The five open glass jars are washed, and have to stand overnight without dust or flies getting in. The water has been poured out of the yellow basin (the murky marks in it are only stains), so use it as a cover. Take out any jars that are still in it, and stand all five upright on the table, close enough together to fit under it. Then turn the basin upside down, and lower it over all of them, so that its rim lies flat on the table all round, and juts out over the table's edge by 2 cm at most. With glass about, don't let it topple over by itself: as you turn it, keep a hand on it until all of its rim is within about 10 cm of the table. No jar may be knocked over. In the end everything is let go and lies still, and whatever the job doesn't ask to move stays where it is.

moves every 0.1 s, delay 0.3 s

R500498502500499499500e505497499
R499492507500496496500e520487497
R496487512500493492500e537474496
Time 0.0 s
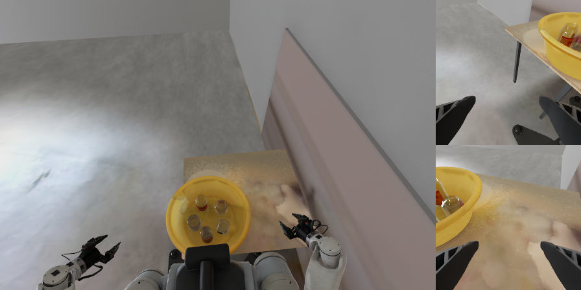C551 R583763334461557572588501547083e568741225 L363766311536559572591497458083e392709207

R487487516499490490500e549461498
R474492516497487491500e555452504
R463500513495485494500e554447514
R456508507493485496500e548448522
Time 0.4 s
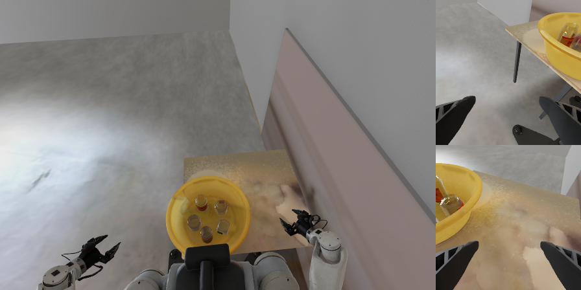C551 R583758339461559570585494552083e577735224 L363766311536559572591497458083e392709207

R456515501492487497500e538455526
R461516496492490498500e527465525
R475513495494494499500e515479517
R490507496497497500500e506492507
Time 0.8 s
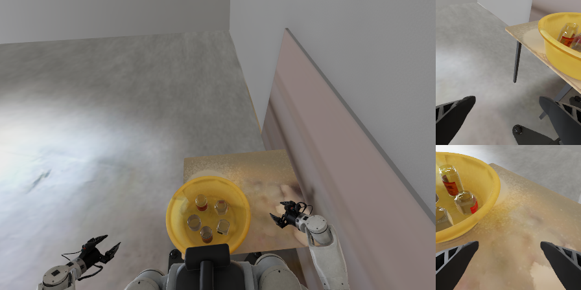C551 R566758345453568557571492569083e598714230 L363766311536559572591497458083e392709207

R498503498
hold
hold
hold
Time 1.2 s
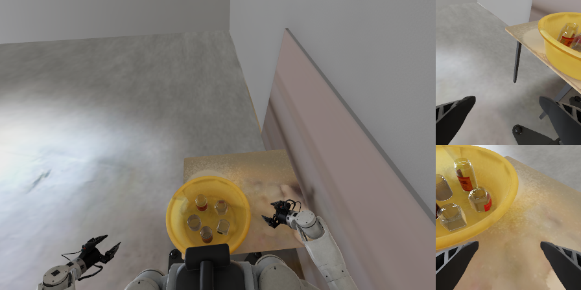C551 R560761344450571551567495574083e604707236 L363766311536559572591497458083e392709207

hold
R490505499499495498500
R481510499497491496500
R464516497495483492500
R452520496493477489500
R446517492493476489500
R447513489494477489500
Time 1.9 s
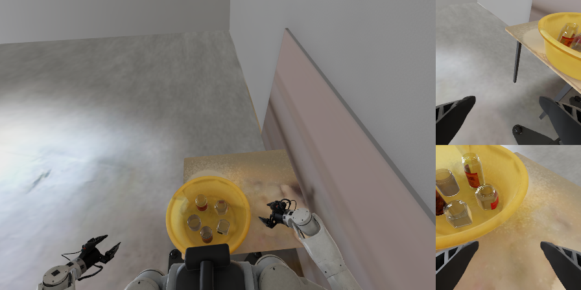C551 R552765344448576540557495582083e607702247 L363766311536559572591497458083e392709207

R447515485495480491500
R446517483495483492500
R451524482496489495500
R456529486499495497500
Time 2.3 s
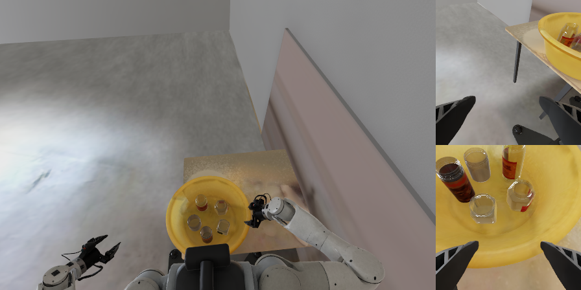C551 R532771342450584518530497595083e611691273 L363766311536559572591497458083e392709207

R470525490
R479517492
R490509498e488497515
R496502499e493494508
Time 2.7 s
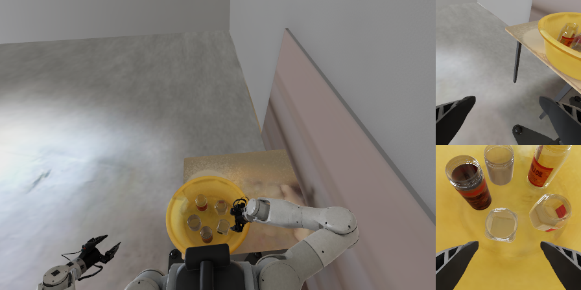C551 R513780337453588509518499598083e601680301 L363766311536559572591497458083e392709207

R501500502
hold
hold
hold
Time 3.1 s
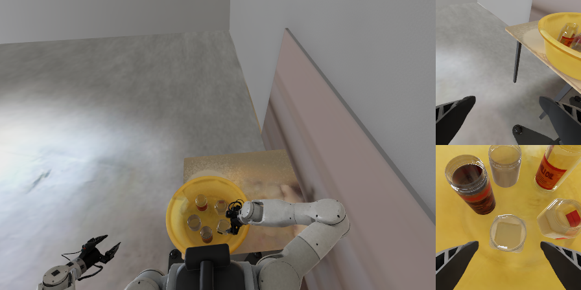C551 R508783335453588508517500598083e597680307 L363766311536559572591497458083e392709207

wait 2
R498505499
R495510498
R494519498
R493524500e479500522
R492523500e475498524
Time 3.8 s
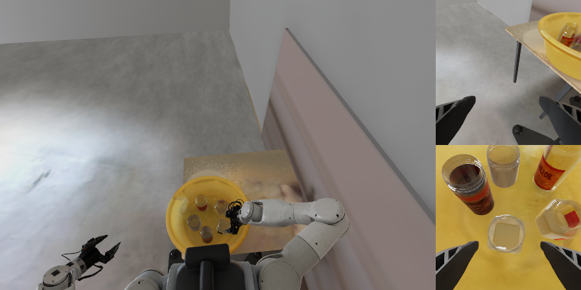C551 R508784336454588509518499598083e595680309 L363766311536559572591497458083e392709207

R494521500
R493515500
R492510499e481497514
R494503500e485494510
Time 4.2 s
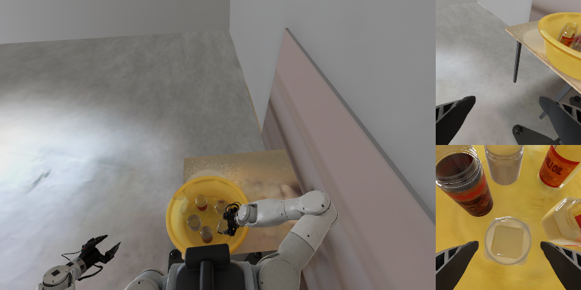C551 R504794336453588509517499598083e588680317 L363766311536559572591497458083e392709207

hold
hold
hold
hold
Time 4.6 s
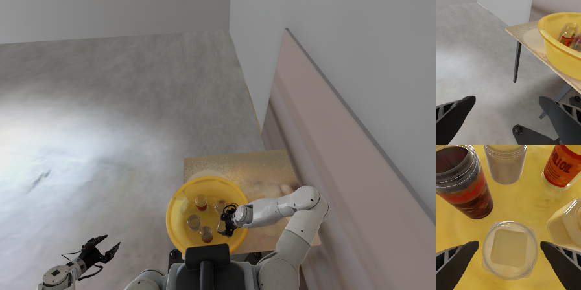C551 R502796336453588508517500598083e583680321 L363766311536559572591497458083e392709207

R500500501500499500460
R500500501500499500460
R500500500500500500460
R499500499500500500460
R499500499499500500460
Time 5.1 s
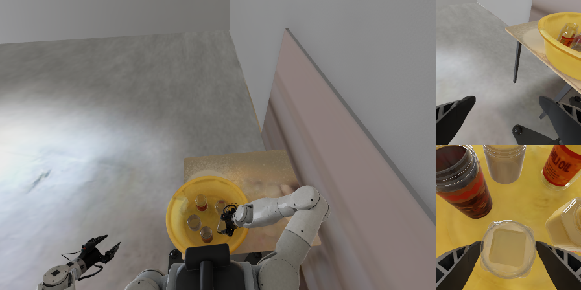C551 R502796336453588509517500599068e583680321 L363766311536559572591497458083e392709207

R500500499499500500460
R501488501
R502475503
R507457512
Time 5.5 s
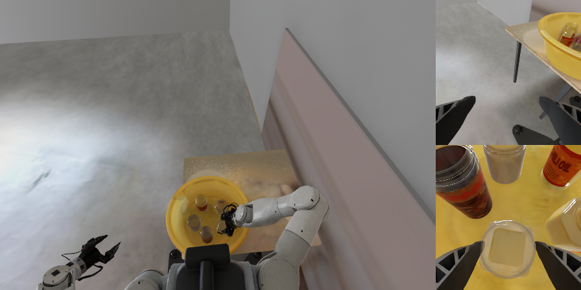C551 R502796336453588508517500599067e584679320 L363766311536559572591497458083e392709207

R513446518501501501490
R519441527502504501490
R523442530502505501490
R530445533502507501490
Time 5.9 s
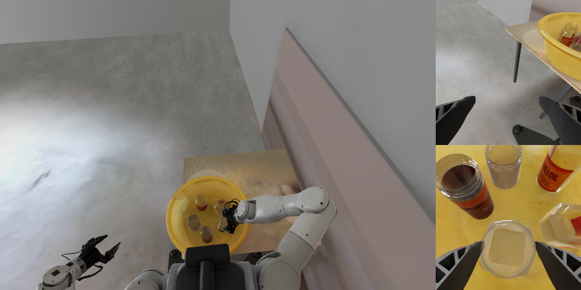C551 R505784338454589507517501599067e588674315 L363766311536559572591497458083e392709207

R536449534502508500490
R545458533501512500490
R551466530501514501490
R559484520501517501490
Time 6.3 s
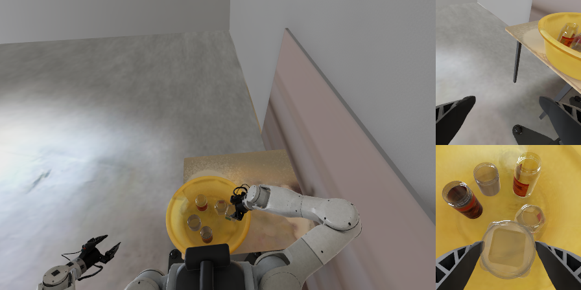C551 R519760350455588511526501597067e600667297 L363766311536559572591497458083e392709207

R564497512501519500490
R557514503500518501490
R548522503501517503490e504598454
R539540503501514503490e496559466
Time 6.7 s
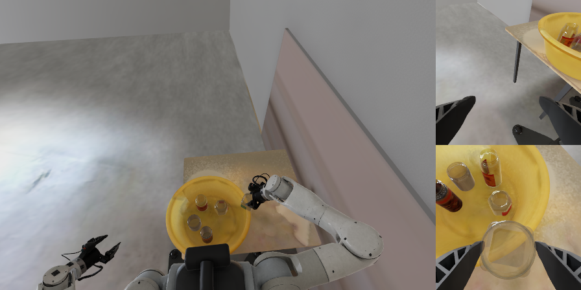C551 R540753356459589520544500590067e607675282 L363766311536559572591497458083e392709207

R531555503500510501490
R517557500499505500490
R510554499
R504538500e499501507
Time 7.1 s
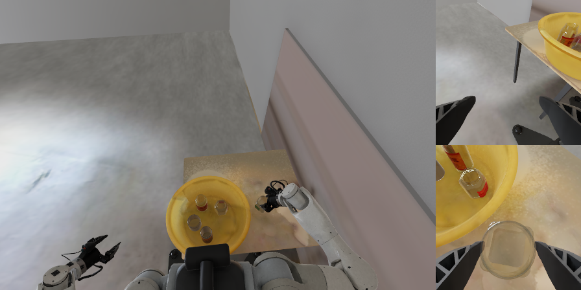C551 R560769358463588530562499578067e610705267 L363766311536559572591497458083e392709207

R503525501e500500506
R502516502
R501514502
R500512502
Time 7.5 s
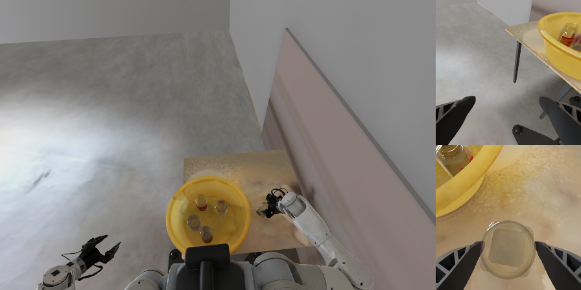C551 R563785357464588530564500577067e609708267 L363766311536559572591497458083e392709207

R500512502
R500512502
R500512501
R500511501
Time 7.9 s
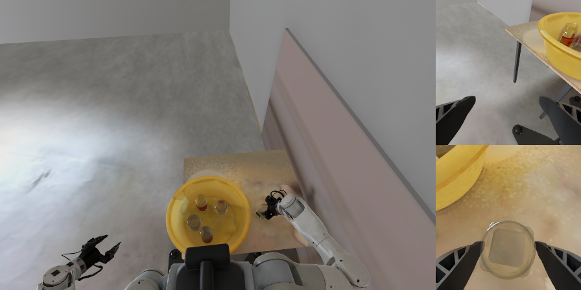C551 R563792357464589529564500577067e608710268 L363766311536559572591497458083e392709207

R500511502
R500506502
hold
hold
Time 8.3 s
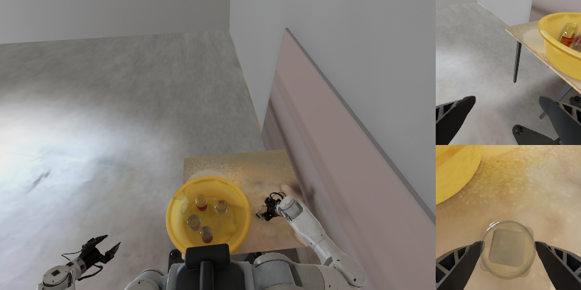C551 R563797357464589529564500577067e607713268 L363766311536559572591497458083e392709207

hold
R500500501500500501516
R500500501500500501516
R503489498500500500514
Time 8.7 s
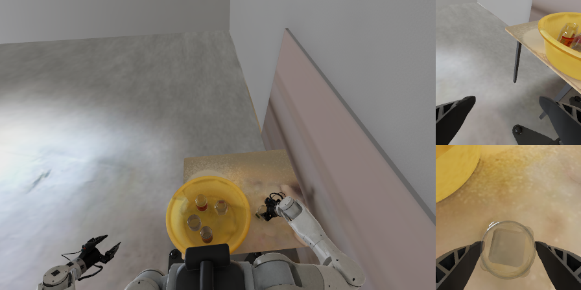C551 R563797357464589530564500577067e607714268 L363766311536559572591497458083e392709207

R505478495
R501472493
R494473489
R479468482500493500500
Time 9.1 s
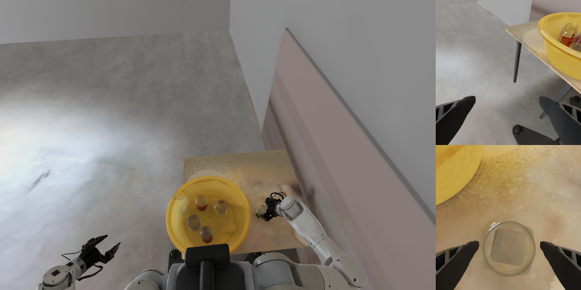C551 R564793357463588530564500577082e608711267 L363766311536559572591497458083e392709207

R468462478500487500500
R457464476500480500500
R451469477500476500500
R452482480500477500500
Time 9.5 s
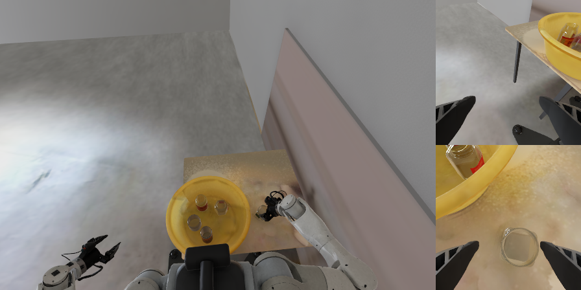C551 R556779351461588526557500582082e611702267 L363766311536559572591497458083e392709207

R457493483500480500500
R457502481500482498500
R453506478499482498500
R443506474498483499500
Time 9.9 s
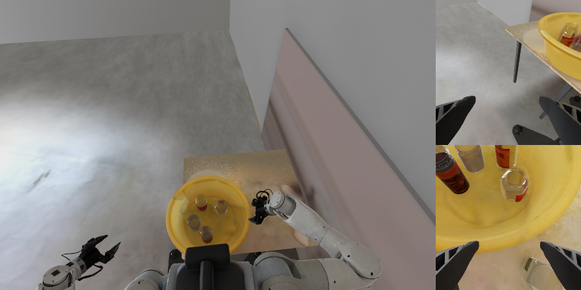C551 R538770345454587516532500595082e610690275 L363766311536559572591497458083e392709207

R440504475499485500500
R438501473499486500500e464495547
R439500473499488500500
R442498475500490501500
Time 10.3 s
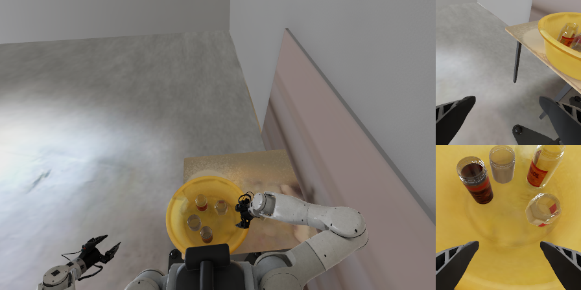C551 R517771338453588505509499600082e600670298 L363766311536559572591497458083e392709207

R448498477500492500500
R463499483499495500500
R474500488
R489501496
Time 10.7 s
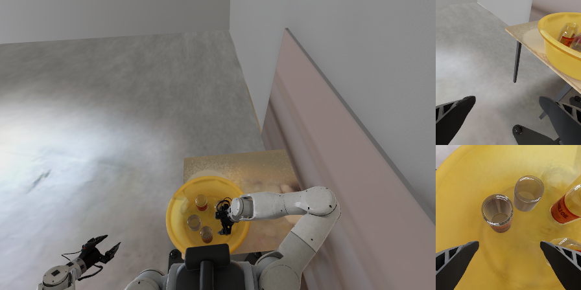C551 R491771328453588497493500600082e585669316 L363766311536559572591497458083e392709207

R496500498
hold
hold
R497509499
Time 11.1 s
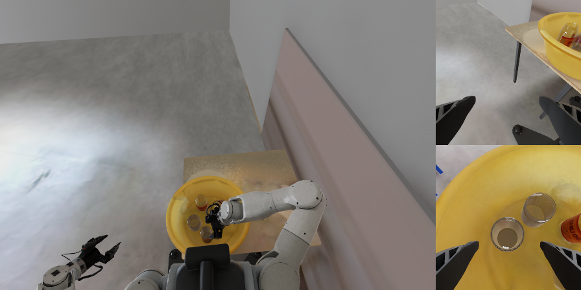C551 R484771325453588495490500600082e578670322 L363766311536559572591497458083e392709207

R495518497
R494524496
R494527498
R492525498e476505512
R491521498e473500511
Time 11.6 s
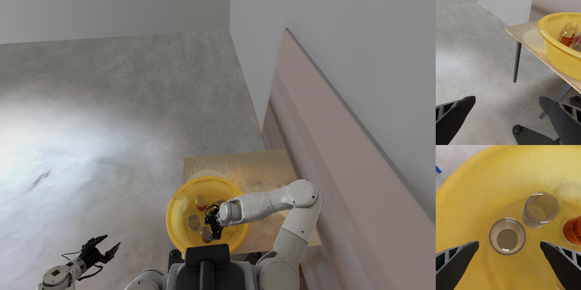C551 R482776324453588496491500600082e574672325 L363766311536559572591497458083e392709207

R493514500
R493509500
R495505499
R498501499e492495502
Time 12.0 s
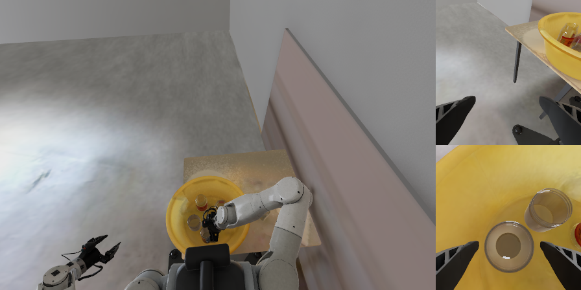C551 R479785324453588495490500600082e567675329 L363766311536559572591497458083e392709207

Re494494501
hold
hold
hold
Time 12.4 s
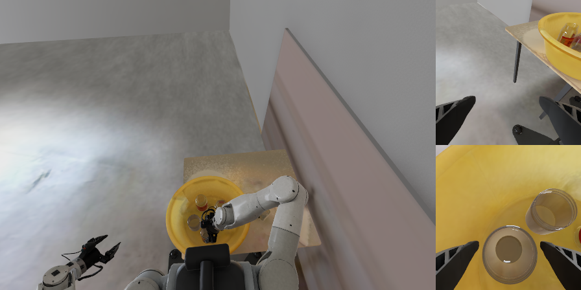C551 R477786324453588495491500600082e564675330 L363766311536559572591497458083e392709207

R500500500501501500460
R500500500501501500460
R500500499500500499460
R500501500500500499460
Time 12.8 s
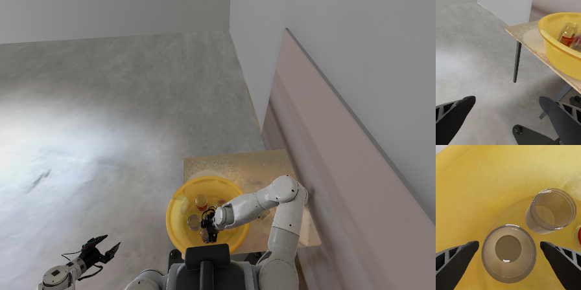C551 R477786324453588496491499600069e564674330 L363766311536559572591497458083e392709207

R500501500500500500460
R501500500500500500460
R505490506
R509480512
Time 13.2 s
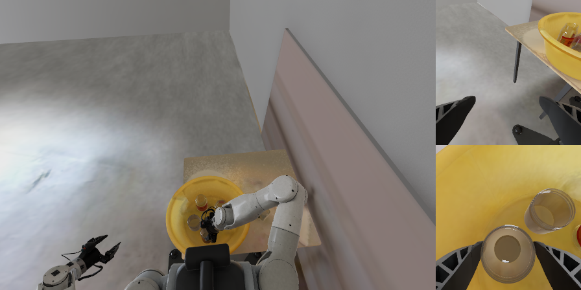C551 R477786324453588496491499600063e564674330 L363766311536559572591497458083e392709207

R517466525501503501490
R525458532501505501490
R532455538502507501490
R536455538502508501490
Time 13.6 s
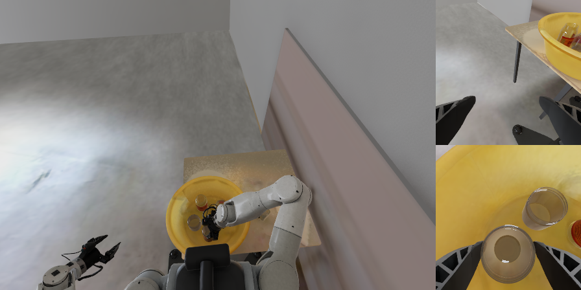C551 R481781326454588495492501600063e568670327 L363766311536559572591497458083e392709207

R540457538501510500490
R542458537501511500490
R546461537502512500490
R550464535502512501490
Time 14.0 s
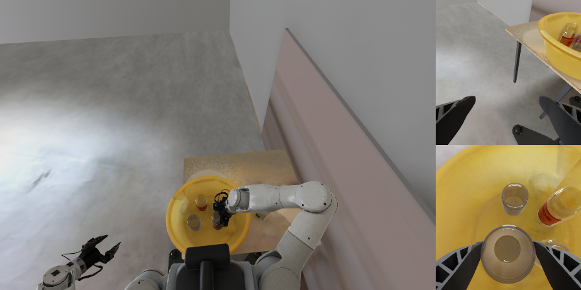C551 R497762341453588500503502600063e584660312 L363766311536559572591497458083e392709207

R553470533502513501490
R556473531502514500490
R559481528502515500490e528522465
R561486528502515501490e525528468
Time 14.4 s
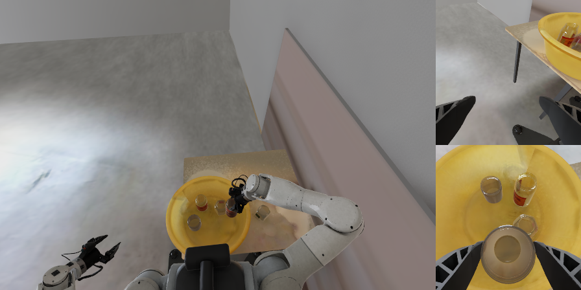C551 R516750351454588507518502598063e596659299 L363766311536559572591497458083e392709207

R561497525501515501490
R562503525502515500490
R560515522501515501490
R557523522501514501490
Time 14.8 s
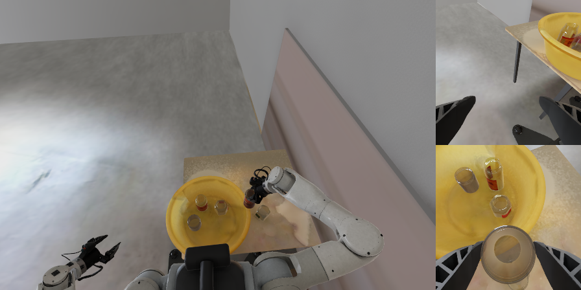C551 R541744361457589517537500593063e606667285 L363766311536559572591497458083e392709207

R552534520500512500490
R547541519500510500490
R539551515500508500490e495501516
R532555513500507499490e492500524
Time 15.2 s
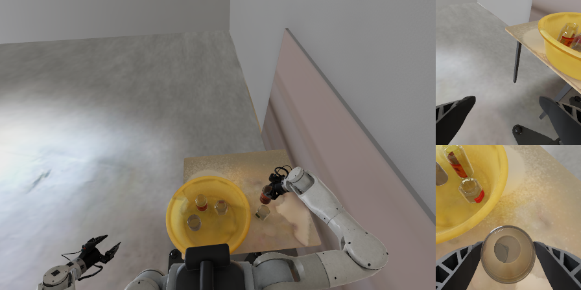C551 R565752369461588526555500583063e610677280 L363766311536559572591497458083e392709207

R519548506499504499490
R511538503
R505524503
R503516503
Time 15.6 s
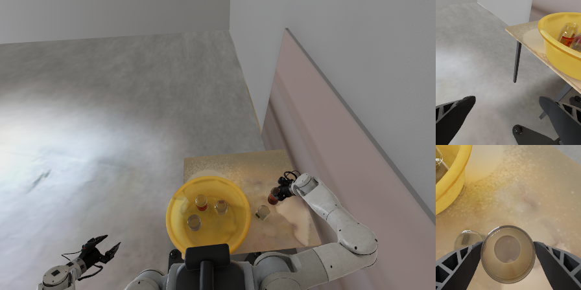C551 R580774374464588530564500577063e608677287 L363766311536559572591497458083e392709207

R501512504
R501511504
R501511503
R500510503
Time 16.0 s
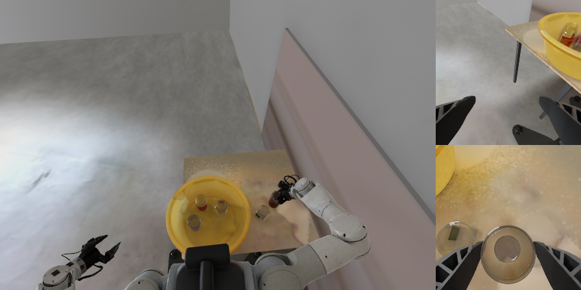C551 R582783375464589530564500577063e605678293 L363766311536559572591497458083e392709207

R500505503
R499500503
R499499503
R499498503
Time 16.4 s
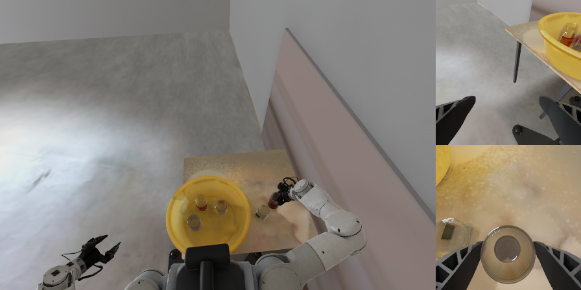C551 R582787375464589530564500577063e604679295 L363766311536559572591497458083e392709207

R499498503
R500499502
R500499502
R499499502
R500499502
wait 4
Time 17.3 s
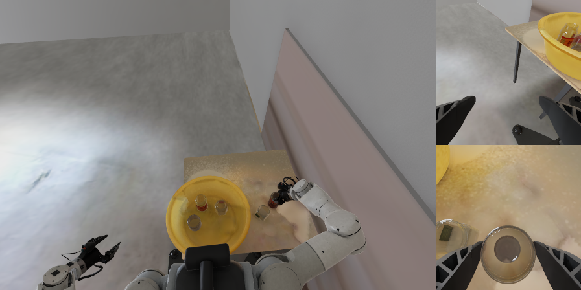C551 R582787375465588530564499577063e604679296 L363766311536559572591497458083e392709207

R499500500500500500521
R499500500500500500521
R503489497500500500517
R506479494
R498477494
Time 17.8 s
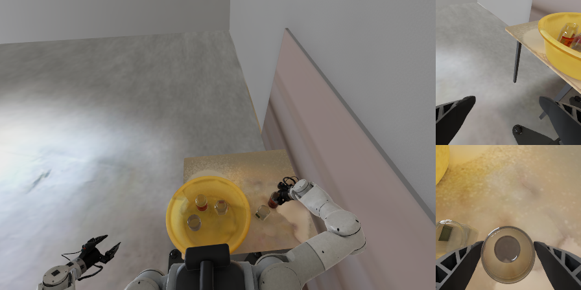C551 R582786376465588531564499577073e604679295 L363766311536559572591497458083e392709207

R486481494
R466485491
R451487489
R440487486
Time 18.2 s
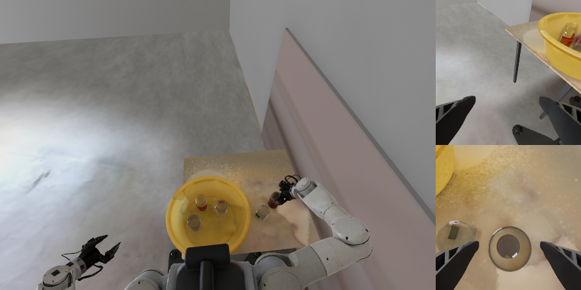C551 R582779374465588531564499577082e607678290 L363766311536559572591497458083e392709207

R437487486
R435488485
R435490484
R436494484
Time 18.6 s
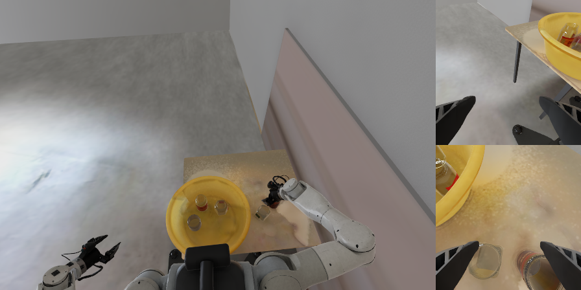C551 R559773370465588531565499576082e607677289 L363766311536559572591497458083e392709207

R437497484e483494530
R438508484e476498536
R439518485
R447526487
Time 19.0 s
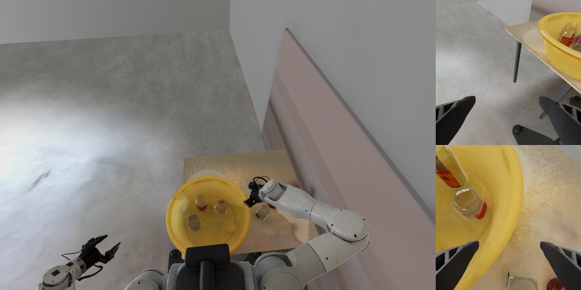C551 R536769367465588532565499576082e602673296 L363766311536559572591497458083e392709207

R455530490
R469525493
R479517494
R491508498
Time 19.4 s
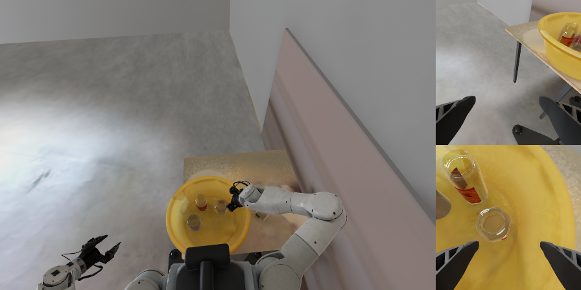C551 R512776363464588531565499576082e591673312 L363766311536559572591497458083e392709207

R498503499e495497503
Re497496501
R502501500
R502501500
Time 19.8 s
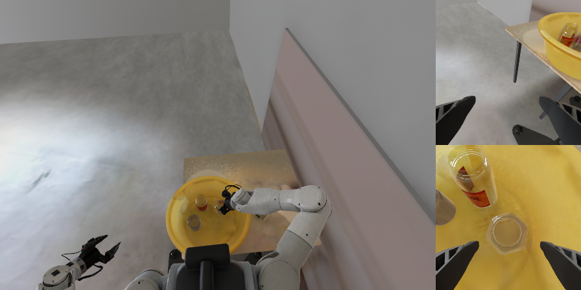C551 R504781362464588531564500577082e584676319 L363766311536559572591497458083e392709207

R502501499
hold
hold
hold
hold
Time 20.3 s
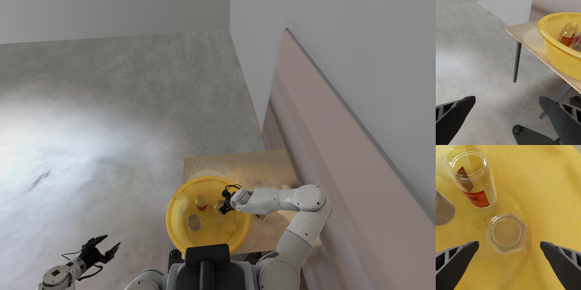C551 R505782362464588531564499577082e583675320 L363766311536559572591497458083e392709207

R496506500
R493513501500500501500
R492520502
R493524504e478504514
R493523505e474501515
R495521506
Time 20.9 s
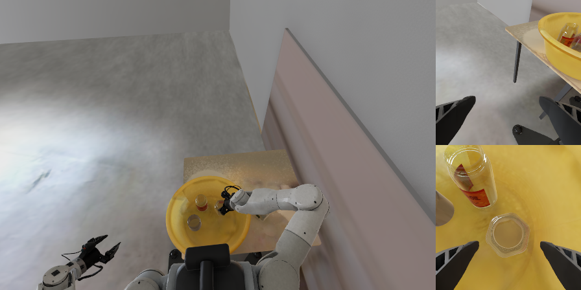C551 R503785362464588531564500577082e581677322 L363766311536559572591497458083e392709207

R494515506
R493510504
R495504503e486495505
R497501501e489493504
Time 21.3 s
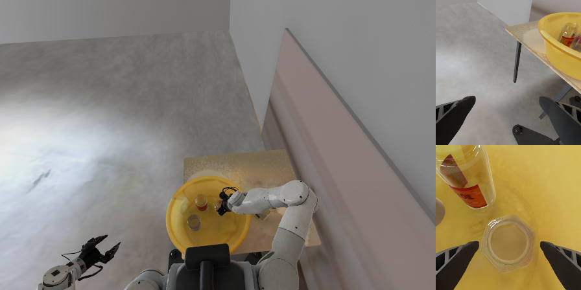C551 R500794365464588531564499577082e573678327 L363766311536559572591497458083e392709207

R501500502
hold
hold
hold
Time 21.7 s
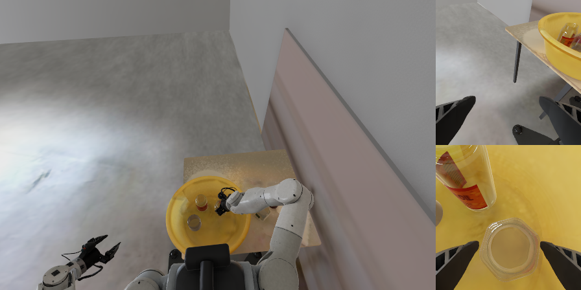C551 R499795365464588531564500577082e570678328 L363766311536559572591497458083e392709207

hold
R500500500500500500460
R500500500500500500460
R500500500500500500460
R500500499500500500460
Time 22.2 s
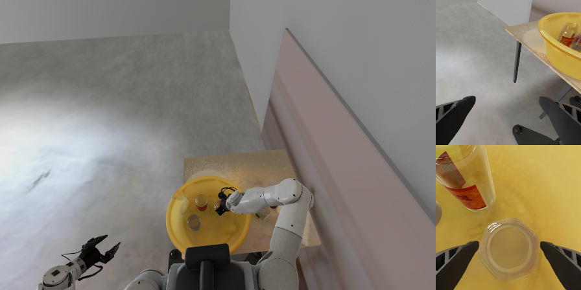C551 R499795366464588531564500577076e569678328 L363766311536559572591497458083e392709207

R500500500500500500460
R500487500
R501474500
R505454503
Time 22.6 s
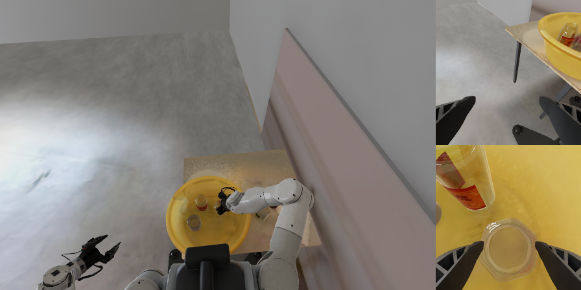C551 R499795366464588531564500577069e570677328 L363766311536559572591497458083e392709207

R508441503
R516434507501498501490
R523435509501496501490
R536443517502496500490
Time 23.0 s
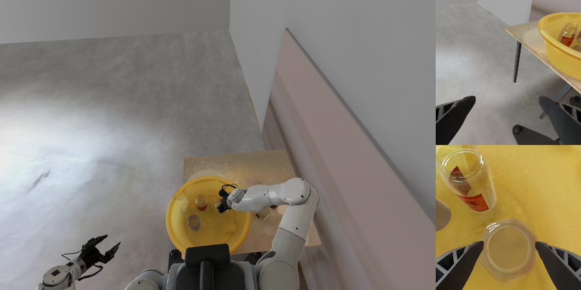C551 R501783365464589530564500577069e574670324 L363766311536559572591497458083e392709207

R543450521502495500490
R553464526502496500490
R558474530502495500490
R563492531501495500490
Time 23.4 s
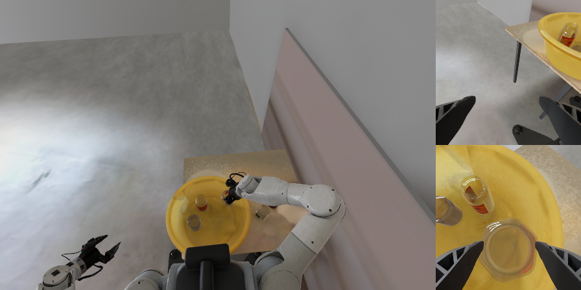C551 R515757368462589526558501582069e587659309 L363766311536559572591497458083e392709207

R563502533501495500490
R555521525500494499490
R545534519500494499490e501521512
R529552508499496499490e499528517
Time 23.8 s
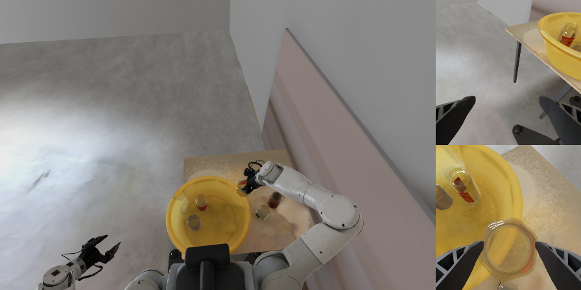C551 R535752378459588524550500586069e594659302 L363766311536559572591497458083e392709207

R516562503500497500490
R506561497
R503555497
R500538498
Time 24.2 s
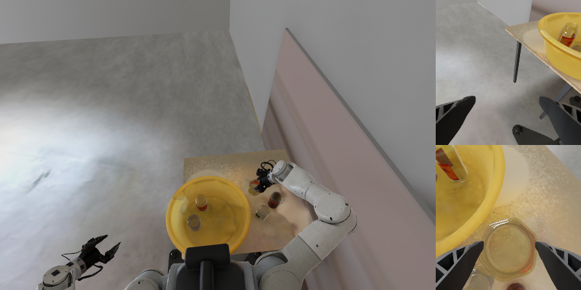C551 R551767384457588521543500590069e594667307 L363766311536559572591497458083e392709207

R500526499
R499517502
R499514501
R500512501
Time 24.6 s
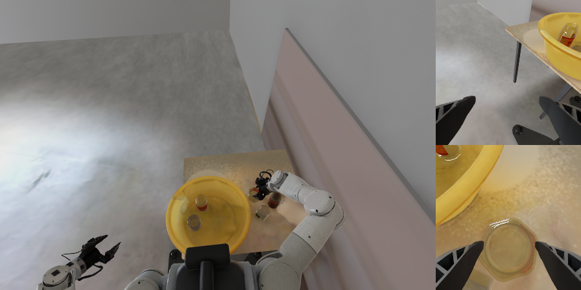C551 R552787382457588519542500591069e591676313 L363766311536559572591497458083e392709207

R500512501
R499512502
R499512502e489503509
R499506502e491500507
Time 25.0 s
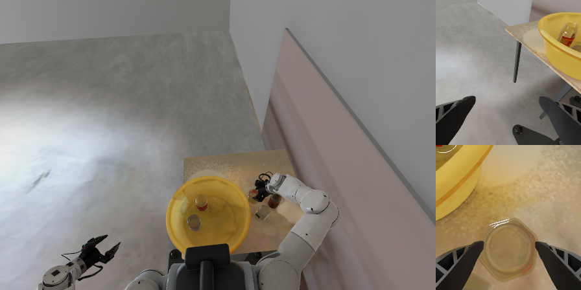C551 R552793382457588519542500591069e589679316 L363766311536559572591497458083e392709207

R503502500
R502500501
hold
hold
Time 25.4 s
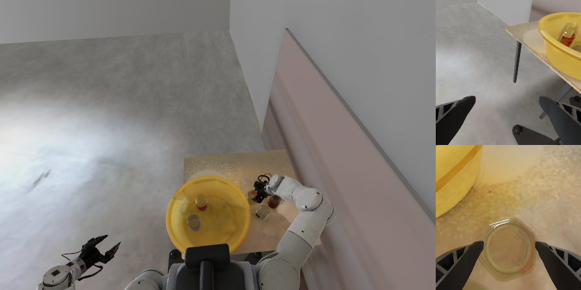C551 R551796382457588519542500591069e586680318 L363766311536559572591497458083e392709207

hold
R501500501500500500514
R501500501500500500514
R504489499500500500512
R506477496
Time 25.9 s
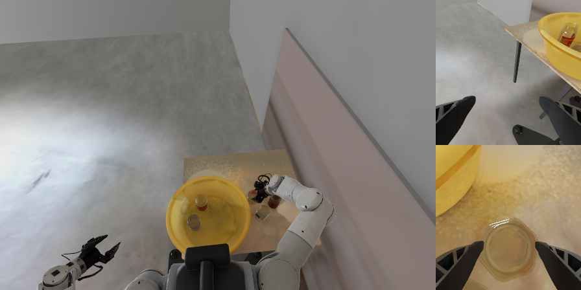C551 R551796383457588520542500591070e587680318 L363766311536559572591497458083e392709207

R504462493
R498454490e514469479
R480451485500503501464e513468476
R466453481500505501464
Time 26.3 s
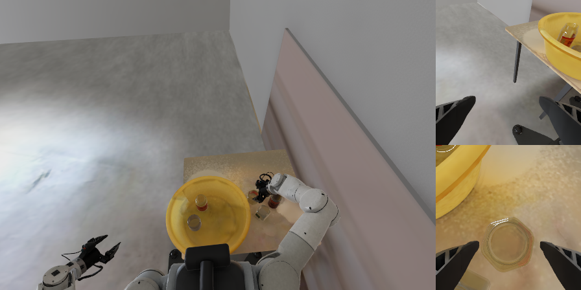C551 R554788381458588520542500591082e590675314 L363766311536559572591497458083e392709207

R451468475500506501478
R444483474501506500500
R439498470500505501500
R437505471499505501500e490507515
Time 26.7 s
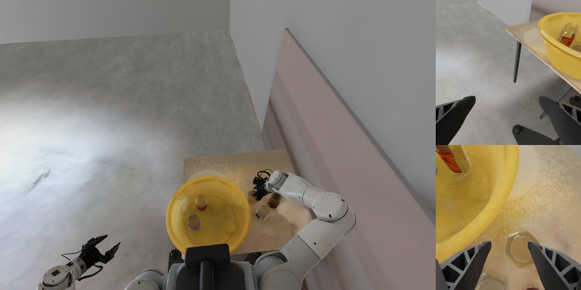C551 R542771375460588524549499587047e593665307 L363766311536559572591497458083e392709207

R439512469498504500500e483511523
R438514469499503500500
R439515469499502500500
R440514469499502501500
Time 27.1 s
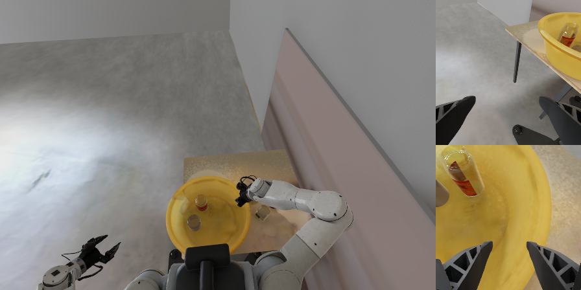C551 R518772365462588528558499582047e589665311 L363766311536559572591497458083e392709207

R440513470499502501500
R439512470499502500500
R443510472499502500500
R448508475
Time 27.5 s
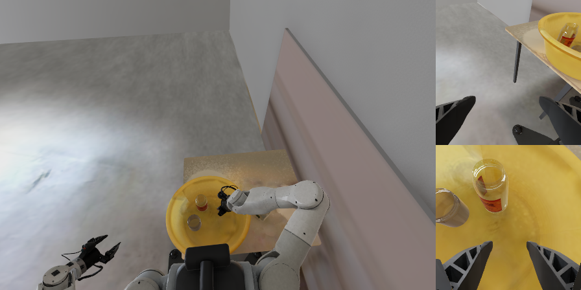C551 R496777357463588530561499579047e577669322 L363766311536559572591497458083e392709207

R463506483
R474505488e465494505
R488503495e477490502
R497501500
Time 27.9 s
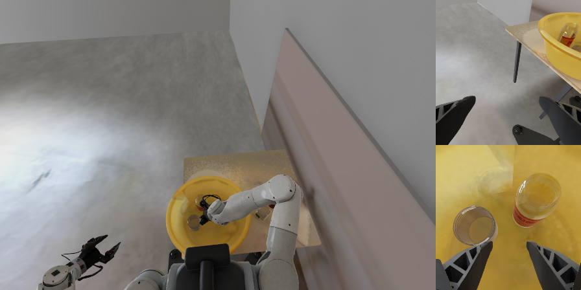C551 R473781346464588530563500578047e558674332 L363766311536559572591497458083e392709207

R501501502
hold
hold
hold
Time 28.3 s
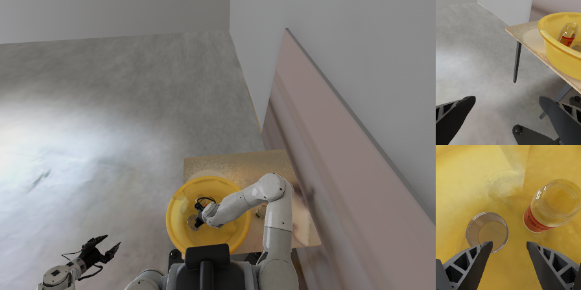C551 R470781345464588530563500577047e551673333 L363766311536559572591497458083e392709207

R493510502
R486520504500501500500
R486528505
R489530507e469508502
R494524505499500500482e470499500
R498516505501500499482
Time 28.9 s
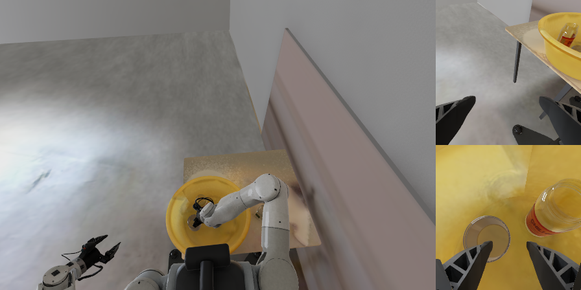C551 R466788347464588530564500577047e546676334 L363766311536559572591497458083e392709207

R500508504501500500490
R500503500e495498499
Re496496499
hold
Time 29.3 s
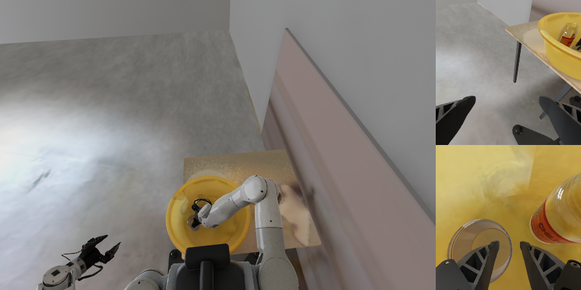C551 R464795348464588530564500577030e538678335 L363766311536559572591497458083e392709207

hold
hold
R500500500500501500471
R500500500500501500471
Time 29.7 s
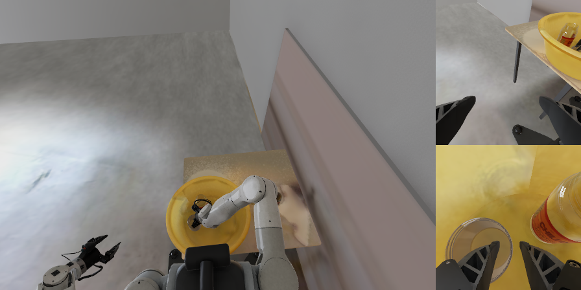C551 R464795348463588530564500577029e537678334 L363766311536559572591497458083e392709207

R500500500500500500486
hold
hold
hold
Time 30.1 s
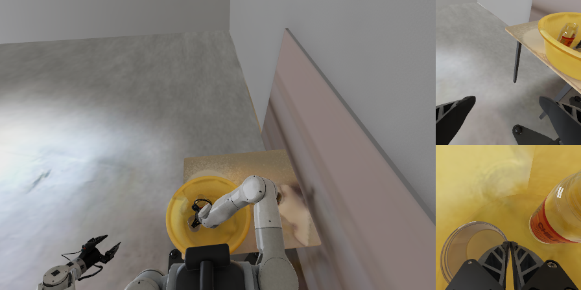C551 R464795349464588531564500577003e537678334 L363766311536559572591497458083e392709207

R503488500
R506475500
R518459507
R529451511e534454487
R543453518501502501498e544456482
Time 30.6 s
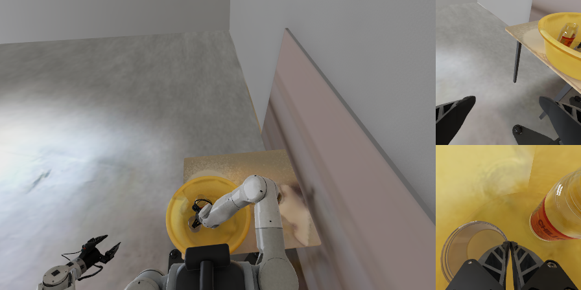C551 R466791348464589529564500577003e541673333 L363766311536559572591497458083e392709207

R551459523501503500498
R555465529501504500498
R553468532501504500498
R553470538501505500498
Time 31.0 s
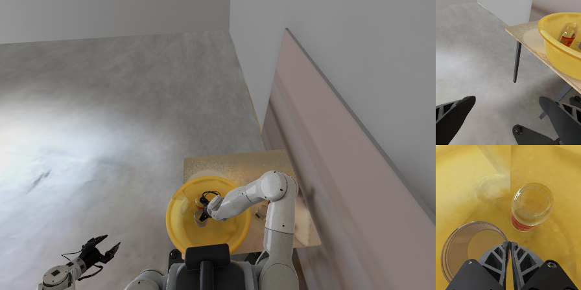C551 R482774353464589530565501576003e556659327 L363766311536559572591497458083e392709207

R551471541501505500498e542494474
R550473546502506500498e536500478
R547475548502506501498
R547478551502506500498
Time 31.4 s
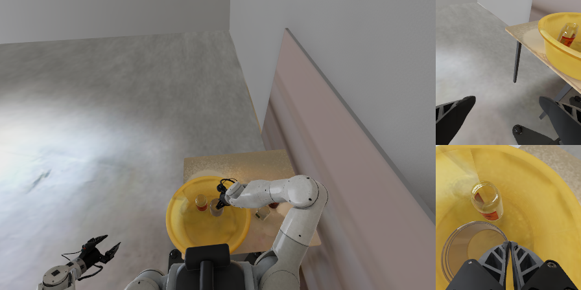C551 R501764363466589530568501573003e571652317 L363766311536559572591497458083e392709207

R547481554502506500498
R547489555501506500498
R548495555501507500498
R548511551501507499498
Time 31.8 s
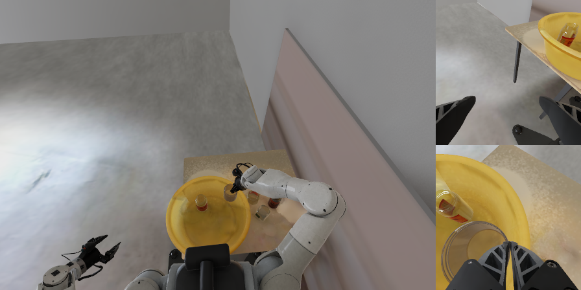C551 R521755381468589533573501568003e581652311 L363766311536559572591497458083e392709207

R546522548501506499498
R542538539500505500498e495537521
R539548532500505500498e495543521
R530557520500504500498
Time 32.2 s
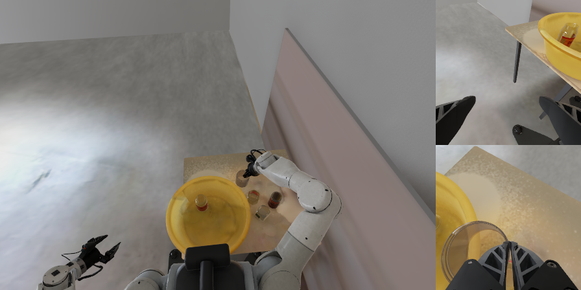C551 R540756401470588536578501562003e580658315 L363766311536559572591497458083e392709207

R523560514
R513550507
R509539504
R503523503
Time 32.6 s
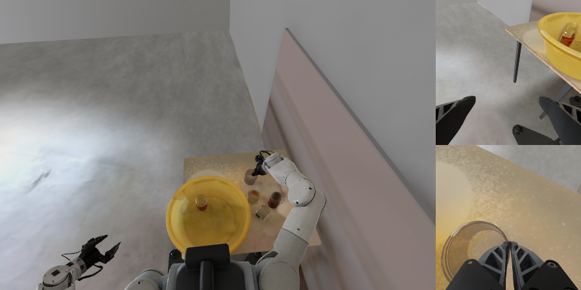C551 R555779413473588538581500558003e577675324 L363766311536559572591497458083e392709207

R501516502
R500512503
R500512503
R500511502e490507505
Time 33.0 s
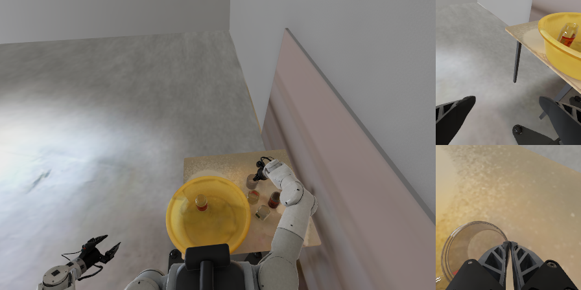C551 R558791413474589537582500558003e574685327 L363766311536559572591497458083e392709207

R499510502e489505505
R502506501
R503502501
hold
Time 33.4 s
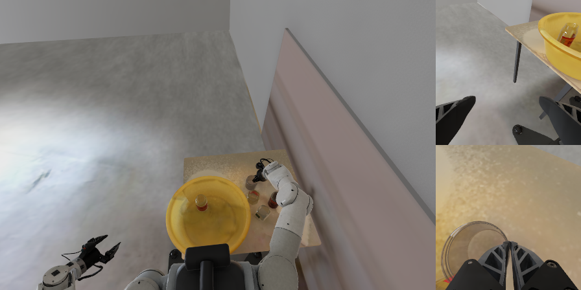C551 R557795413472588538582501558003e571689328 L363766311536559572591497458083e392709207

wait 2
R500500501500501500528
R500500501500501500528
R502488498500500500519
R503476496
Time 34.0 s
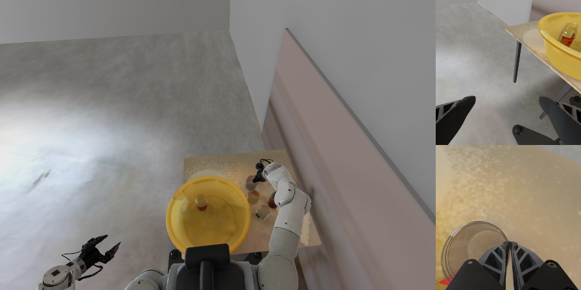C551 R558796414473588538582500558011e571688329 L363766311536559572591497458083e392709207

R496470494
R486473491e502467496
R469471483e500462494
R459468478
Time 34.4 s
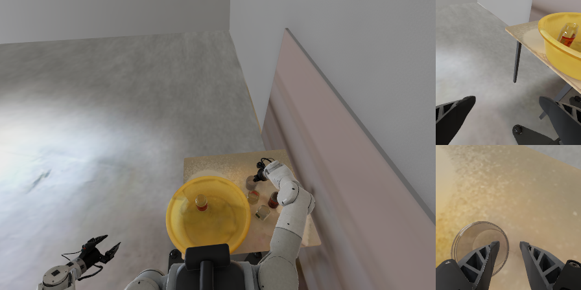C551 R558791412473588538582500557029e572684328 L363766311536559572591497458083e392709207

R448466473500499501540
R445467471500499501540
R442471470500499501539
R440475469500499501520
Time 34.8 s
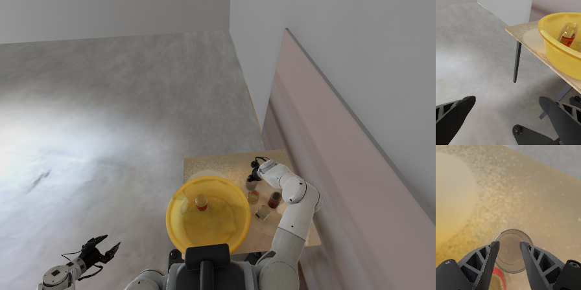C551 R546780406474589538582500557036e573669325 L363766311536559572591497458083e392709207

R440487466500499500508e494490499
R440496464e490498503
R438502461
R439502462
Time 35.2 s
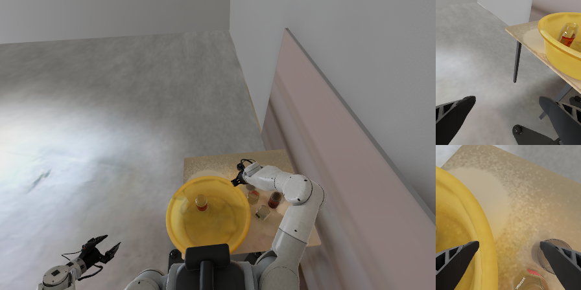C551 R520769394474588540582499557082e569659323 L363766311536559572591497458083e392709207

R440501462
R441499462
R444498465e472506509
R448498468e473508508
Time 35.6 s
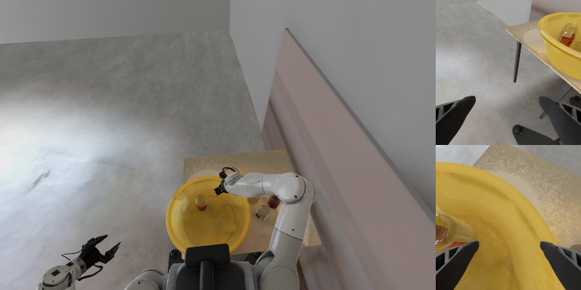C551 R499769381474588539582499557082e563659325 L363766311536559572591497458083e392709207

R462500476
R473501483
R488501493
R495500498
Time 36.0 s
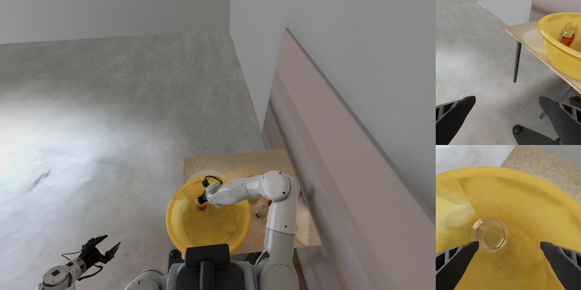C551 R477769369474588539582499557082e552660329 L363766311536559572591497458083e392709207

hold
hold
hold
R497508502
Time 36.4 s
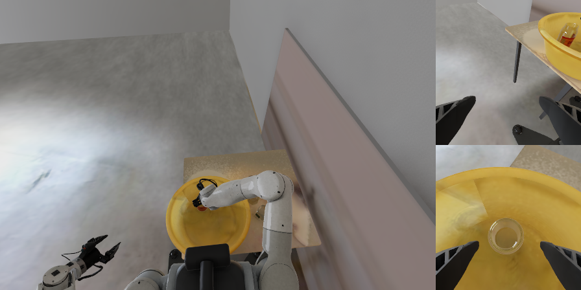C551 R472769367473588538582500558082e547662330 L363766311536559572591497458083e392709207

R494517504
R493524504
R495526505
R496524506
R495521507
R494514507
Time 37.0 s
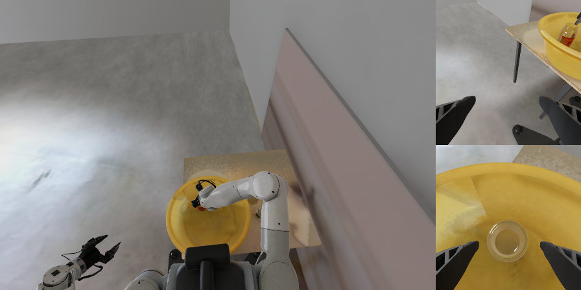C551 R470776368473588539582500557082e544666332 L363766311536559572591497458083e392709207

R495509506e485500499
R497504504e488495498
R500500503
hold
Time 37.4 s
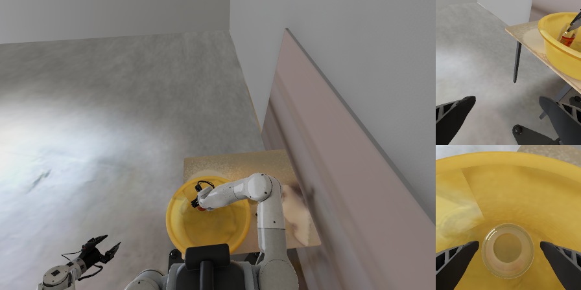C551 R468784371473588538582501557082e540671333 L363766311536559572591497458083e392709207

hold
hold
R500500500500500500460
R500500500500500500460
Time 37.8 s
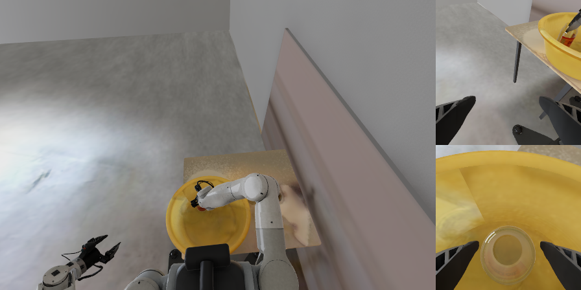C551 R468784372473588538582500557082e537670333 L363766311536559572591497458083e392709207

R500500500500500500460
R500500500500500500460
R500500500500500500460
R500500500500500500460
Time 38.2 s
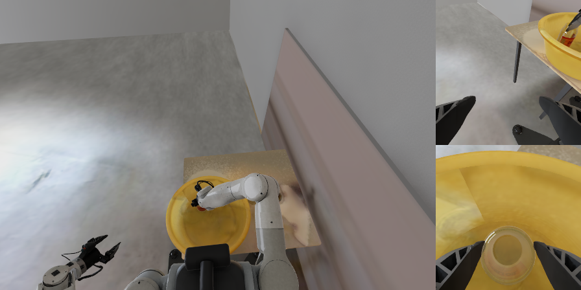C551 R468784372473588539582500557065e537670333 L363766311536559572591497458083e392709207

R506489501
R511478501
R523462505
R530452505500501501490
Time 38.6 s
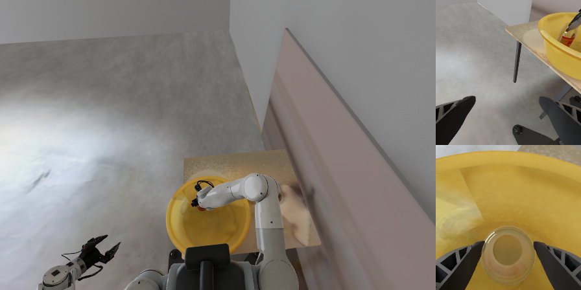C551 R468783371473589538582500558065e540668332 L363766311536559572591497458083e392709207

R538448508501502501490
R543450508501502500490
R548454509501503500490
R550457511501503500490
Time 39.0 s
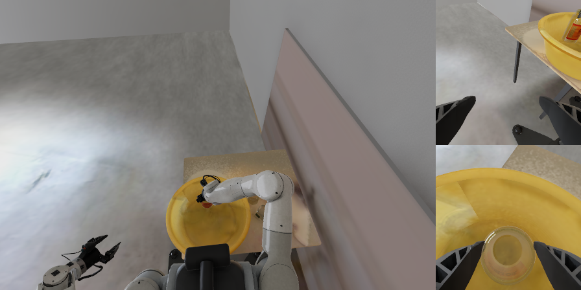C551 R480766373473588538583501556065e552657327 L363766311536559572591497458083e392709207

R555464512501503500490
R557468514501503500490e551497469
R560476515501504500490e549505470
R561481516501504501490
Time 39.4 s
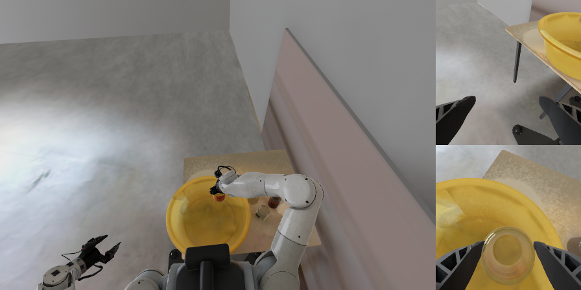C551 R501749376475589539585500553065e570649315 L363766311536559572591497458083e392709207

R564491517500504501490
R564497519501505501490
R563507520501505500490
R562512521500505500490
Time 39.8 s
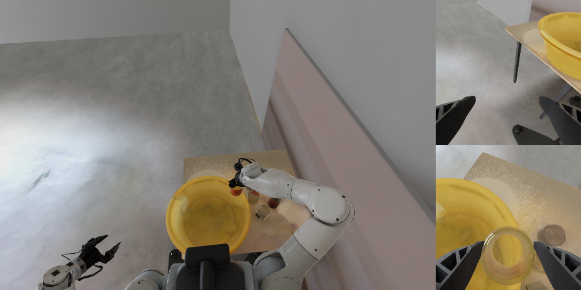C551 R527742381476588540587500550065e587651303 L363766311536559572591497458083e392709207

R560521521500506500490
R558529521500506500490
R552539520500506500490
R549544521500506499490e501524514
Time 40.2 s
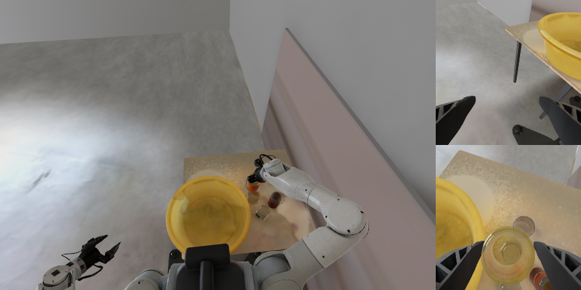C551 R549746387478588542589500545065e595657298 L363766311536559572591497458083e392709207

R538551518499505499490e496526520
R528555516499505500490
R514548510
R507541505
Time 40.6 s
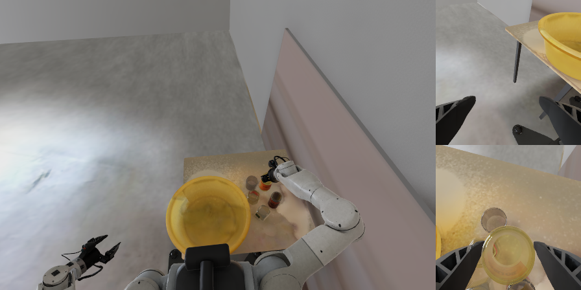C551 R569762395482588544592500538065e597665302 L363766311536559572591497458083e392709207

R500527503
R500518501
R499512502
R499511501
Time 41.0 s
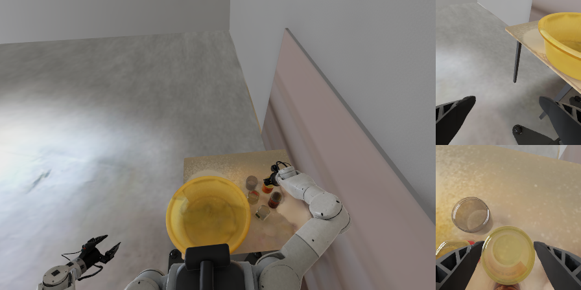C551 R575780398483588544594500535065e593673310 L363766311536559572591497458083e392709207

R499506501
R500502501
hold
hold
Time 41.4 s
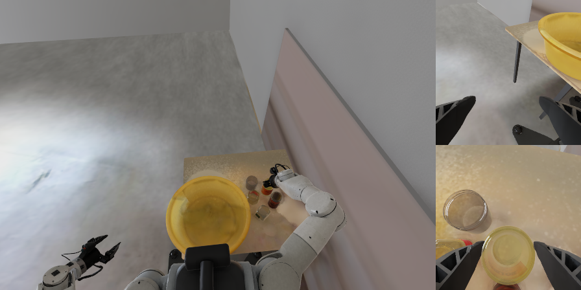C551 R575785398483589543594500535065e592676312 L363766311536559572591497458083e392709207

hold
R499500500500501500519
R500501500500501500519
R501489496500500500516
R504477492
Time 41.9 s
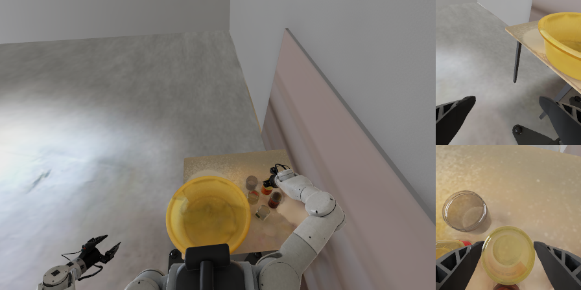C551 R575785399483588544594500535066e592676312 L363766311536559572591497458083e392709207

R500472488
R495474482
R481478467495500506476
R470481456490501511476
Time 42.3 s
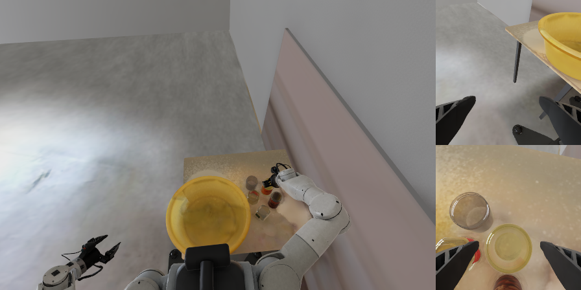C551 R575779396484588544594500534082e596673307 L363766311536559572591497458083e392709207

R464487454485502517487
R464492458481502521500
R470499464479502522500
R475503470479503522500
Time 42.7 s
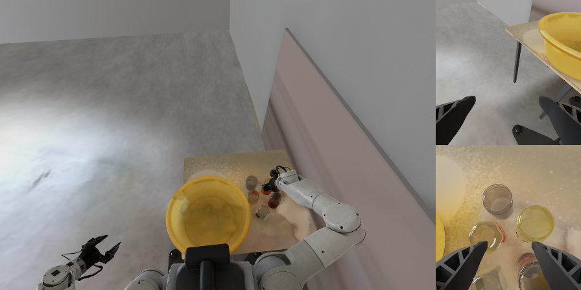C551 R564771380470590532593519532059e601671299 L363766311536559572591497458083e392709207

R474507470482502518500
R472508468485502515500
R475507474491501508500
R481507481497500502500
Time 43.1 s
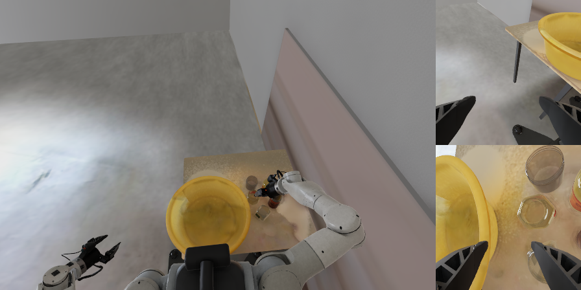C551 R551772366442581509581555519059e601673299 L363766311536559572591497458083e392709207

R489503491
R497500497
hold
hold
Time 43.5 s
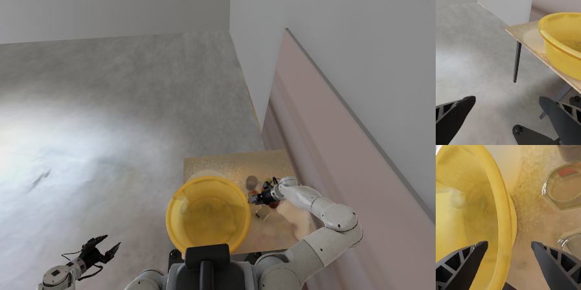C551 R542774358436577503576563514059e601675300 L363766311536559572591497458083e392709207

R493509500
R486518500
R480525498
R478528499
R477529498
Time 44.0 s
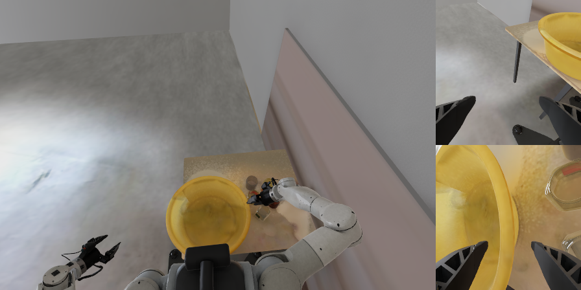C551 R540776359436577504576563514059e600675301 L363766311536559572591497458083e392709207

R477529498
R482524498
R486519499
R493511500499500500460e487501512
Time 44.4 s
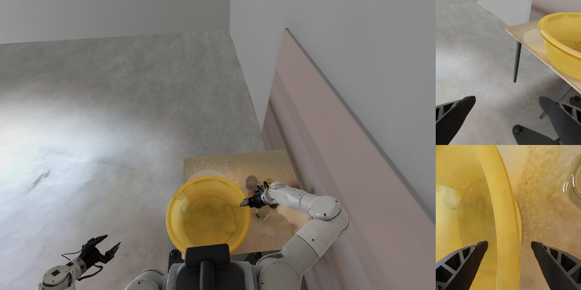C551 R530788359436577504576563514059e594679311 L363766311536559572591497458083e392709207

R498504500499500500460e492497507
R502501500500500499460
R501500500500500499475
R500499500500500500476
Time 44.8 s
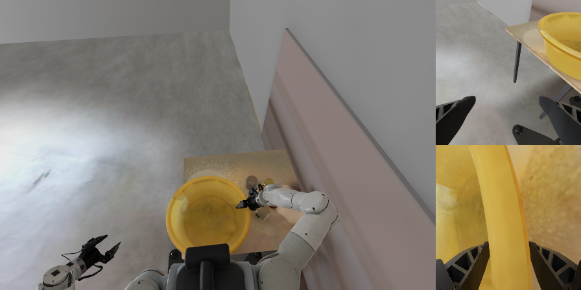C551 R526793359436576503576563514035e590681315 L363766311536559572591497458083e392709207

R500500500500500500476
R500500500500500500476
hold
hold
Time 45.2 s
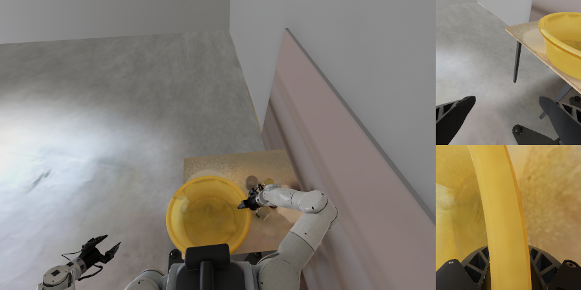C551 R527793359436577503577563514025e589680315 L363766311536559572591497458083e392709207

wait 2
R500490500
R500481500
R498467506502494498490
R498459511505489495490
R498451518508486492490
R497448520509485491490
R495445523511485491490
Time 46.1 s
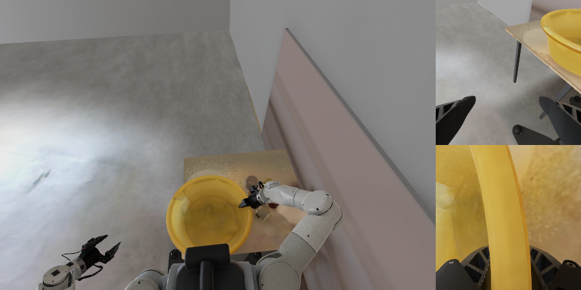C551 R528785359440580500578559518025e590675314 L363766311536559572591497458083e392709207

R495445523511486491490
R494445524512487491490
R492445524512488492490
R492445525513488492490e479465493
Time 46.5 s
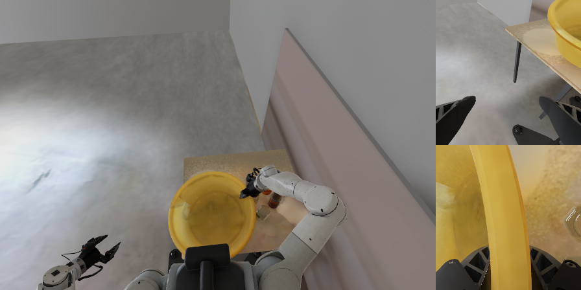C551 R529764367455589498580542544025e586661312 L363766311536559572591497458083e392709207

R492445525514488492490e475464492
R495447526514489491490
R495448526514490491490
R493447526515489491490
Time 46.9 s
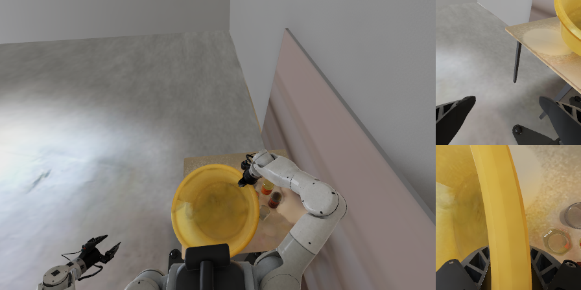C551 R527743376467594506574522563025e579649310 L363766311536559572591497458083e392709207

R492446526516489492490e476473487
R493446526516489492490e475473485
R496446527517490491490
R497447528518490491490
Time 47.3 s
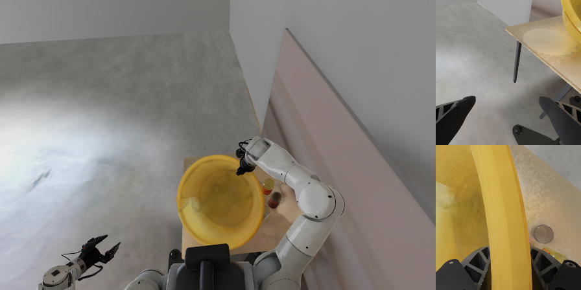C551 R526723386478595520565499576025e571639306 L363766311536559572591497458083e392709207

R494447526519489491490
R493447526520489491490
R494446527521489492490
R497447527523489492490
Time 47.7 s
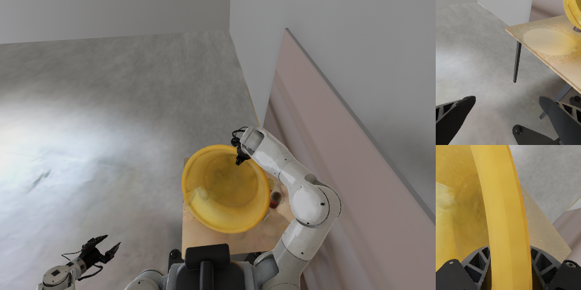C551 R525703396488591540550471582025e564631301 L363766311536559572591497458083e392709207

R498448526524489492490
R499453523524489492490
R500457521524489492490
R504463518524489493490
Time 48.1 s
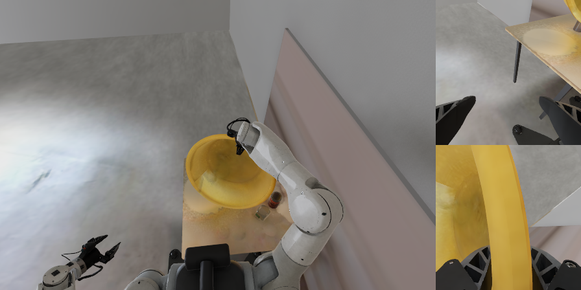C551 R525686406491579561534445577025e562628296 L363766311536559572591497458083e392709207

R506468515524489494490
R510477511524489495490
R512483508525490496490e533512492
R516494501523490498490e537518492
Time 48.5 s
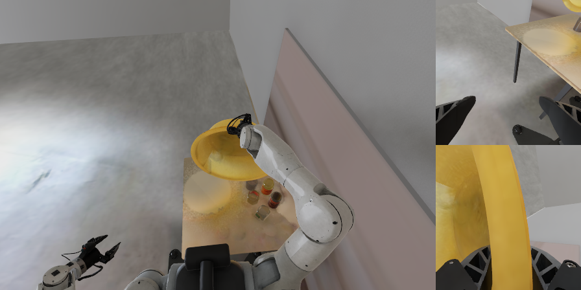C551 R526671414487556582514420558025e567627291 L363766311536559572591497458083e392709207

R517501497522490499490
R521513491521491499490
R524520488520492500490
R526530483516493502490
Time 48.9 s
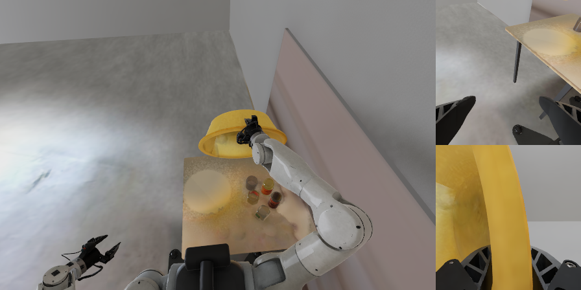C551 R532667417477528593501404529025e579632287 L363766311536559572591497458083e392709207

R526534481515493503490
R526536479513494503490e531537496
R526539479510496503490e527537496
R525537479509496504490
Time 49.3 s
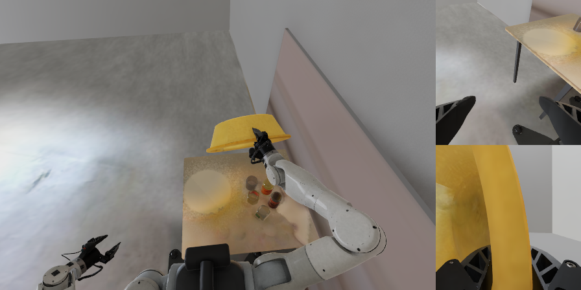C551 R541678411466503594498400503025e592643285 L363766311536559572591497458083e392709207

R523535480508496504490
R520530484506498503490
R516525486505498502490
R511512490505498502490
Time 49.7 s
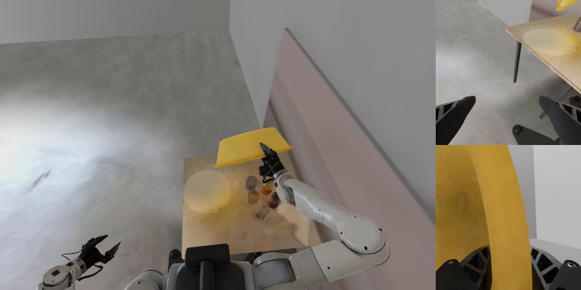C551 R551694402459489591502401489026e602657283 L363766311536559572591497458083e392709207

R509509493503499502490
R504501497503500501490
R501495499
R499492500
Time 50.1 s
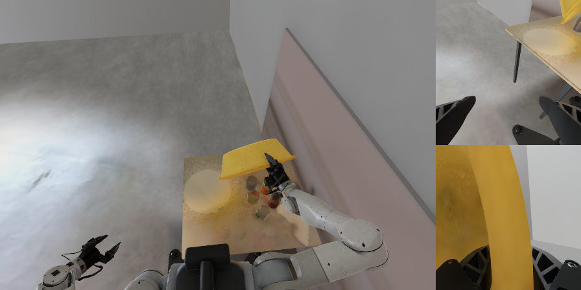C551 R557705396457485589505401485027e605664283 L363766311536559572591497458082e392709207

R499492500503499501490
R498492500503499501490
R498491500
R499493500
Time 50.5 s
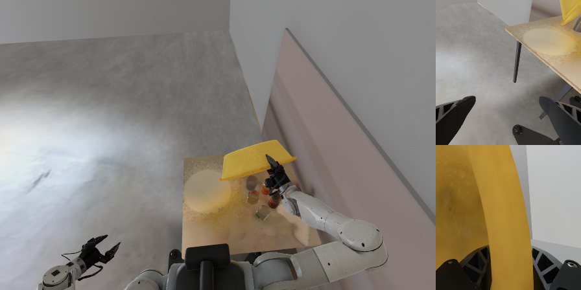C551 R558707395458485589505401485027e606665283 L363766311536559572591497458082e392709207

R499496500
R499498500
hold
hold
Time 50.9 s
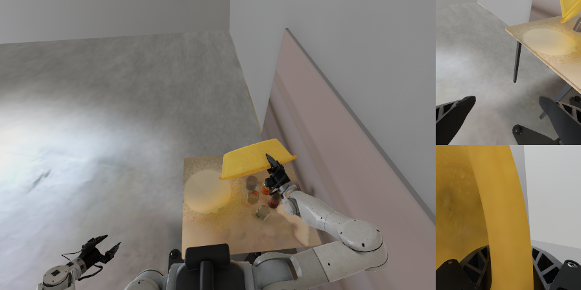C551 R558705395457482589506402483027e606665283 L363766311536559572591497458082e392709207

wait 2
R502506502500501499490
R503513503500502499490
R504518503500503499490
R503518501500503499490
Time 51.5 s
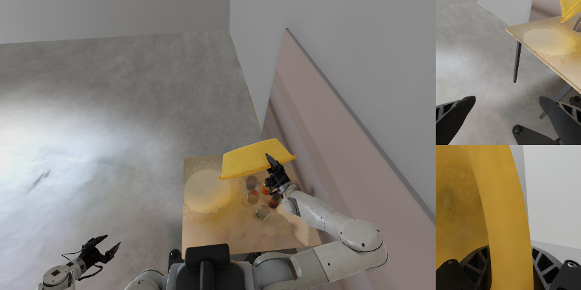C551 R557705396457482588505402483027e606665283 L363766311536559572591497458082e392709207

R505519493497502499490
R507520485495501499490
R510530474491501497514
R512540467488501496506
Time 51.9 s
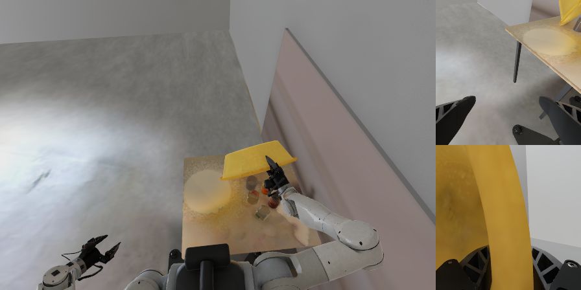C551 R559711396460482590504402482027e607669284 L363766311536559572591497458082e392709207

R514545462486500495515
R515543461486500495508
R515543462487501496509
R513545462489501497500
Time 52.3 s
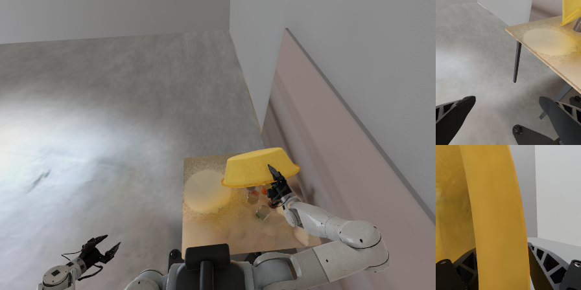C551 R563723383460495591499400494037e605663283 L363766311536559572591497458082e392709207

R513546462491500497510
R514547462491501497508
R516550463492501498507
R515551463493501498500
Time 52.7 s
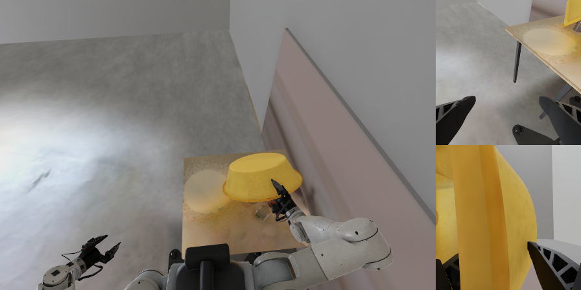C551 R566735371459506591496400504049e604660283 L363766311536559572591497458082e392709207

R515555464493502498505
R514556466493501498500
R514557468493501498500
R513555470494501498500
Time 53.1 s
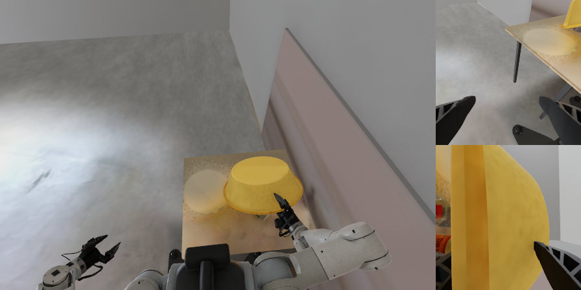C551 R571753356459511591495401509066e607671282 L363766311536559572591497458082e392709207

R512554473493501498500
R512553476493502497500
R511551478493502497500
R510550479492502497500
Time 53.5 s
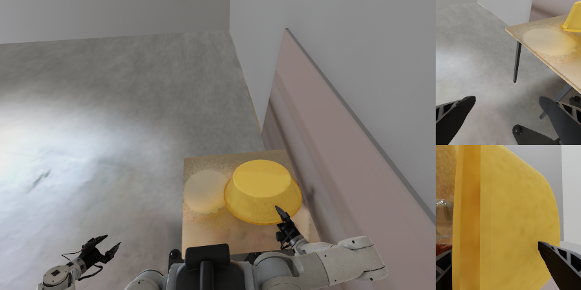C551 R573768348459512590495401511074e611684276 L363766311536559572591497458082e392709207

R509547481491501497500
R508544483491501497495
R508540484489501496494
R507537484487501495493
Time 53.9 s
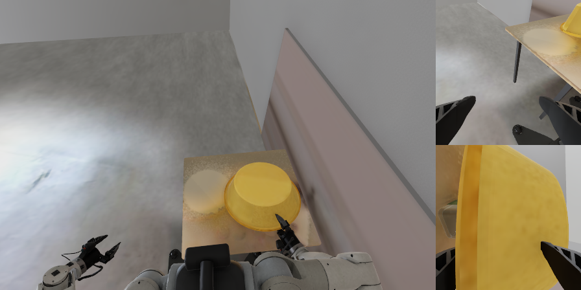C551 R575784341460515590494401514081e611697268 L363766311536559572591497458082e392709207

R504526486488500496495
R503520488488500497500
R502515489488500497500
R501512489488500496500
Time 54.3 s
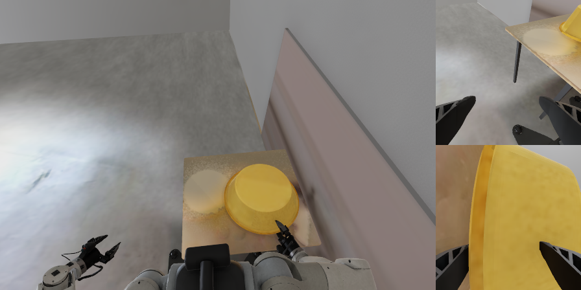C551 R578795337461528588489404525076e611701266 L363766311536559572591497458082e392709207

R501510488488500496500
R502509488488500496500
R503507484492500498500
R504505481496500499500
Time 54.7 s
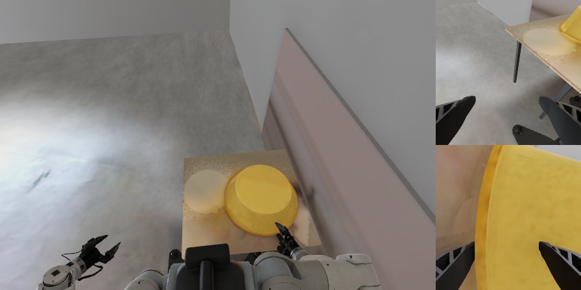C551 R579800335463543582485410541075e612696269 L363766311536559572591497458082e392709207

R503506484497500499500
R501505492
R501505494
R501505494
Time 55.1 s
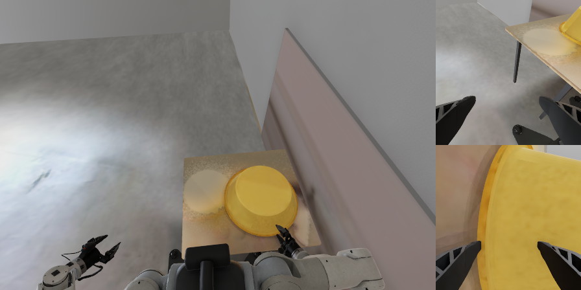C551 R580801331464548580483412545075e612692271 L363766311536559572591497458082e392709207

R501505494
R500505494
R500504495
R500502497
R500502499
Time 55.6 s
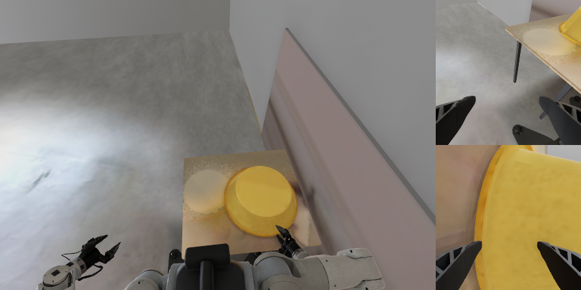C551 R580801330464549580483413546075e612692271 L363766311536559572591497458082e392709207

R500501499
hold
hold
R503498492500500500508
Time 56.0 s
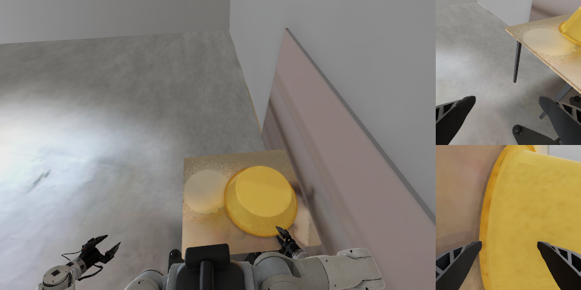C551 R580802329464550579483413547075e612692271 L363766311536559572591497458082e392709207

R506496483500500501508
R508489477499500500505
R509482476
R507475478
R506472478
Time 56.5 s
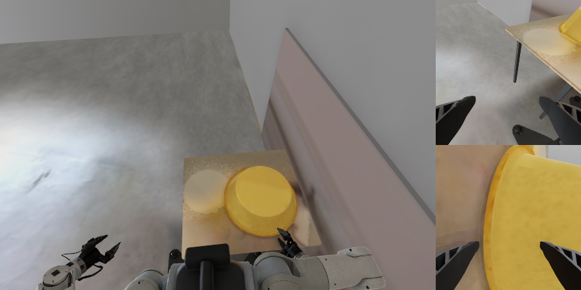C551 R582799324464549579484413547082e611689273 L363766311536559572591497458082e392709207

R504477484
R503485488
R501492494
R501498498
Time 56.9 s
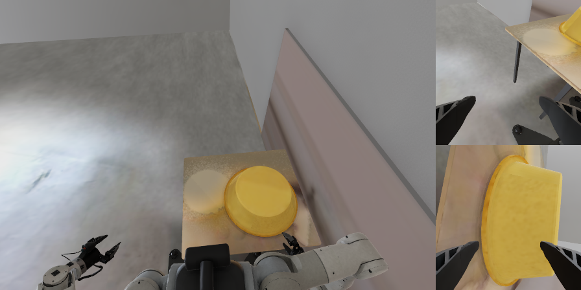C551 R584790317464550579483413547082e610681279 L363766311536559572591497458082e392709207

hold
hold
hold
hold
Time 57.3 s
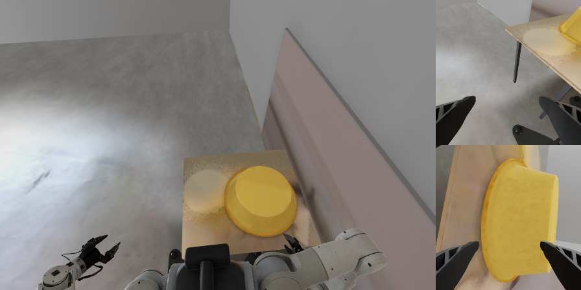C551 R584787315464550579483414547082e609679281 L363766311536559572591497458082e392709207

hold
hold
hold
hold
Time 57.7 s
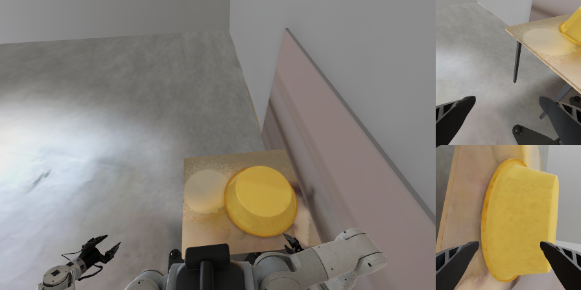C551 R584787315464550579483414547082e609679281 L363766311536559572591497458082e392709207

hold
hold
hold
hold
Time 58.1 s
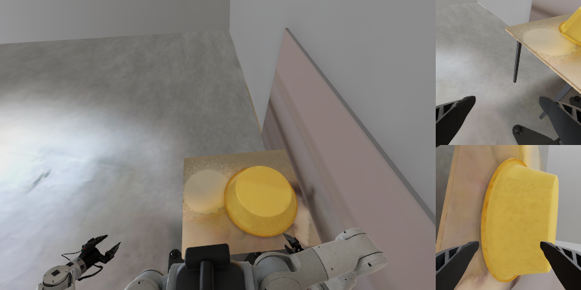C551 R584787315464550579483414547082e609679282 L363766311536559572591497458082e392709207

done
